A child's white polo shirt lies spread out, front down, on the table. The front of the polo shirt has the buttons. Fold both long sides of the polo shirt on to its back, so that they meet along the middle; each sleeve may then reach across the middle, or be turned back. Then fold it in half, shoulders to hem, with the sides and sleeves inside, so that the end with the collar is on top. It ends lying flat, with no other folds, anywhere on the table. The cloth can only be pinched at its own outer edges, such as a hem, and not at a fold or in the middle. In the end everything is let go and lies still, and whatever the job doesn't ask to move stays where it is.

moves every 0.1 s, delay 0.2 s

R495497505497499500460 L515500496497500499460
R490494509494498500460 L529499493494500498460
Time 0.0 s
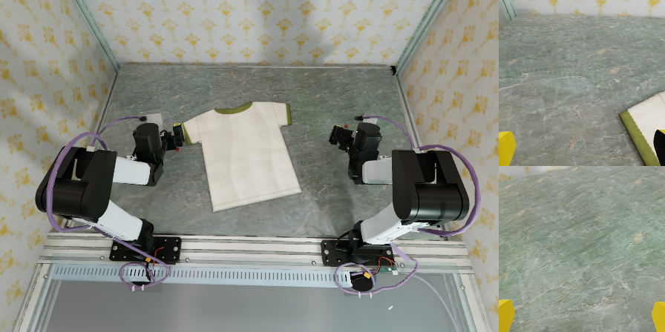C562 R588693382518547586597507476094 L428688385487539591599502513093

R487489514492497499460 L538497490493499497460
R482486518493497499479 L539492492494496497479
R481489516492497499489 L536491493494493497489
R481494513491498499500 L534495492493492497500
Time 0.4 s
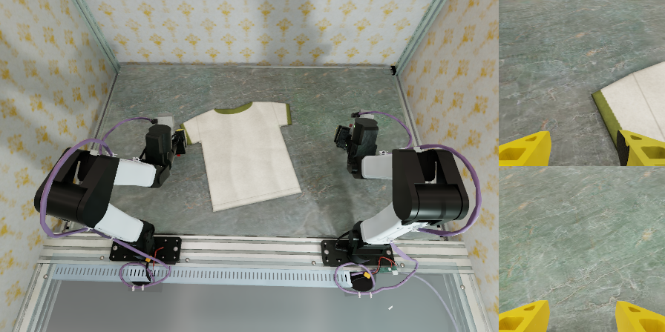C562 R586693385516552584597506478040 L438691382492546588600502508039

R489498508493500499500 L518496493495492498500
R490502508492501499500 L517498492495492498500
R488505508490501498500 L522499492494492498500
R483503513490500498500 L535497491493493497500
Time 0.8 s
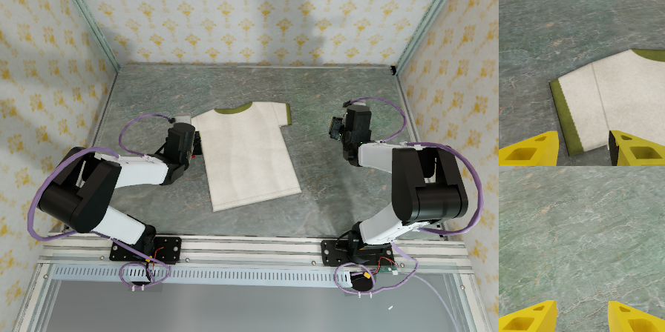C562 R580690389512557581598505483035 L450691379493553585600500508034

R488500510493500499500 L525498495495494498500
R489501508492501499500 L521503492493493499500
R488503507491501498500 L522506490492492500500
R482502511490500498500 L533504489491494500500
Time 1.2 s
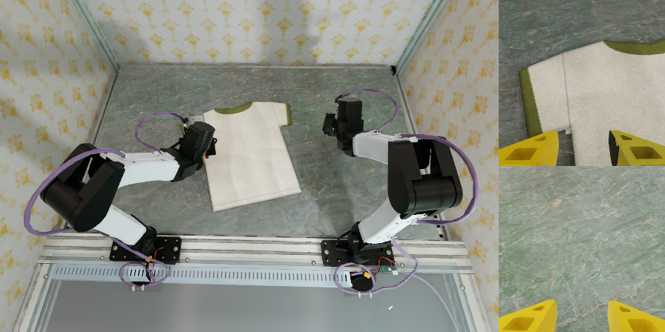C562 R575691392510563577599503485035 L462690377495557582600497509034

R487501508493500498500 L524501492494494500500
R489502507492500498500 L520502491494493501500
R488504506491500498500 L521504489493493501500
R483503510490500498500 L532503488492494501500
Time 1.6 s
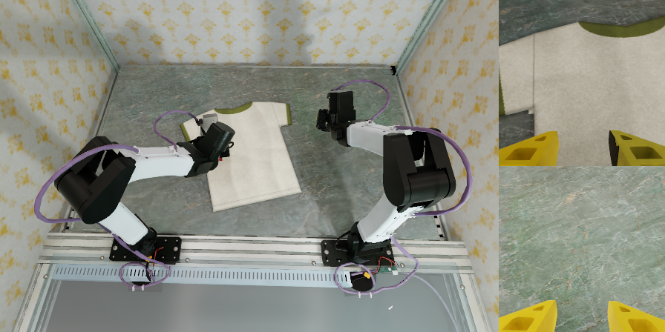C562 R569691395508569572599502487034 L472691374496564577599495510034

R487502507493500498500 L522501491494495501500
R487503505492500498500 L521502490494494501500
R487505504491500497500 L522503489492494502500
R482504508490500497500 L533503487491495502500
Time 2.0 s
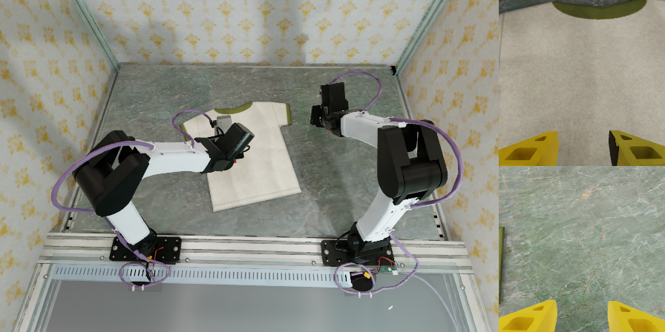C562 R564691398506574567599501490034 L483692372496569572599493512034

R487503505492500498500 L523502489494496502500
R488504504491500497500 L520503487493496502500
R488505503490500497500 L522505486491496502500
R482506506489499497500 L534505485490496501500
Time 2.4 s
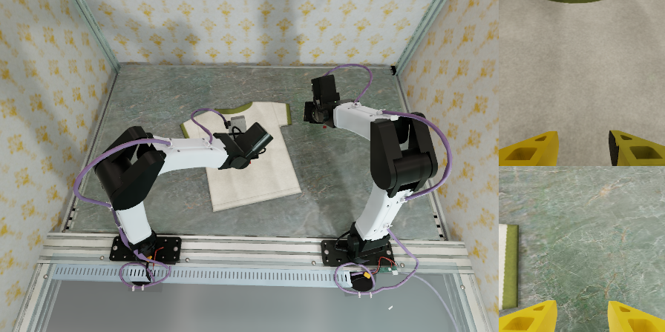C562 R559692401505578562600500492034 L494692369497573568599492514034

R486505502491499498500 L526504486492497501500
R486507500491499498500 L523505484491497502500
R485508500490499498500 L523507483489497503500
R480508504489499498500 L533507483489498502500
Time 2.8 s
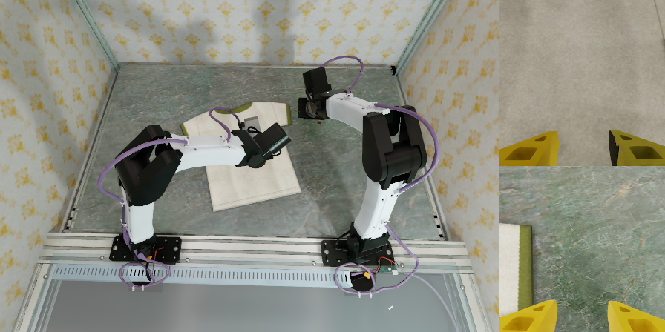C562 R554693404504582557600499494034 L505693367497577564598490516034

R484507501491499498500 L523507484491498502500
R484508499490499498500 L521507482490498502500
R484509498489498498500 L523508482489498503500
R481509501488498498500 L530507483489498502500
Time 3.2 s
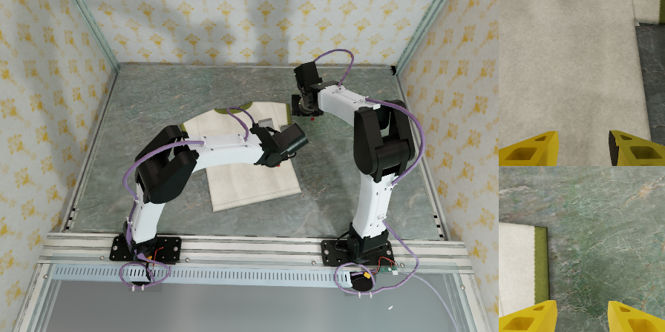C562 R549693406504586552600497496034 L516693364499581558598489517034

R484510498490498499500 L523508482490499503500
R488512494489498499500 L514510481490499504500
R491513493490499499500 L508512484491498505500
R491512495491499499500 L509512487492498505500
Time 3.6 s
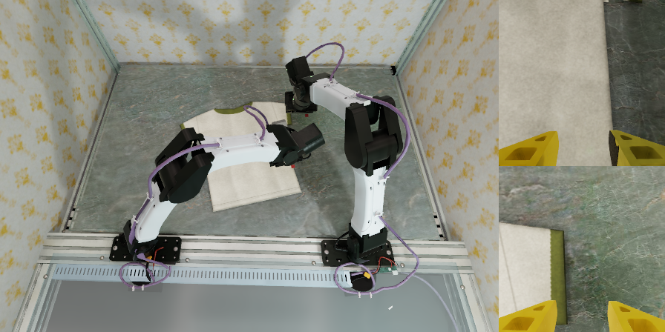C562 R544695409504589546600496499034 L527694362502585552598487518034

R490512495492499499500 L508512487493498505500
R491511494492499499500 L505511486494499505500
R492509495493499500500 L502509487494499505500
R493508495494499500500 L502508488494499505500
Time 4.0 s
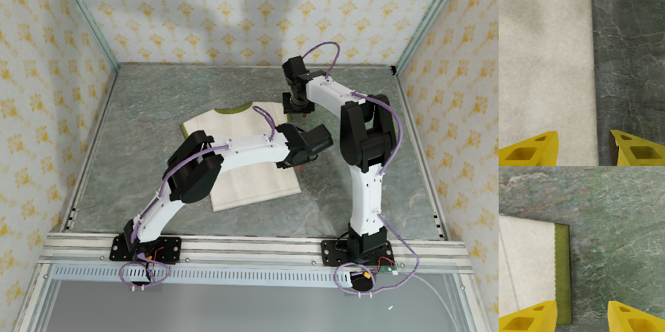C562 R543697409504591542600495500034 L532696360502588548597488520034

R493508496494499500500 L503508490495499504500
R493508496494499499500 L502509489495499504500
R492509496494499499500 L500509488495500505500
R494508494494499499500 L499508489496500505500
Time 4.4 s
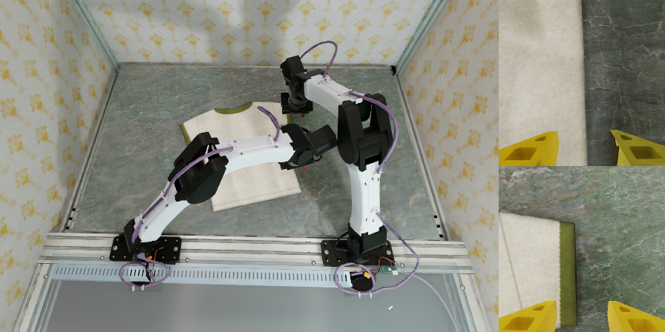C562 R542698409504592539600496500034 L535697359502589546597487520034

R495507494495499499500 L497507491497500505500
R497506494496500500500 L495506492497499505500
R497505495496500500500 L495506492497499505500
R497505495496500500500 L495506492497499505500
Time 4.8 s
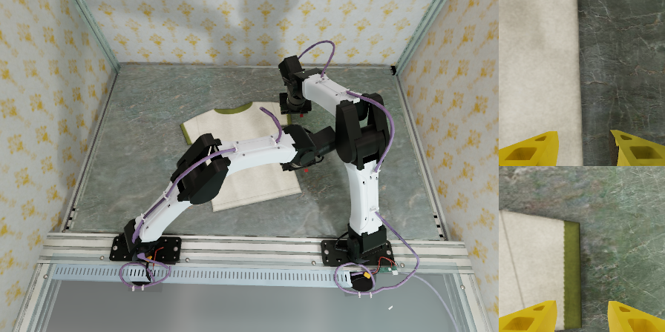C562 R541698409504592538600495501034 L536697358502589545597488520034

R497505495496500500500 L494506492497500505500
R497505496497500500500 L494505493498500505500
R498504497 L495503495498500504500
R499502498 L497501498
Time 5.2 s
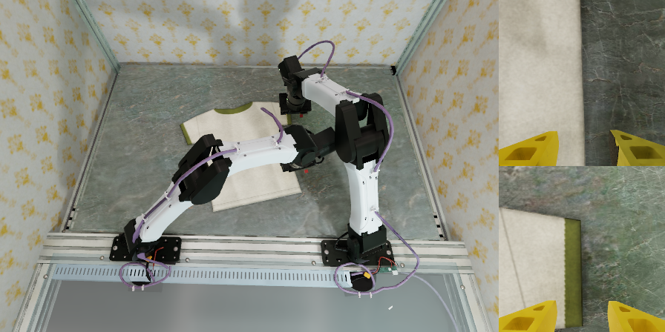C562 R540699408504593536600495501034 L536698357500590543597490521034

L499500500
hold
hold
hold
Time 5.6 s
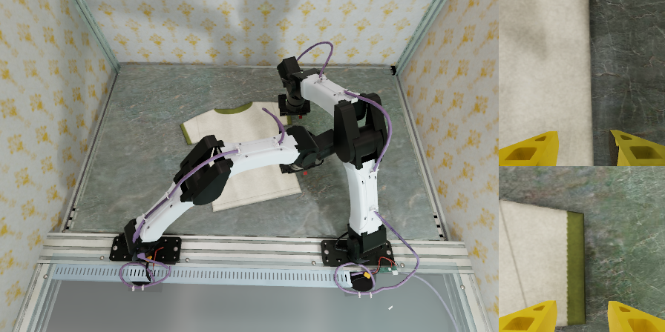C562 R540700408504594535600495501034 L535699356498591542598493521034

hold
R499505502 L502505501
R499508502 L503508501
R498511502 L504511501
R498511503 L505511502
R498510504 L506509502
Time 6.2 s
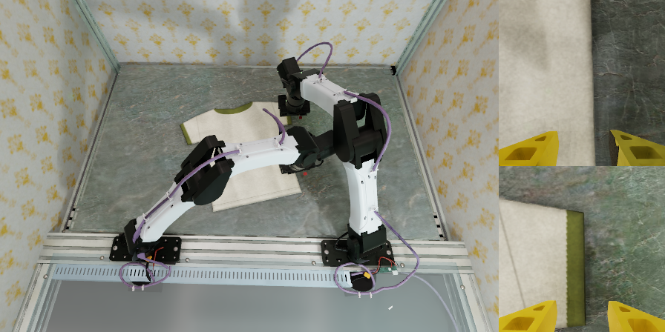C562 R540701407504594534600495501034 L534700356496591542598494521034

R498511504 L506508502502500497500
R498512503 L507508503502500496500
R499512502 L506508502502500497500
R499511500 L504508501
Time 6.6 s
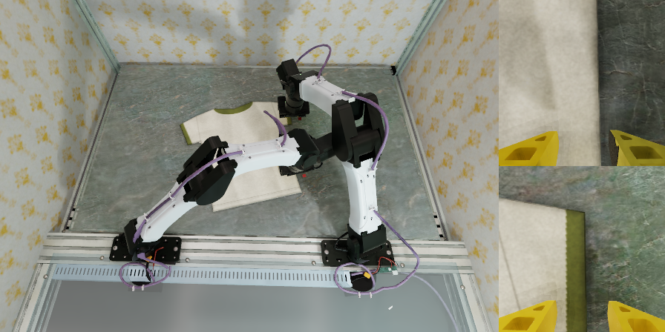C562 R540703408504594534600495501034 L534703356495591541598496521034

R500510499 L503508501
R500510498 L502508501
R500510498 L502508500
R501510498 L502507500
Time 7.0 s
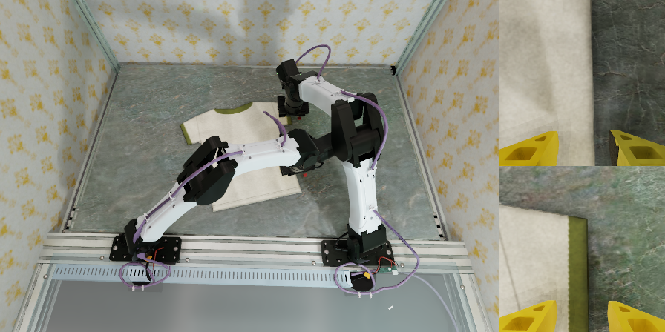C562 R539703409504594535600496501034 L535703357496591542598494521034

R501508498 L502505500
R500505499 L502502501
L502501502
L500500501
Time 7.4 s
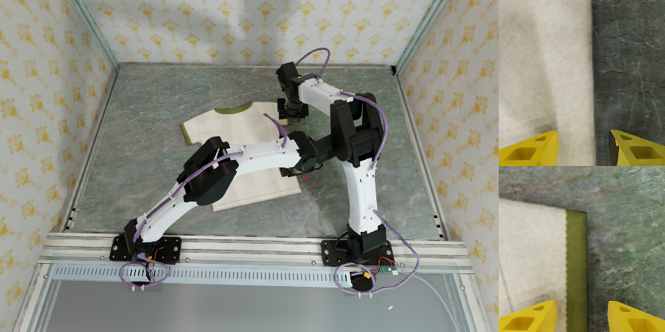C562 R539706408504594534600495501034 L535705356497591542598494521034

hold
hold
hold
hold
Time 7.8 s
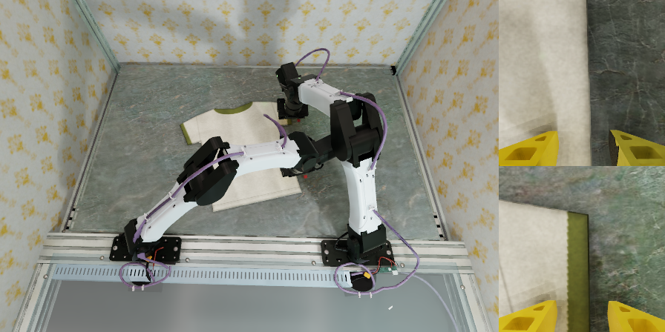C562 R539706409504594535600496501034 L536705356498591542598493521034

hold
R500500499500500499466 L499500501500500500466
R500500499500500499466 L499500501500500500466
R500499499500500500488 L499499501500500500488
R501499500500500500490 L500498501500500500489
R501499500500500500490 L500498501500500500489
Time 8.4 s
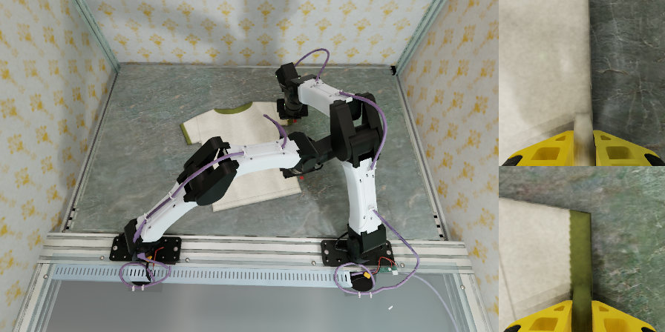C562 R539706408503594535600496502011 L536705356497591542598493521011

R501499500500500500490 L500498501500500500489
L500498501
L501498501
L501498501
L501498501
L501498501
L501498501
hold
L501498501
L501498501
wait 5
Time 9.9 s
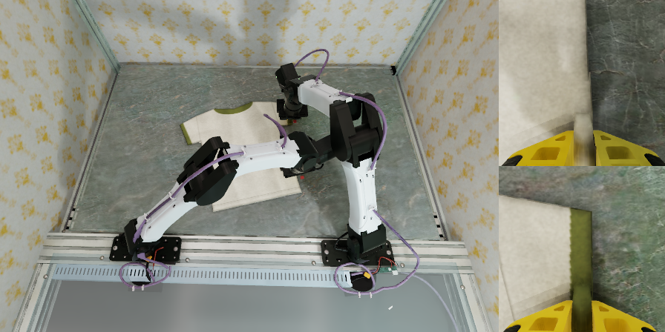C562 R539706408504594535600496502011 L536705356498591542597492521011

R504497493 L501500493
R508495485500502500490 L503498485500502500490
R513492476500503500490 L505496475500503500490
R516488470501504500490 L506494466500504500490
R517483468501505500490 L505491462500504500490
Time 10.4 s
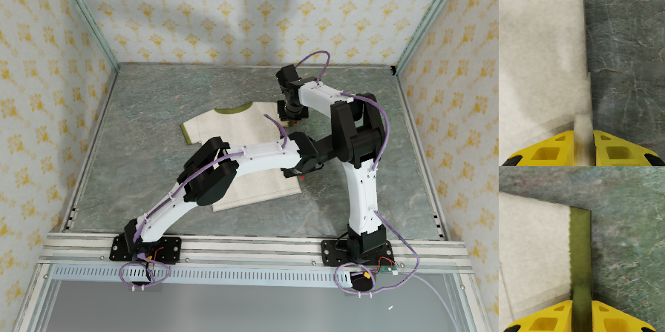C562 R540706406503593536600496501011 L537705356498591542598492520011

R517479469503505500490 L505486462500504499490
R515474473505505500490 L503482463500503499490
R514469477507506500490 L501478464500503499490
R512464480509506500490 L499474466500503499490
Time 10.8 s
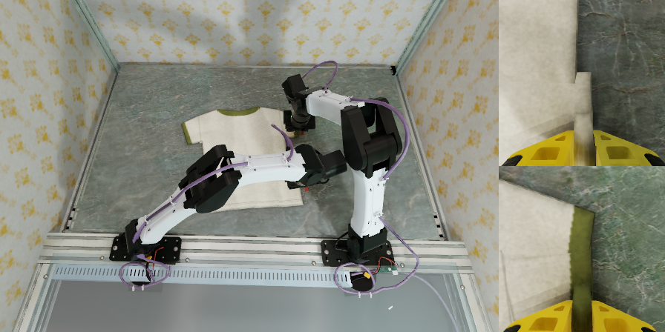C562 R545706393505595532600495499011 L540705346500590543599493514011

R512463481509506500490 L496470468
R503456489510504499490 L492462478501501497490
R493449497511502498490 L486456486501500495490
R480440501511499495490 L478449494502499492490
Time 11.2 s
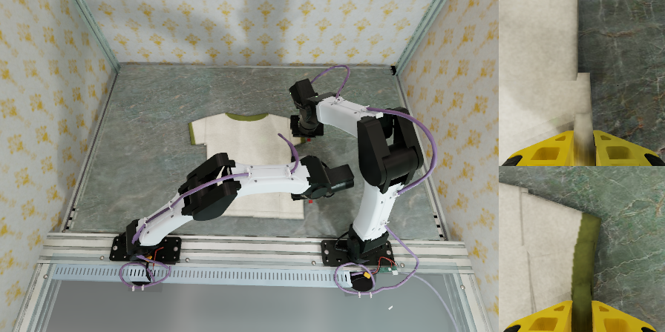C562 R548699385505594535600497494011 L542703336502591542599493510011

R473431503511498494490 L474444498502499490490
R464425505512497494490 L471444500503499487490
R461427503512497493490 L472447502503499485490
R464443500509498492490 L472457504502499485490
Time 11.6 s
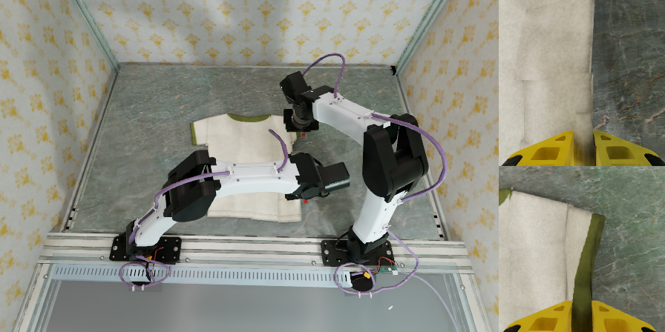C562 R540685384506591542600495498012 L536691333506590543599489509011

R468460499506498491490 L476465506502500485490
R473477499503499490490 L479472505502501486490
R487490499501501490490 L488480502501502489490
R483490499501500491490 L488482500501502488490
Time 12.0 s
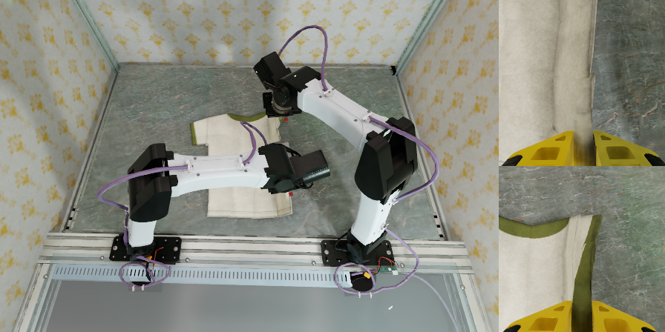C562 R524667385504586552600492505012 L525680334514588545597479511011

R476488499502499492490 L484483499501502486490
R465485500504498492490 L476482498501502485490
R475489499503499493490 L486480500501502486490
R478498497502499492490 L490485499502503484490
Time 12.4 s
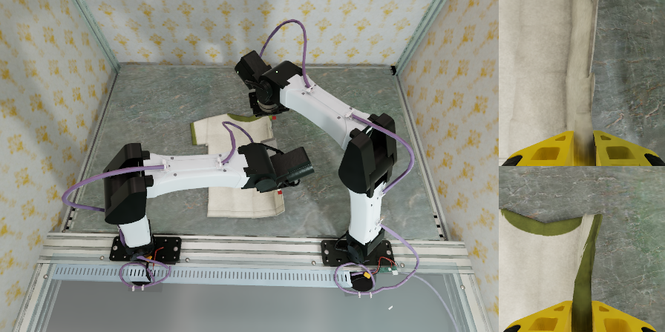C562 R515665385507586551599487509012 L518678334519587546596473512011

R479505497502500490490 L490495497502503482490
R471508498503499489490 L482503495501503482490
R469518496503498488490 L488507498502503477490
R475524496502499487490 L498509500504503474490
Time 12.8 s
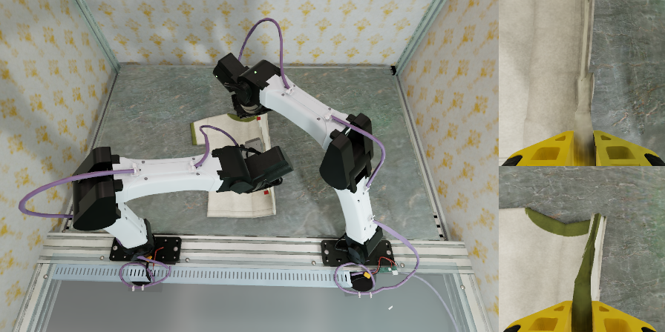C562 R505665384508585551597482514012 L510678334526584547593465512011

R486523498503501488490 L505511500504504474490
R495518502504502490490 L512508501504504475490
R500513503504502491490 L516501503505504476490
R500508504505502493490 L516496503505503478490
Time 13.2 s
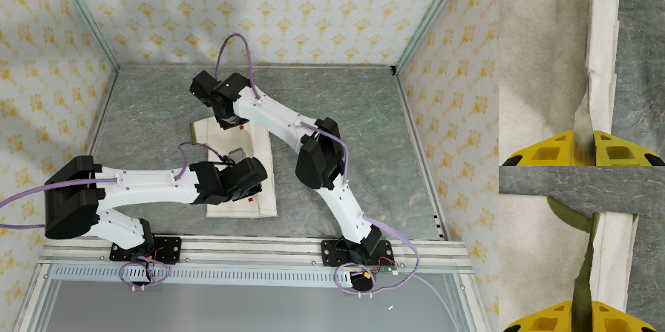C562 R494675382514585551595474519012 L503688333536580547588453512011

R500508503505502493490 L515493502505503480490
R499508503505502494490 L514492502504503482490
R499506503505502495490 L512492502503503484490
R499506503505502495490 L510493501503503485490
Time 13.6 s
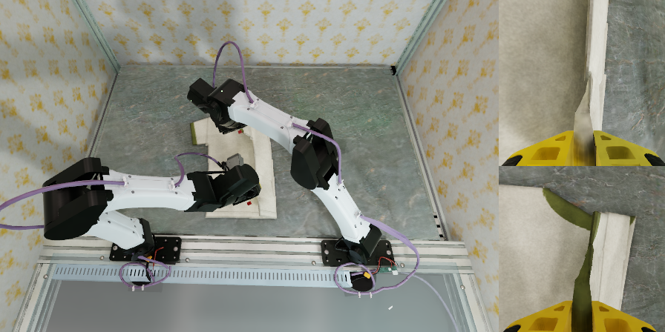C562 R494679382518584551593469518012 L504693333546575548582443511011

R499506503504502495490 L508496500502503487490
R499508503504501495490 L507499499502503488490
R498506503504501495490 L507498500502502489490
R499502504505501496490 L506497500501502491490
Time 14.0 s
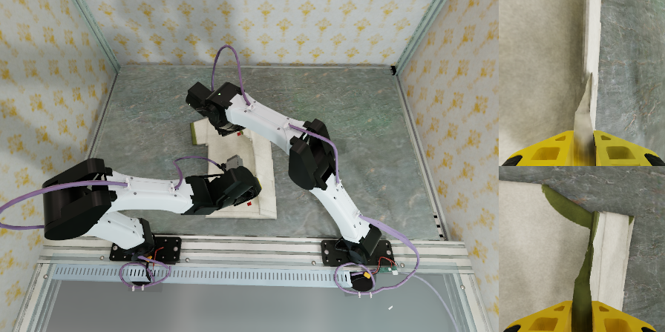C562 R493681382520584551593467518012 L505694334551570549577437510011

R499500503505501497490 L506496499501502492490
R499498504505501497490 L505495499501502493490
R500499504505501497490 L504496498500502494490
R500498504505501497490 L503497498500502494490
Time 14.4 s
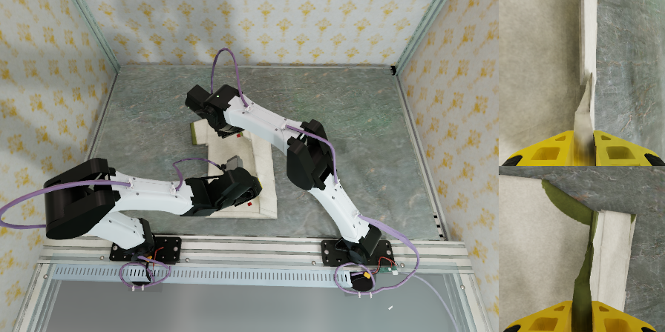C562 R493683382521584551592466518012 L506694334554568550575434509011

R499499503504501498490 L502497498500502494490
R499500503503501499490 L502497499500502495490
R499499502 L504494500500502496490
R499497502 L505492500501501496490
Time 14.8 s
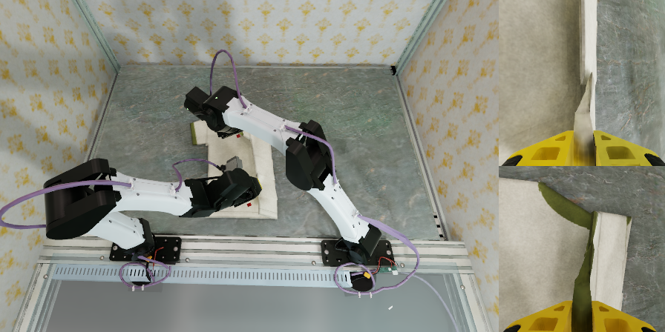C562 R493683382524582553591463517012 L506695334555567550574433509011

R498496502 L503494500
R498497501 L501495500
R499498501 L500497500
L499498499
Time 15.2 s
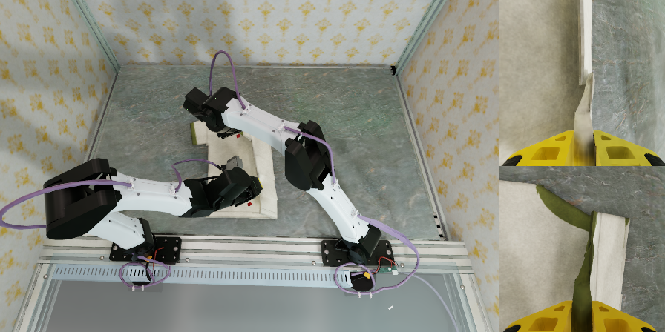C562 R493683383524581554591462516012 L507694334557565549572431508011

hold
hold
hold
hold
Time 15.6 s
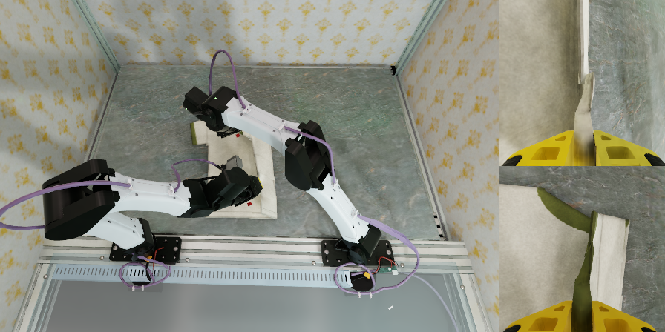C562 R493682383524581554591462515012 L507693334558565549571430508011

hold
R495500499499500503523 L495498499499501504523
R490499498498500506523 L490495499499500507523
R480497496497500512518 L480491497498501513518
R470496495496500518500 L472489496497500519500
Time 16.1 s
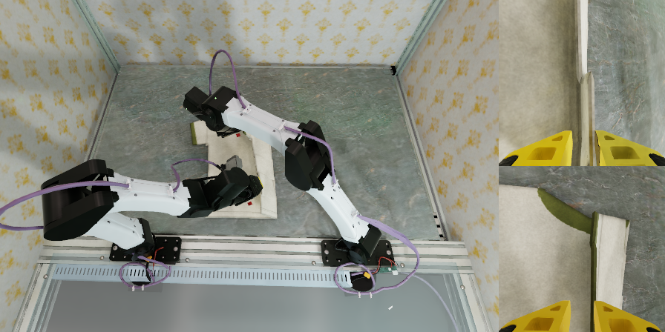C562 R493682383524581554592463515024 L506693334558565549571430508024

R484496494495500516500 L464484501497500520500
R502497494495500512500 L457484506496499519500
R518494494494501509500 L450487508496498519500
R527485493496501510500 L449491507494499519500
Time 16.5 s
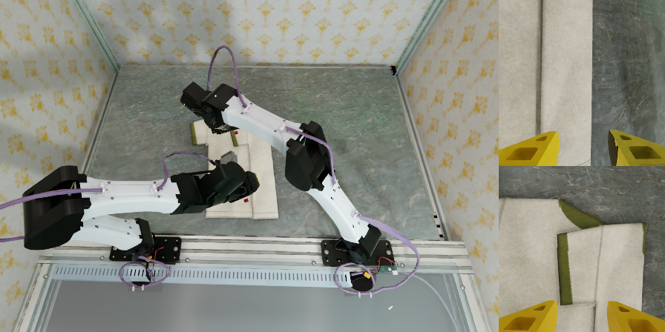C562 R488682383515583553595473515034 L500686334552570549577437508033

R530475497499502513500 L451492506494500519500
R531476495500502513500 L452492507494501518500
R521484487499501512500 L452493508494502517500
R513493479499500511500 L453492508493502516500
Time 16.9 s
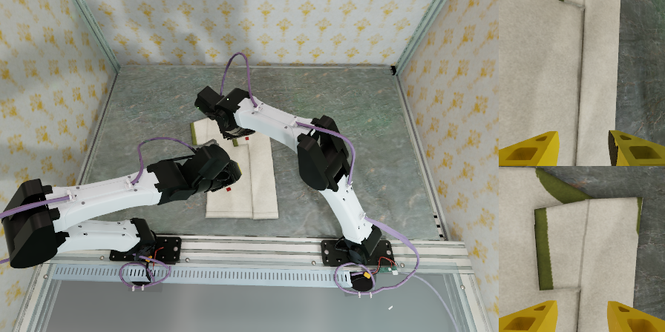C562 R498685380514587548596476514034 L486681339541576550584447513033

R509500474498499510500 L455492508493502515500
R500501470497500510500 L457493509493503515500
R488498468498501511500 L458494510493504514500
R480496466498501512500 L459494511493504514500
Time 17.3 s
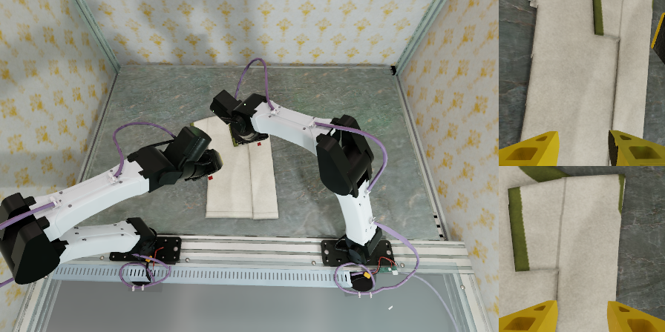C562 R506686374512588546597480512034 L472678345529582549589458517033

R477498464498501511500 L461497513493504513500
R478498465497503511500 L463500516493504513500
R478497468497503511500 L466504516492504513500
R477499469496504510500 L469507520492504513500
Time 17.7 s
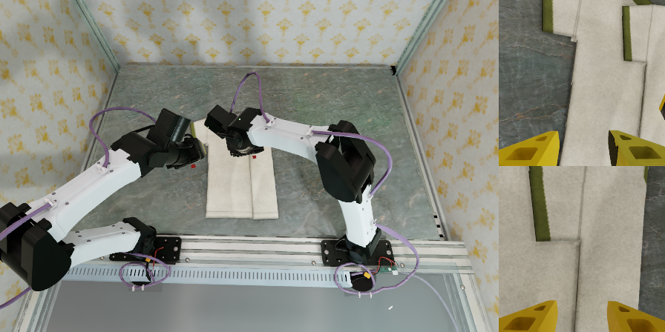C562 R500689365507589545598486513034 L459675352520585548592467520033

R477502468495504509500 L472509524492504512500
R478504469495503508500 L475510525493503511500
R475507469494503507500 L482515528493502511500
R472510470493503507500 L488519531494502511500
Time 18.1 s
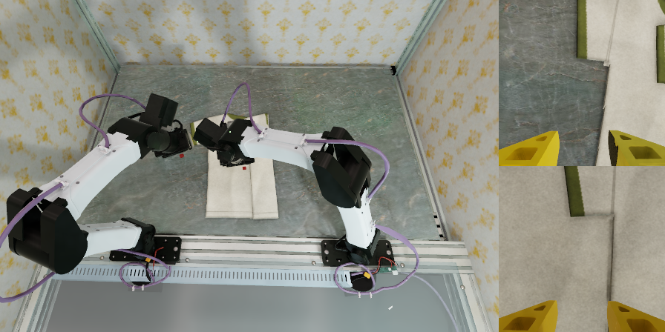C562 R492689356502590544599493510034 L449677361510589545595479521033

R472511473493504506500 L492519534496501511500
R471511472493504506500 L495522536498500511500
R472510472493503505500 L499521536500498512500
R474509473493503505500 L501521534500498511500
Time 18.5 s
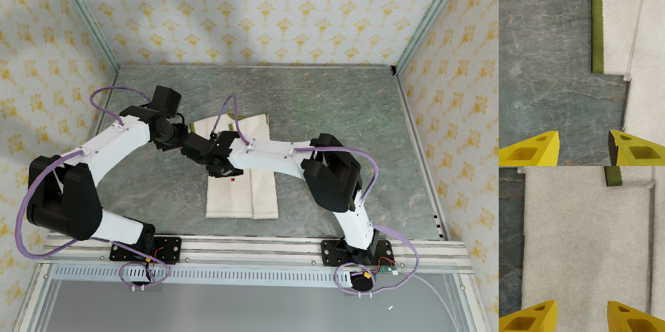C562 R483692348497591542600499509034 L447684368504593537597488520033

R484508479494502503500 L500514526501497509500
R489508483494502502500 L503512520501498508500
R491509486494502501500 L504511517501498508500
R489509486494502501500 L505513516500497508500
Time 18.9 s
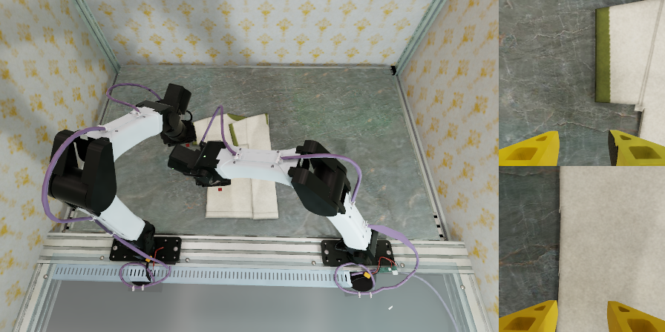C562 R475695342493591540600504507034 L448691376497593536598496521033

R490509485495501501500 L504513514500497507500
R493508485495500500500 L502511512500496507500
R495506487495500500500 L501509511501496506500
R494505489495500501500 L501508510500496506500
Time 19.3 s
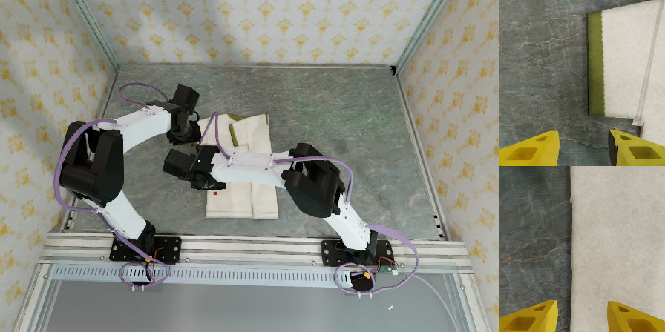C562 R471697340493592539600506505034 L450695379493593536598500520033

R494506489495500501500 L501509510500496506500
R494506488495500501500 L501509510500496506500
R494505489495500501500 L501508508500497505500
R496504491495500500500 L499506506500497504500
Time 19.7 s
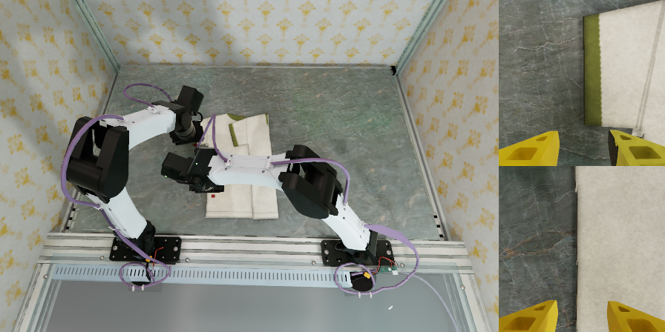C562 R470698339492592538600507504034 L451697380490593536598502520033

R498503493496500500500 L499504506500497504500
R499502493496499500500 L498503505499497504500
R500502493496499500500 L498504504499497504500
R500502493496499499500 L498504504499497504500
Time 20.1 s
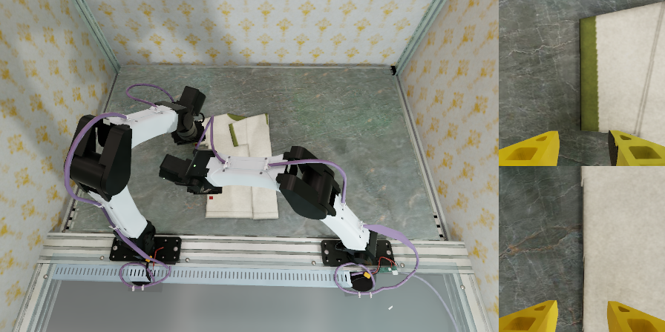C562 R468699338492592538600508503034 L451698381490592537598503520033

R500502494497499499500 L498504504499497504500
R501502496 L498504502499497504500
R502502497 L498502500499498503500
R503501498 L498501498
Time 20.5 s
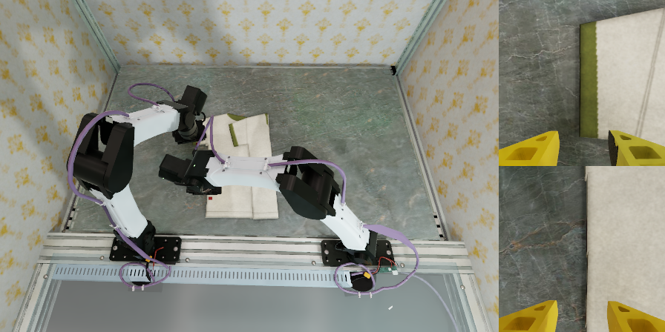C562 R468699337491593536600509503034 L451699382488592537598504522033

R502501499 L498501497
L498501496
L499502496
L499502497
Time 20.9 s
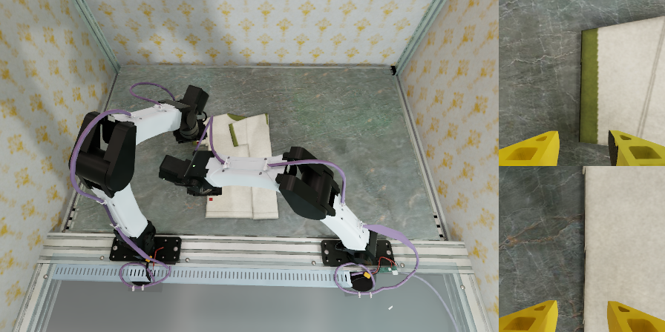C562 R468699336492593535600508504034 L451698383486591538597505523033

L499501497
L500501498
hold
hold
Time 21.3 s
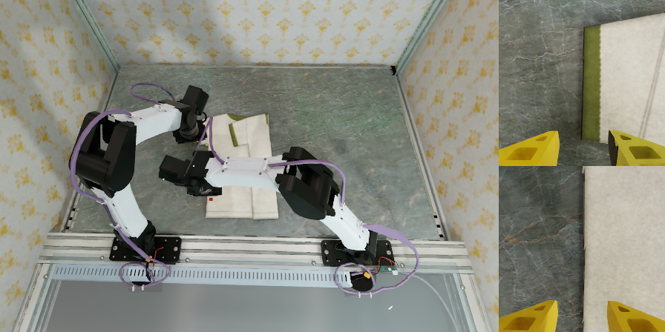C562 R468700336492593535600507504034 L451699383485592537597506523033

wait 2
R501502503500501500500 L499503507500501499500
R502504505500502500500 L497504512500502499500
R502505506 L497505516500503499500
R502505507500503500500 L498503514500503499500
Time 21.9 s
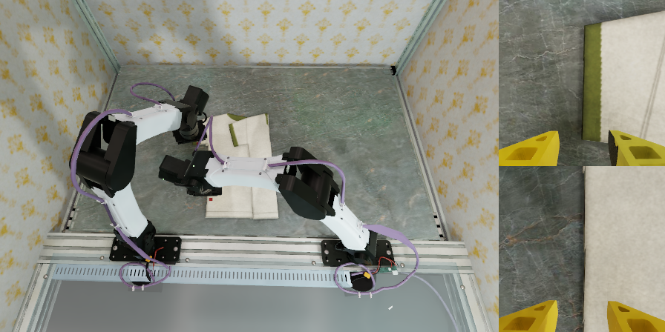C562 R468700336492593535600507504034 L451699383485592536597507523033

R502507506 L497504511501503499500
R501509505 L498505507
R501510505 L499508506501502498500
R501510505 L499508506501501498500
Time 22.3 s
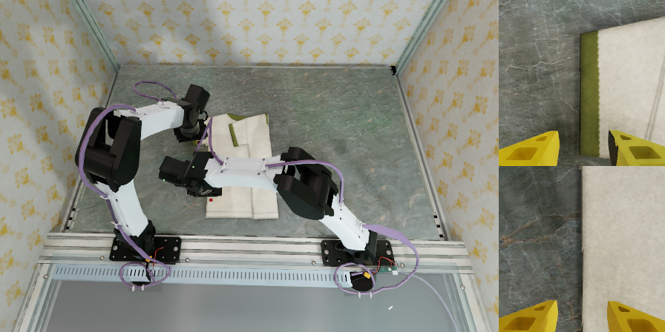C562 R468701336493594534600507503034 L451701385484592535597509521033

R501512505 L499510506502501497500
R502514505 L499510506502501497500
R503515504 L499509506502501497500
R504513504 L498509503
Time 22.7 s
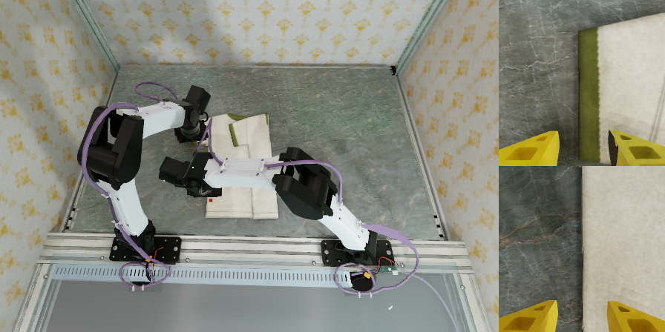C562 R468702336493594534600507502034 L451703385484592535597509521033

R504511504 L497508502
R504509504 L497507501
R504509504 L497507501
R504509504 L498507501
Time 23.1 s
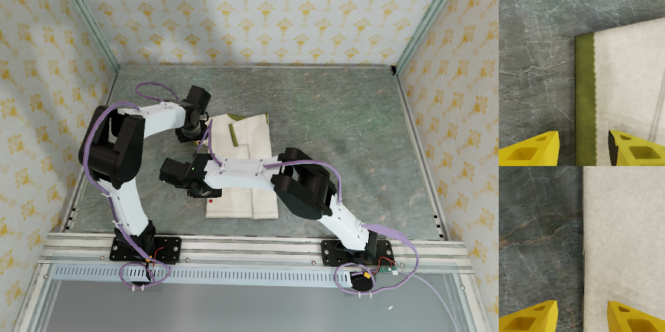C562 R468703336493594534600507502034 L451703386484592535597509521033

R504507504 L499505501
R502504504 L501503501
R501502504 L502501501
R501501503
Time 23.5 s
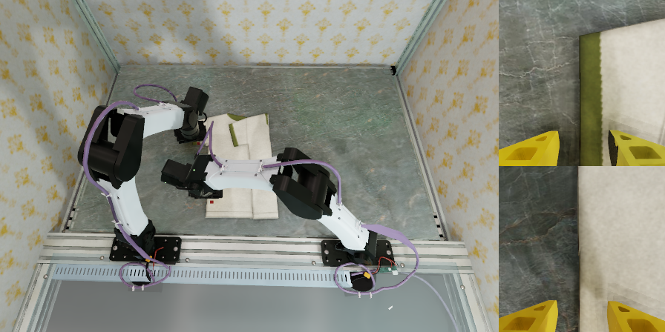C562 R469705336493594534600507502034 L450705386485592536598507521033

R501501501
hold
hold
hold
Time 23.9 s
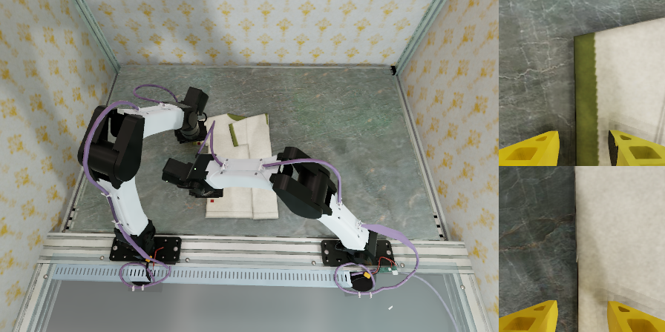C562 R469705337493594535600507501034 L451705386487592536598506520033

R500500500500500500467 L499500499500500500467
R500500500500500500467 L499500499500500500467
R501500500500500500487 L499500499500500500487
R501500500500500500490 L500500500500500500489
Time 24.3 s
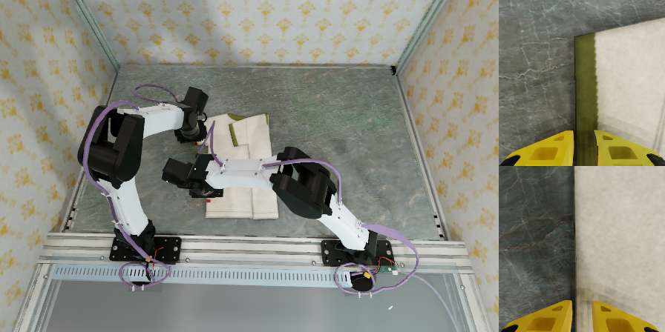C562 R469706337493594534600507501013 L451705386487592536598506520012

R500499500500500500490 L500500500500500500489
R499498500500500500490 L500499500500500500489
R499498500
R499498500
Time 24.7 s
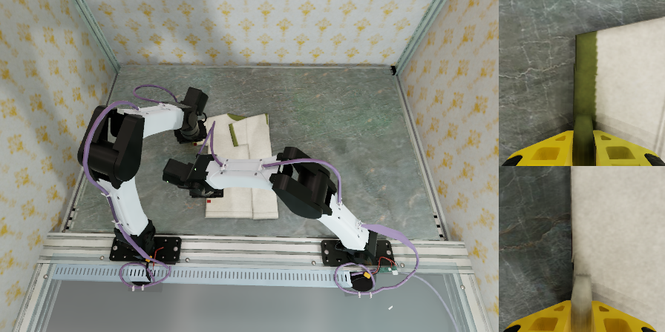C562 R469706337493594534600507501012 L451705386487592536598506520011

R499498500
R499498500
R499498500
R498498500
R498498500
R498498500
R498498500
R498498500
R498498500
R499498500
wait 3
R500490500 L501486500502500501490
R501480500 L502472500504500501490
R505467500500499502490 L508450500507501502490
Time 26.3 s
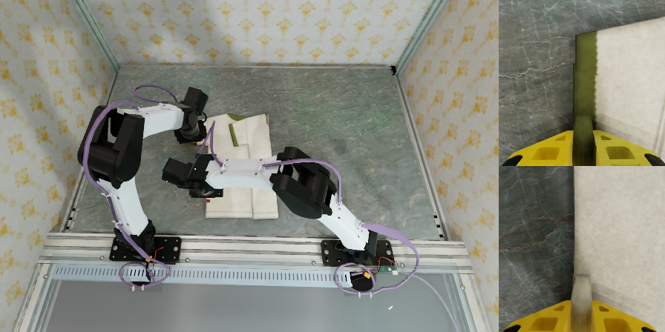C562 R469705337493594535600507501012 L451705386487592536598506520011

R511457499500499504490 L514430502510502503490
R519447499500499507490 L524418505513503505490
R524437500500500511490 L530419503512504507490
R531438500499499513490 L535430498509504509490
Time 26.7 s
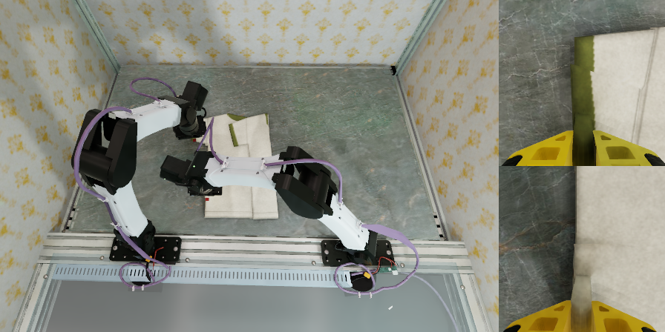C562 R469701337492593535600508501012 L453694387488591540598505518011

R534446500499499513490 L535438495507503510490
R533461499498498512490 L534451494505502511490
R528470498498497512490 L532464495503501511490
R523475498499496513490 L529479495501501511490
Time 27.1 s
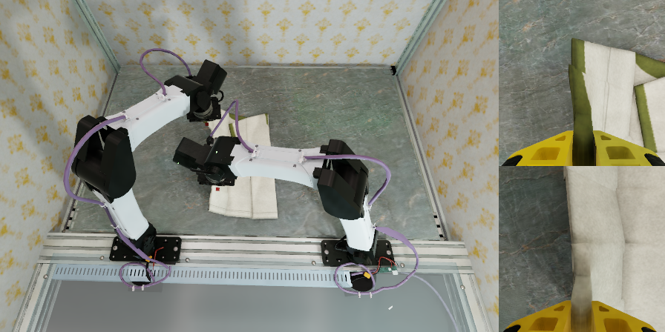C562 R478683338483592536598519498012 L468672388489585551599507509011

R513481498500496511490 L515492495500499510490
R513481498500496512490 L517493496500499509490
R516482499500496514490 L524491498501500509490
R524483499500496515490 L536488501502502509490
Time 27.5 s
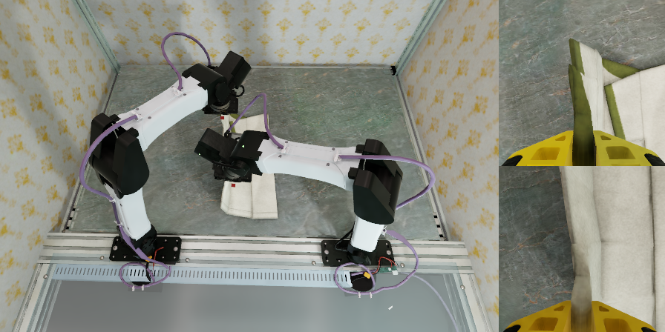C562 R487678338477591535597525498012 L479665388487584553599513504011

R516482499501497513490 L527492498502501508490
R510486499502496516490 L523501497501500509490
R509495499502496518490 L522508497500500510490
R517503499501496519490 L530512500500501511490
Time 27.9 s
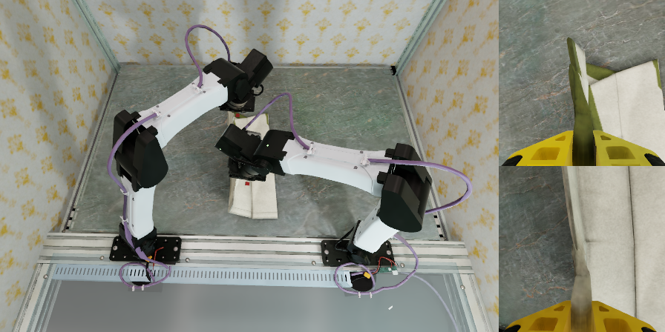C562 R495676338470589534594533497012 L491663388487583555599516498011

R512507500502496523490 L532522498500502512490
R501508501503495526490 L525526496500501513490
R494508500503495526490 L515526496500499513490
R488506501504495525490 L507521499502498511490
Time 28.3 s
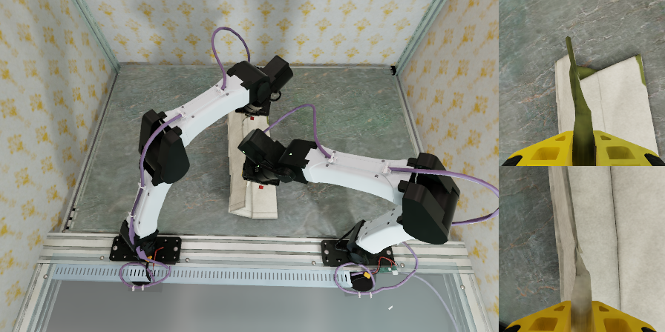C562 R503683338461586533590543495012 L502668389484583554597523494011

R485500502505495523490 L502515499503497509490
R484495503506495522490 L500511499504497508490
R485492503506496520490 L501510499504498507490
R487492502505496517490 L502511498503498507490
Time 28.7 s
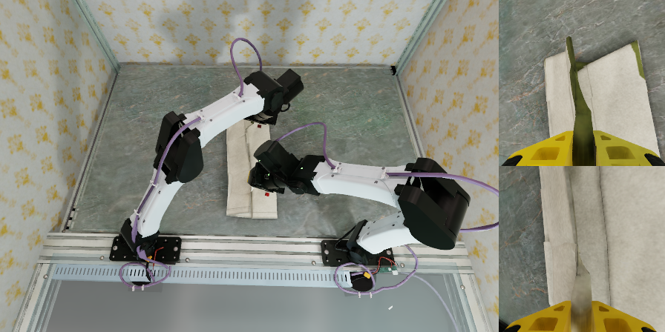C562 R505692337450580532584554494012 L505676388478583552595530492011

R489492501504496515490 L502510498503498506490
R491494501504497514490 L502510499503498506490
R493497500503497513490 L502508499504498506490
R494500499502497511490 L503507499504498506490
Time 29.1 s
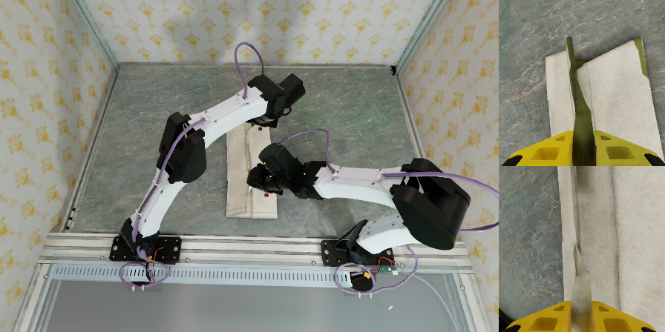C562 R503693338442574534578562497012 L505679388475582552594533493011

R494498500502497510490 L503505499504499505490
R494496499502497509490 L502503500504499504490
R495494499502498508490 L501500500504499504490
R495494498502498507490 L501500500504498504490
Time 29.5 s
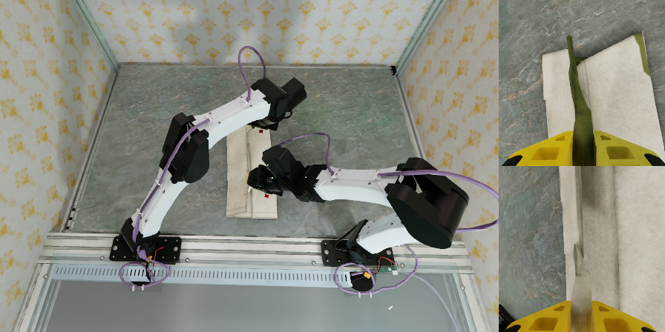C562 R503695338439571534575566497012 L506682388473582551593535492011

R496495498502498507490 L501500500504499504490
R497495498502498506490 L501500500504499504490
R497495498501498505490 L501500499503499503490
R496492500502498505490 L501499499502499502490
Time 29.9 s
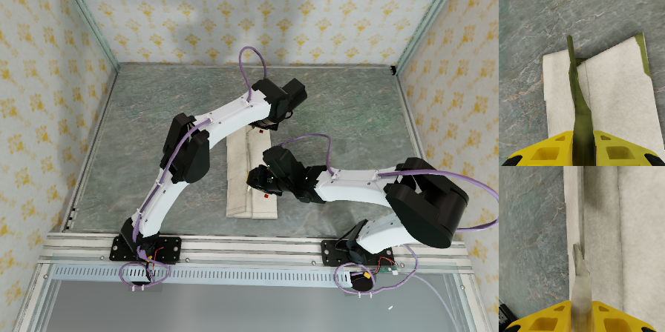C562 R502695338437570534574567498012 L506682388472581552593536493011

R496492501502499504490
R498494500 L498498500
R499495500 L497499499
R500496500 L498500499
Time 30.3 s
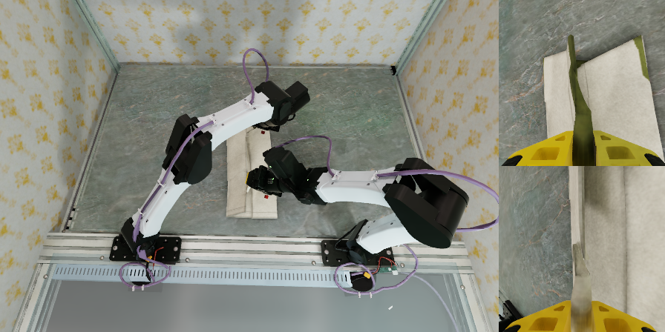C562 R502695338434567534571570499012 L507682388471579554592538495011

R500498500
hold
hold
hold
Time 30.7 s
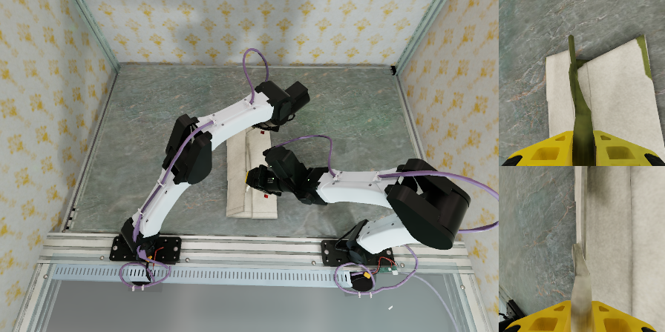C562 R501693338433566534570571500012 L506682388470579554592539495011

R506498500500500497523 L505499500500500497523
R511496500500500494523 L510498500500500494523
R521491500500500487518 L520496501501500487518
R530489501500500481500 L530495501500500481500
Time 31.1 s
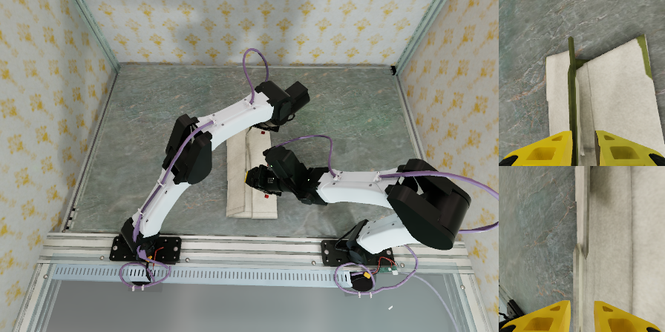C562 R502693338433566535570571500024 L506682388470579554592538495024

R530483506505493482500 L527496503500507482500
R530479509510487485500 L521493506500515483500
R527486516513482487500 L510496508501521486500
R520491520514478488500 L505489512502525486500
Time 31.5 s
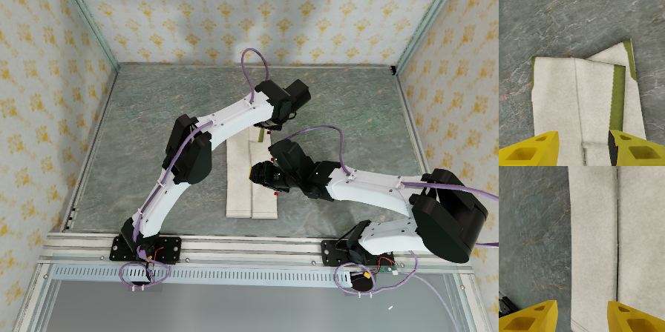C562 R508687339439571535576564503034 L509683388476581553595532494033

R511495525514475490500 L504482520505526484500
R505496528514473492500 L505481524507527484500
R501500529514471493500 L506484522507529485500
R499502529514471493500 L508486520506530485500
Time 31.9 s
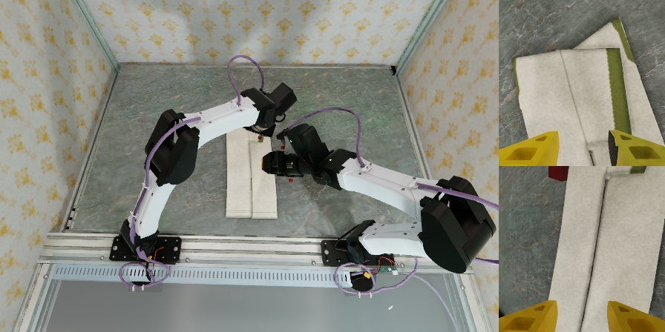C562 R516683347440571537580555523034 L505688388489585552593527475033

R496501530515470494500 L508485519507531485500
R495500531516471495500 L507482520507532485500
R495500531516471496500 L507480519508532485500
R495501531515471496500 L508478519508532485500
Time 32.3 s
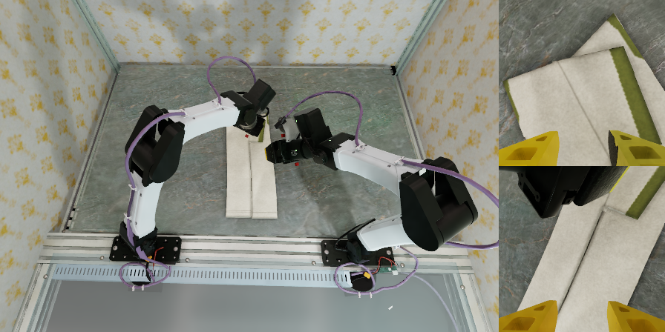C562 R518685358437571533576545547034 L501692391505586550586521454033

R494502531515471496500 L507478517509533485500
R494504531514472496500 L507478516509533485500
R495507528513472496500 L505478515509534485500
R496508527512472496500 L505477515509534485500
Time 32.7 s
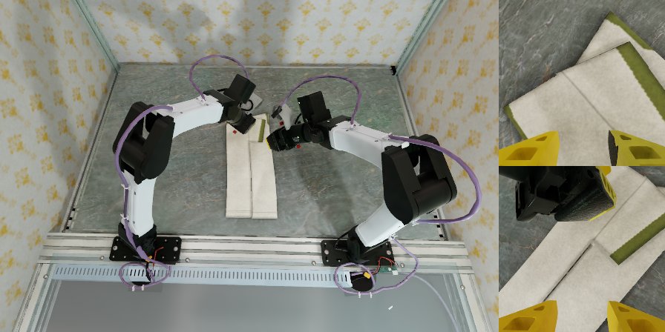C562 R518684371433568530564532570034 L496695396521586545575515435033

R497510527512472495500 L505478513509534485500
R497510526512473495500 L504481512509535486500
R497512525511473496500 L504484512509535486500
R497514524510473496500 L504487513508535487500
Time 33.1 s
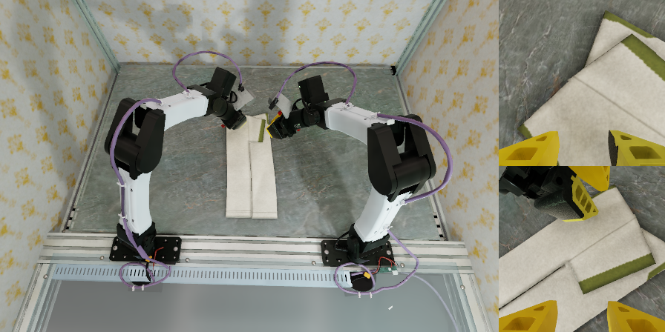C562 R518685383430567525547516587034 L492694400538584538558510419033

R497516523509473496500 L503491512507535488500
R498518522509473495500 L501494508505535488500
R498519520508473495500 L499496504503535489500
R498520519507474495500 L497496502502535489500
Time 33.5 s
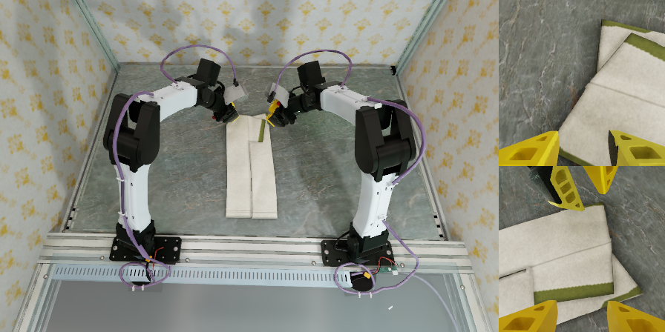C562 R518686395428566521526498597034 L489693406552580530537511408033

R499519507502480497500 L501495496502528489500
R500521503500482497500 L501497493501526489500
R501521500499483497500 L502497491500524489500
R499520506500483498500 L502497496500523489500
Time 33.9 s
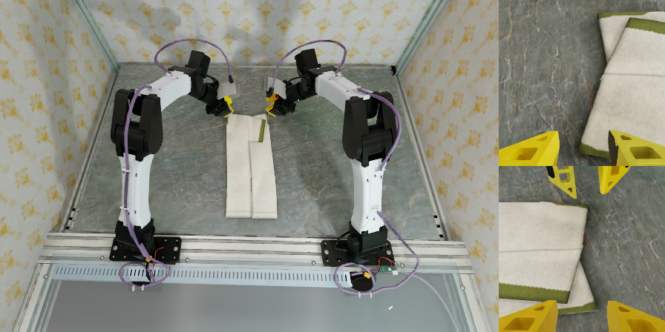C562 R517687406428568516506482598034 L485694411561578518514512402033

R501520499497487498500 L501496495500518490500
R501522495495489499500 L501497492499516490500
R501522493494490499500 L503497491499514490500
R500521495495490499500 L504497493499513490500
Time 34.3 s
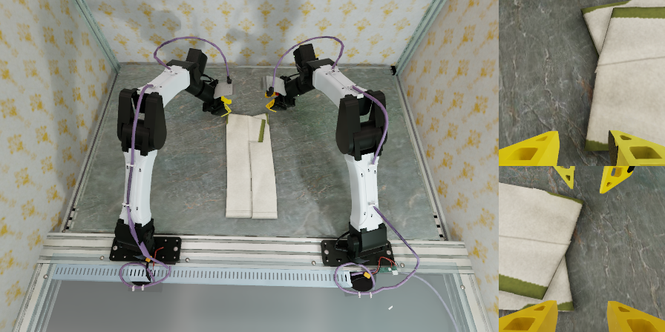C562 R517689411429569513493474596034 L484696412564577508498512401033

R500522495495491499500 L503498494499512490500
R501522494494491499500 L502497495499511490500
R501522494494492499500 L502497495499511489500
R501522494494492499500 L502497494498511489500
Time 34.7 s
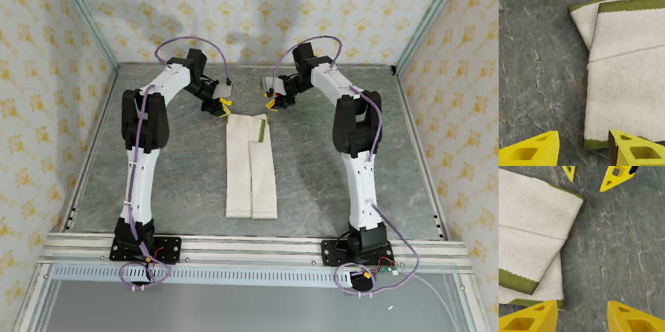C562 R517690413429569511485469594034 L484697412565576502488512401033

R502521490492494500500 L504496494498508490500
R502519489491496500500 L504495493498506490500
R502518488490497500500 L505493492498504490500
R501517488490497501500 L505492494498504490500
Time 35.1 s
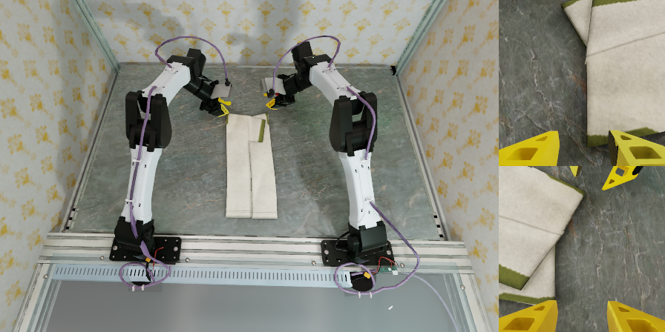C562 R516692415429570510480466592034 L483698412565576497482513402033

R500517489490498501500 L505492494498503490500
R501518488490498501500 L505492495498503490500
R501516489490499500500 L505493497499502491500
R501510490493499500500 L505495497498502493500
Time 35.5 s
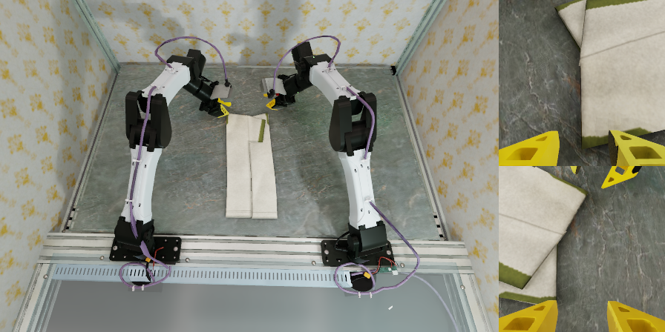C562 R517693415429570508478467592034 L483698411567575496480512403033

R500502494496499500500 L505497497499501495500
R500498496 L504498498499501496500
R500497499 L503499499
hold
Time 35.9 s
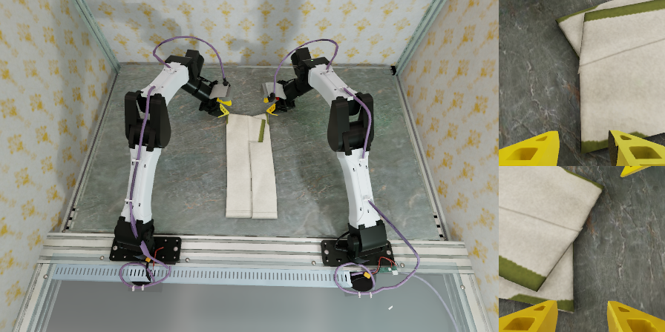C562 R517696412429570502477474594034 L484697411571571494479512403033

hold
hold
L499502500
L499502500
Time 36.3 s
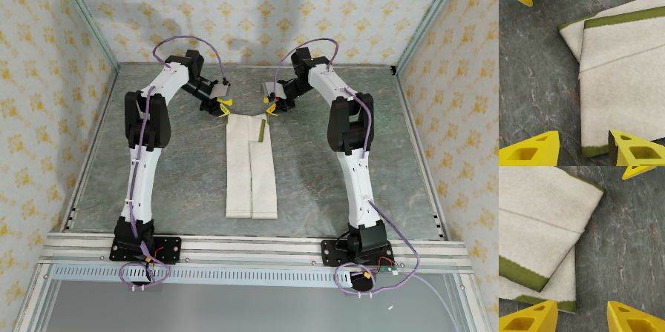C562 R517696412429570502477475594034 L484696411572569493479512403033

L499502500
L499502500
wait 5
R497505498 L502505502
R495509496 L504509502
R494513493 L506512503
R494513492 L507513503
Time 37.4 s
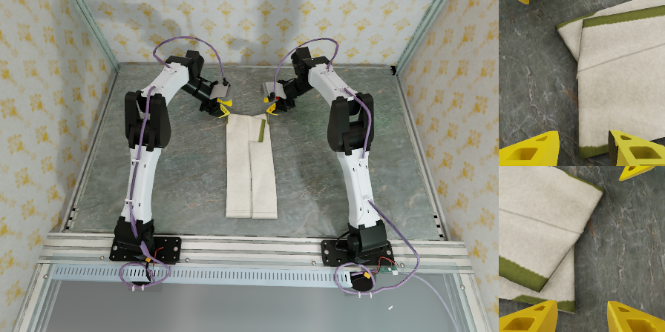C562 R517696412429570502477474594034 L484697410572569493479512403033

R494505495 L506510504
R492498499 L506509503
R490496500503501501500 L507508503
R489498498 L508509502
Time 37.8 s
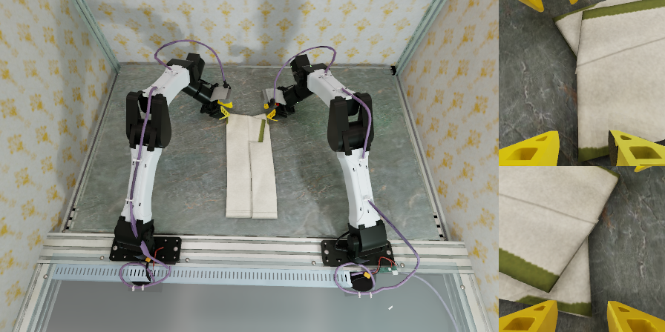C562 R517702410429571500477477595034 L484700411572569493479512403033

R488501497 L509509502
R489498496 L509508502
R491496497 L509506501
R493496497 L509504500
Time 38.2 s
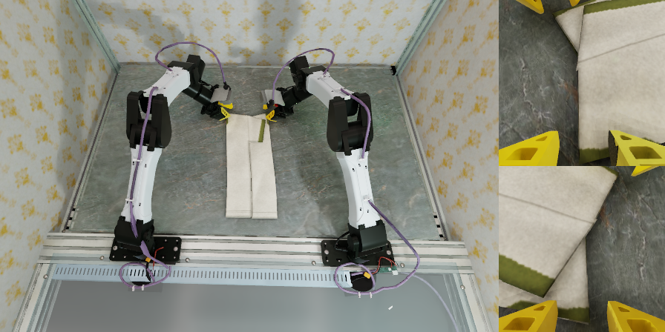C562 R516704411429570501478476594034 L484701411572569494480513403033

R494496497 L508503500
R494496496 L508502500
R494496496 L508501500
R495495497 L507501500
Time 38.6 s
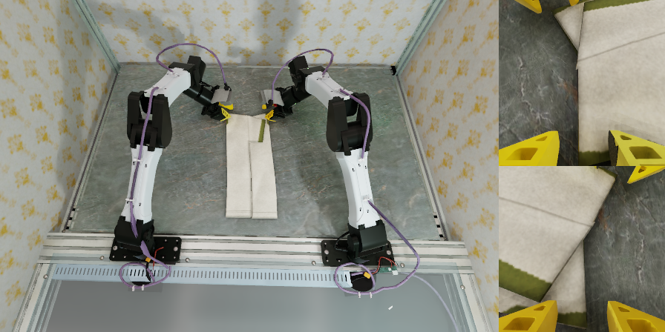C562 R515704411428570502478475594034 L485702411572569494480513403033

R496492498 L504501501
R499492499 L500502501
R500493500 L498502502
R501493502 L498501502
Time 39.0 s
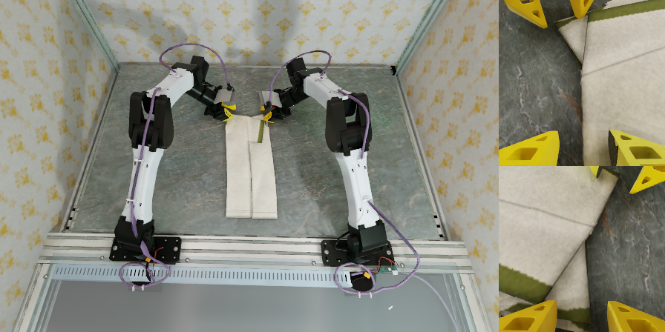C562 R514704410428570501478476595034 L487702411572569493479512403033

R501495503 L498501501
R501497502 L498501501
R501498502 L498501501
R501498502 L498500501
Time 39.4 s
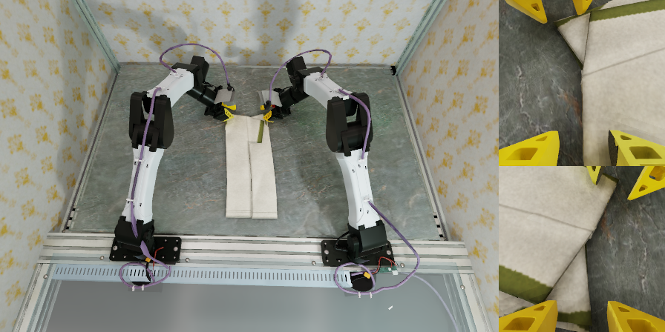C562 R514703409428570502478475594034 L487702411572569494480512403033

R500498502 L498500501
R500498501 L498500501
R500498501
R500498501
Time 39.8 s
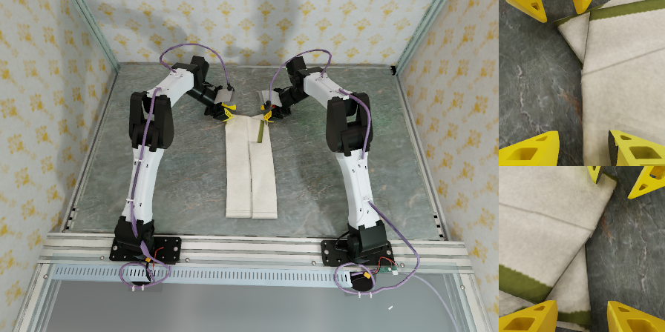C562 R514703409429570502478475594034 L487702411572569494480512403033

R500498501
R500498501
R500498501
hold
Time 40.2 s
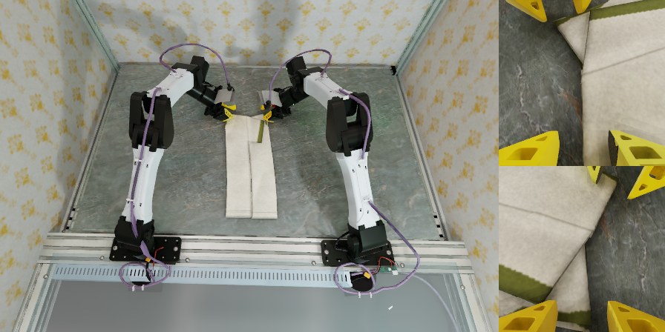C562 R514703409429570502478475594034 L487703411572569494480512403033

hold
hold
hold
hold
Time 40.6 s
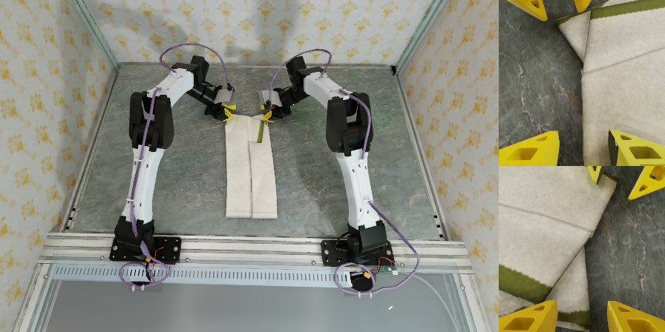C562 R514703410429570502478475594034 L487703411572569494480513403033

R500499501500500500467 L500500499499500500467
R500499501500500500467 L500500499499500500467
R500500501500500500487 L500499499500500500487
R501502500500500500491 L500499498500500500489
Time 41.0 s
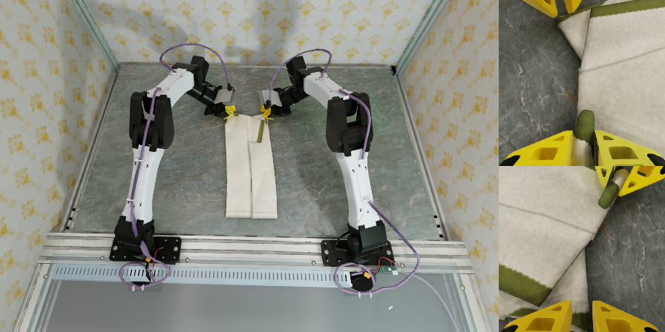C562 R514703410429570502478475594012 L487703411572569494480513403013

R501502499499500500491 L500499498500500500489
R501502499499500499491 L500499498499500500489
R501502499
R501502500
R500503499
R501503498
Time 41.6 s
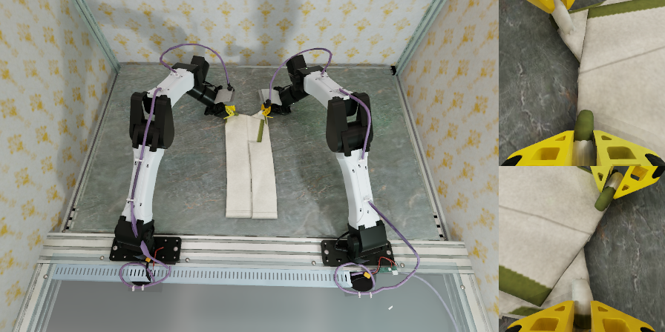C562 R514702410429570503478474594011 L487703411572569494480513403012

R500503498
R500503498
R500503499
R500503499
R500503499
R500503499
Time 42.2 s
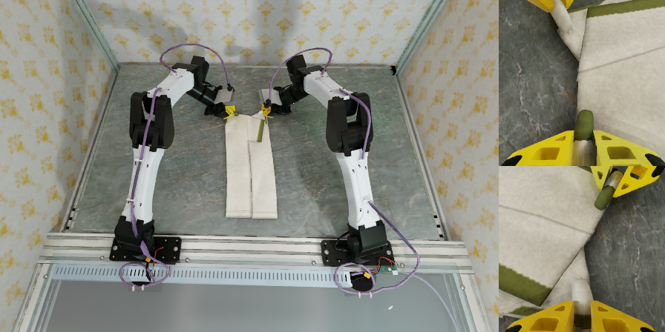C562 R514702410429570503478474594011 L487703411572569494480512403012

R500503499
R500503499
R500503499
R500503499
R500503499
R500503499
R500503499
R500503499
R500503499
R500503499
R500503499
R500503499
R500502499
R500503499
R500502499
R500502499
R500503499
R500489499500500499491 L500485500501500501490
R500475497501500498491 L500472499502500503490
R500454492504500496491 L501451494505499505490
R499432490508501495491 L501430492510499506490
R498413483514501496491 L503415485516499505490
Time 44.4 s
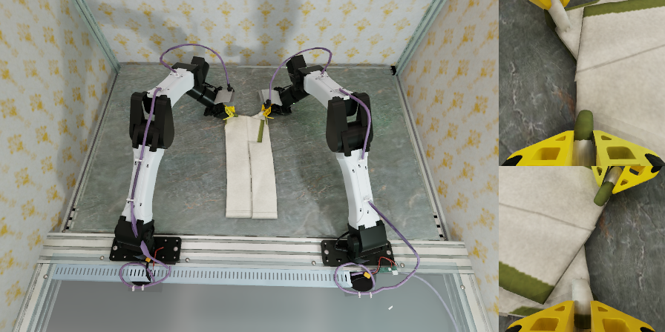C562 R514702409430572501478477595010 L486703410570571492480509403012

R498423486513502498491 L505433487514499503490
R500429480513503498491 L506442484515499503490
R502442475514504498491 L506451482518498503490
R503447465515505497491 L506449474522498503490
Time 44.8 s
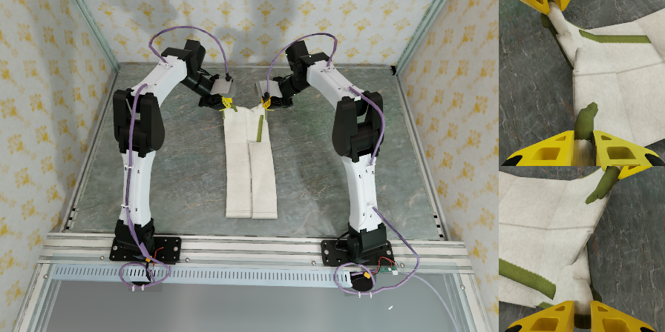C562 R513683404433574508476468592010 L486682404567574499479518404012

R501440461521505498491 L508439471529498501490
R499432464526506500491 L510433472534498500490
R500438468527506502491 L509442477533497499490
R500450473525507502491 L509454482530497498490
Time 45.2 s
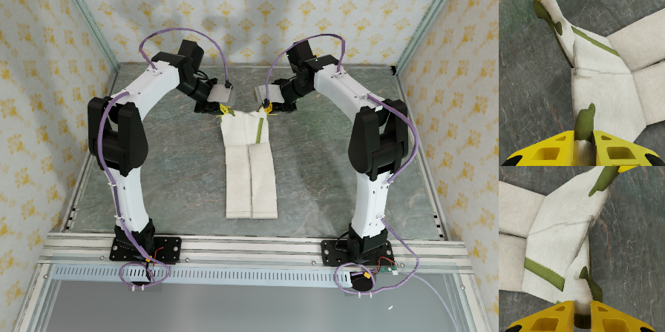C562 R514671389438577515475462589010 L485671388563578508477528407012

R501461478522507502491 L508462487527496498490
R501469477520508502491 L507468485526496498490
R501469476520508503491 L508467483526496497490
R501468474520508504491 L508465481526496496490
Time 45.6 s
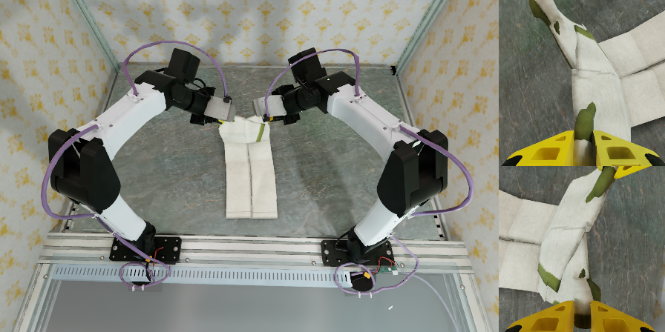C562 R514660374440574530475447581010 L486661374561575524476547415012

R501468474520508505491 L508466481525495496490
R501471473519509505491 L508469480524495495490
R502475473518509505491 L508473479522494495490
R502479473515510505491 L507477479520494494490
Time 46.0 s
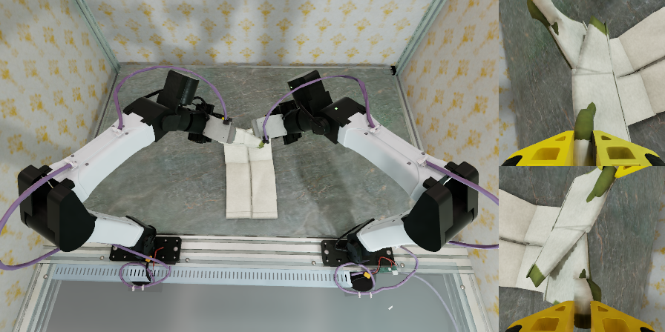C562 R513657360442571540476438574010 L486658360560572535474559424012

R503482474514511506491 L507479479518493494490
R503484474512511507491 L507480480516492493490
R504490475511511507491 L507484480514492492490
R503493476511511508491 L507488481513492491490
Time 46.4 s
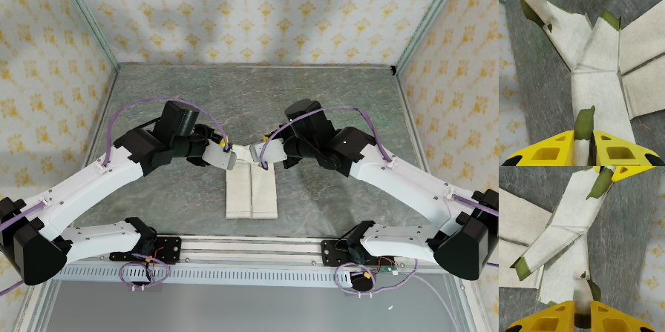C562 R513657346444568547475432569010 L486659346560569542472567431012

R503496477511512508491 L507491481513491491490
R503499479511511509491 L507494483514491490490
R502501482512512510491 L508495484514491489490
R502502484513512511491 L507496487515491488490
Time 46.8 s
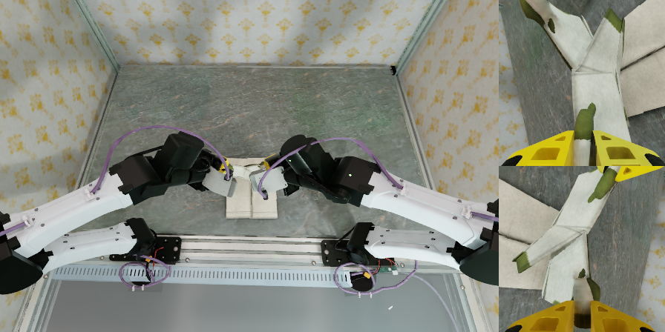C562 R513663331446567551474429566010 L487665333559568545470570435012

R501505486513511512491 L509498489515491487490
R500506490513511513491 L509500492515490486490
R499505493512511514491 L510499494514490485490
R497495500510511514491 L511489501511490484490
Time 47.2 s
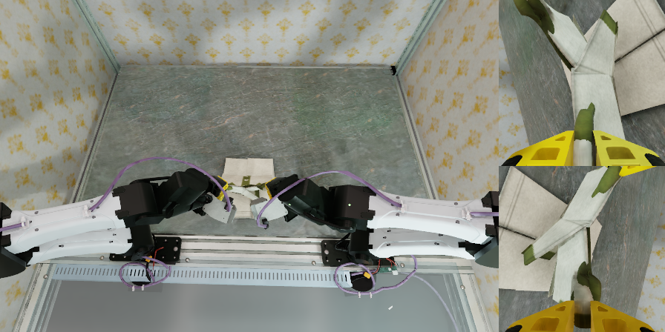C562 R514673320447564556472425560010 L486675322558565549466574442011

R495492504508511515491 L512485506509490482490
R495493507507510515491 L513484508508490482490
R495499505506508513491 L513488505507493483490
R495499504505507511491 L513488504506494485490
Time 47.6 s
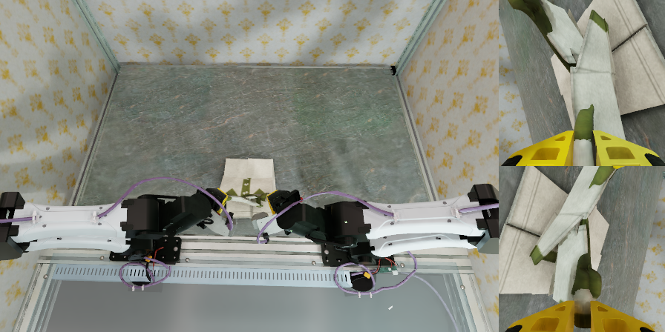C562 R515679316448559561475420555010 L485682318556561556468578447011

R493494504504507512491 L514485505505494485490
R493491505504507512491 L514484505505494485490
R494491505504506512491 L514485504504495485490
R495492505503506511491 L513485504504495486490
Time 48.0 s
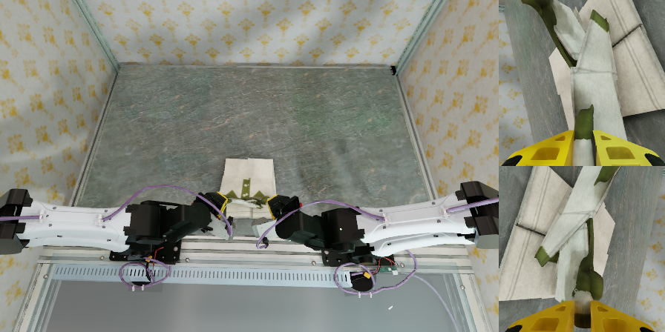C562 R515684315448557564476419553010 L485686318557558558470581449011

R495493504503506511491 L514485504504495486490
R495492504503506510491 L514484504503496486490
R495490504503505510491 L513482504503496486490
R495487505503505510491 L513480504503496487490
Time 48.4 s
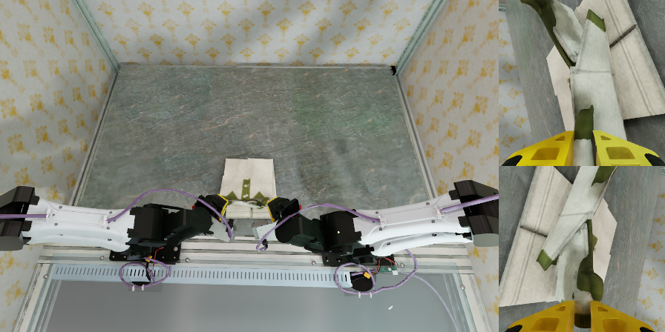C562 R515686315448556565477418552010 L485688317557556559471582450011

R495486506503505510491 L512481504503496488490
R495486506502505510491 L512480504502496488490
R496487506502505509491 L512480505502496488490
R496487505502505509491 L512480504502496488490
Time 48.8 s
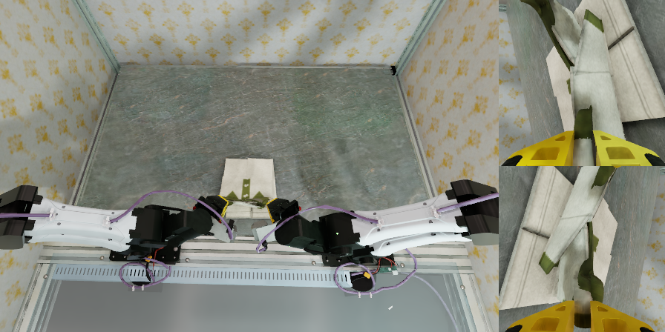C562 R515686315448555565478417552010 L485689317558556560472582450011

R497489505502504508491 L511481504502497489490
R497491503501503506491 L510483503502498490490
R498494502501502504491 L508486502501498492490
R498495501 L507490501501499494490
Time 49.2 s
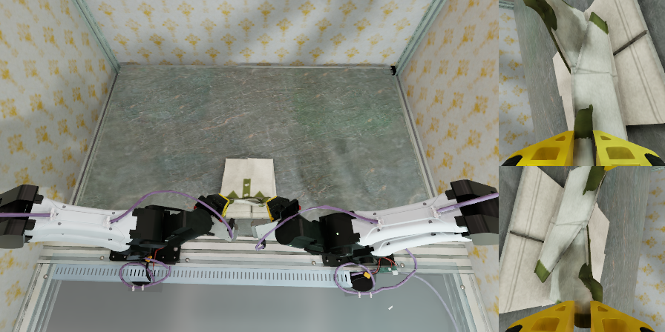C562 R515685316447551568484416551010 L486687318559552562477584451011

R499497500 L505493500500500496490
R499498499 L503495500
L502497500
L501498500
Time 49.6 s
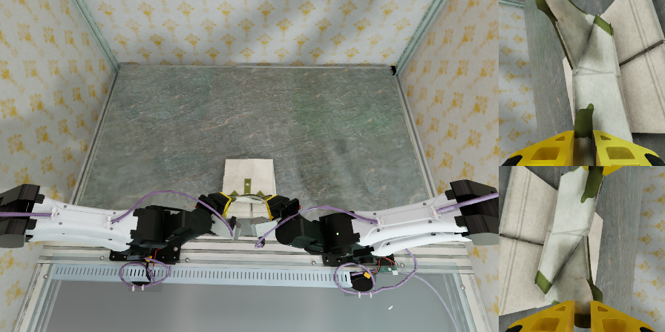C562 R514683316447549569487415551010 L488685318560549563482585451011

L501498500
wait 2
L501499499
L501499499
L501499499
hold
L501500498
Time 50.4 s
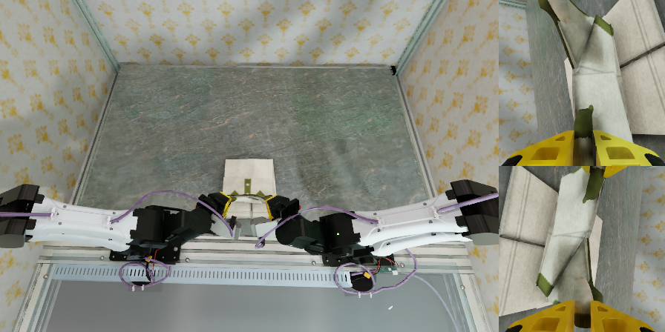C562 R514683316447549569487415551010 L488684318561548563483586451011

L501500498
hold
R500502494496499500515 L501502494496500501514
R500504489492499500515 L501505489492500501513
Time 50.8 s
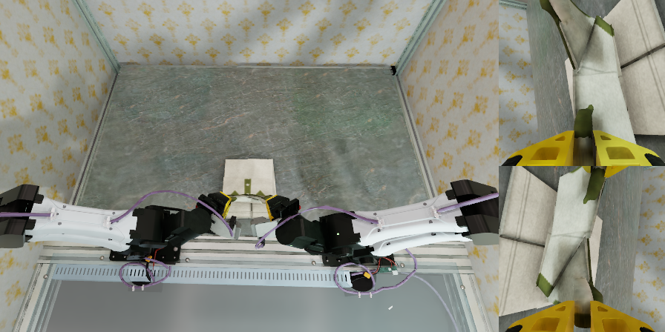C562 R514683316447549569487415551010 L488684318561548563483586451011

R500508484488499500513 L500509485488500501511
R500510483485500499500 L496518482486500504500
R500513483484500499500 L493525482485499505500
R501516484484500498500 L492527483485499506500
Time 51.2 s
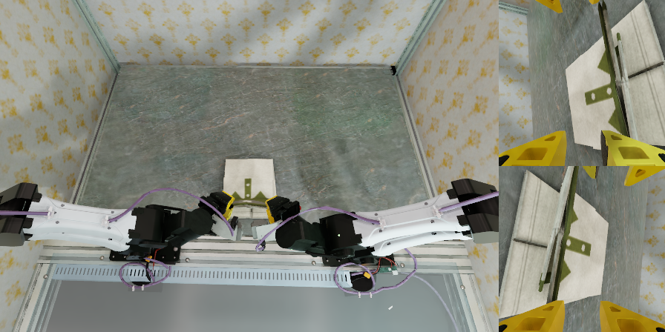C562 R514684313446552566488418555024 L490682315564550559486583446023

R509494490484499497500 L485503490485499506500
R516471496484499497500 L478477495485499505500
R529457509484499498500 L464463508485499504500
R542461521484500496500 L449470518484499506500
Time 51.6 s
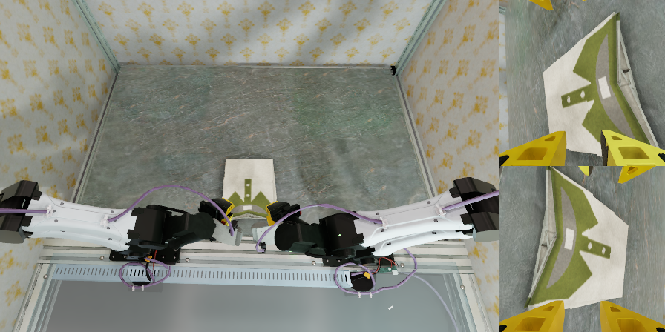C562 R515684310445560558489426566024 L489683311564558551484575436023

R545487520487497490500 L447499516486502513500
R535506508489492487500 L459518502488508516500
R521512497491488488500 L475525490488512515500
R513510494492488491500 L483520488490512511500
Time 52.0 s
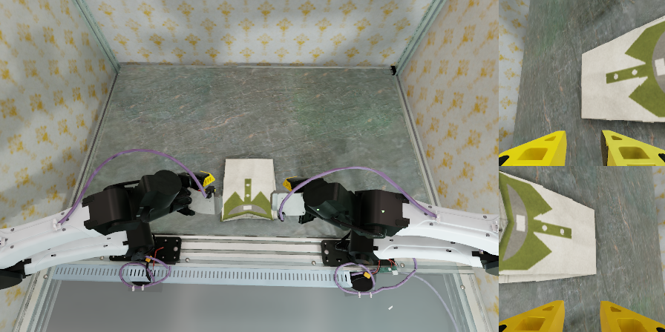C562 R526667319445562557502433575024 L477665323563556553499569428023

R509502496494490495500 L486511491492509507500
R506497498495492498500 L490507493494508505500
R504497498496493499500 L491507493494507505500
R503496498496493499500 L491507494494506504500
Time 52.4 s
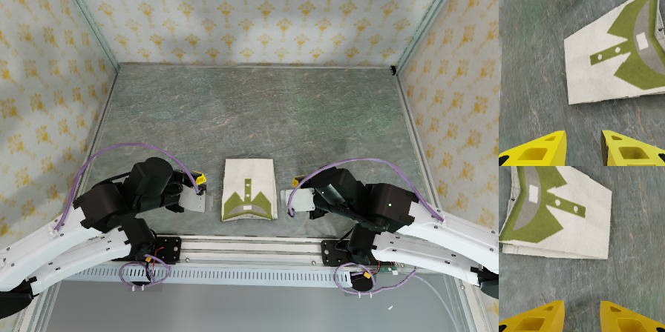C562 R532670321449570549493439579024 L472667323561565546490563423023

R503496498496494499500 L491508494494505504500
R503495499496494500500 L492508495494505504500
R501496497497494500500 L495509493495505504500
R500499495497494500500 L497510492495505504500
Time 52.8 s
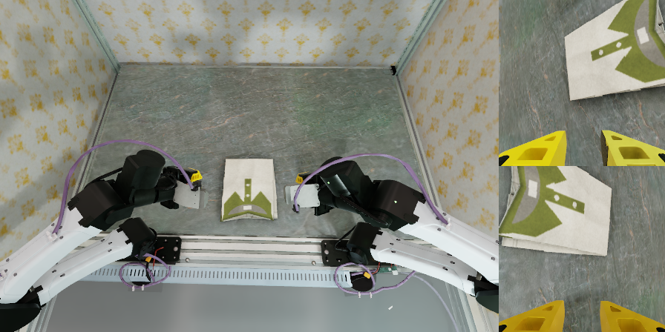C562 R534668322448571548492441580024 L469666324562565544489562422023

R498499494498494500500 L498512491495505504500
R498498496498496500500 L498512492495503504500
R498498497499496500500 L497511493495502504500
R498498497499497500500 L497511493495502504500
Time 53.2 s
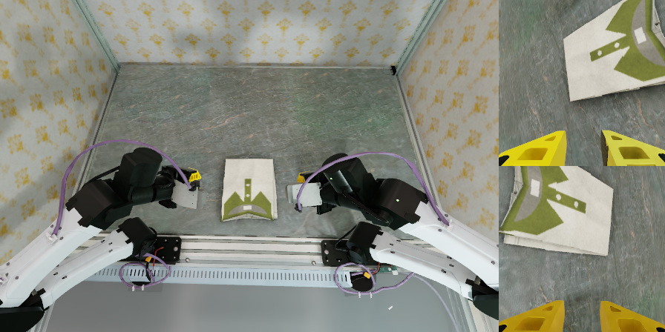C562 R535668322447571546491441581024 L469666324563565542487562423023

R498499497499497500500 L498510494495502504500
R499500498 L499508496496501503500
L499505498
hold
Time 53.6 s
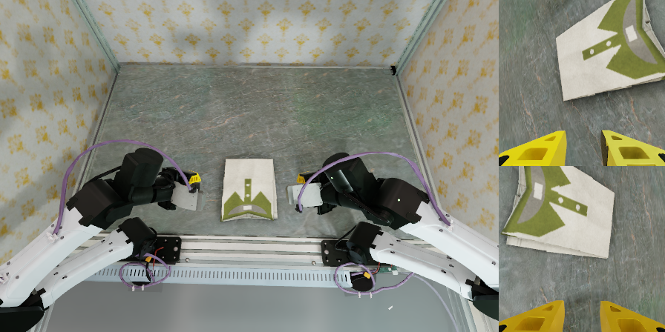C562 R534668321446571544489442581024 L468667323562568539484559421023

hold
hold
hold
hold
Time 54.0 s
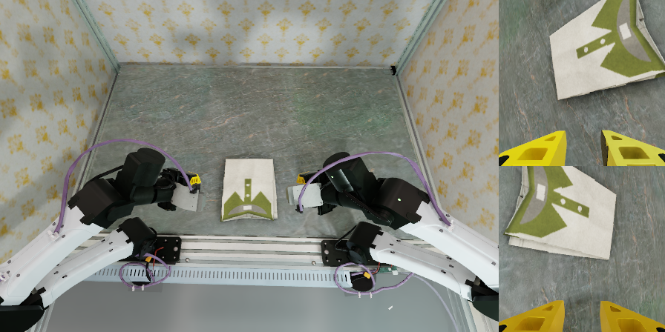C562 R534668321445572543488442581024 L468669322561570538483558420023

hold
hold
hold
hold
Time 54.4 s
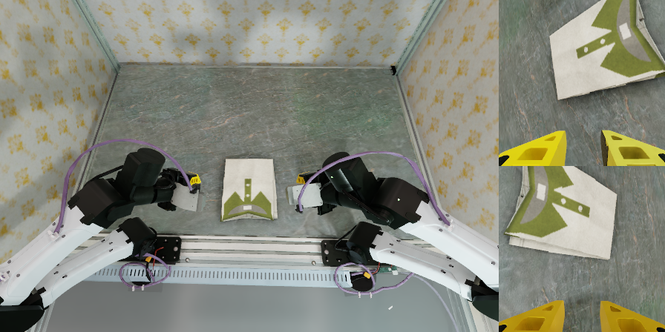C562 R534668321446572543488442581024 L468669322561570538483558420023

hold
hold
hold
hold
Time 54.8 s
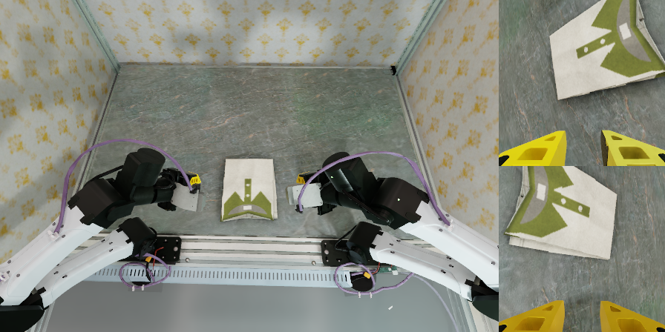C562 R534668321446572543488442581024 L468669322561570538483558420023

hold
hold
hold
hold
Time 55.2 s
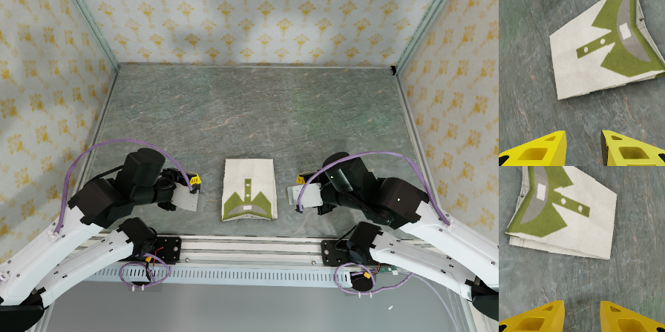C562 R534668321446572543488442581024 L468669322561570538483558420023

done
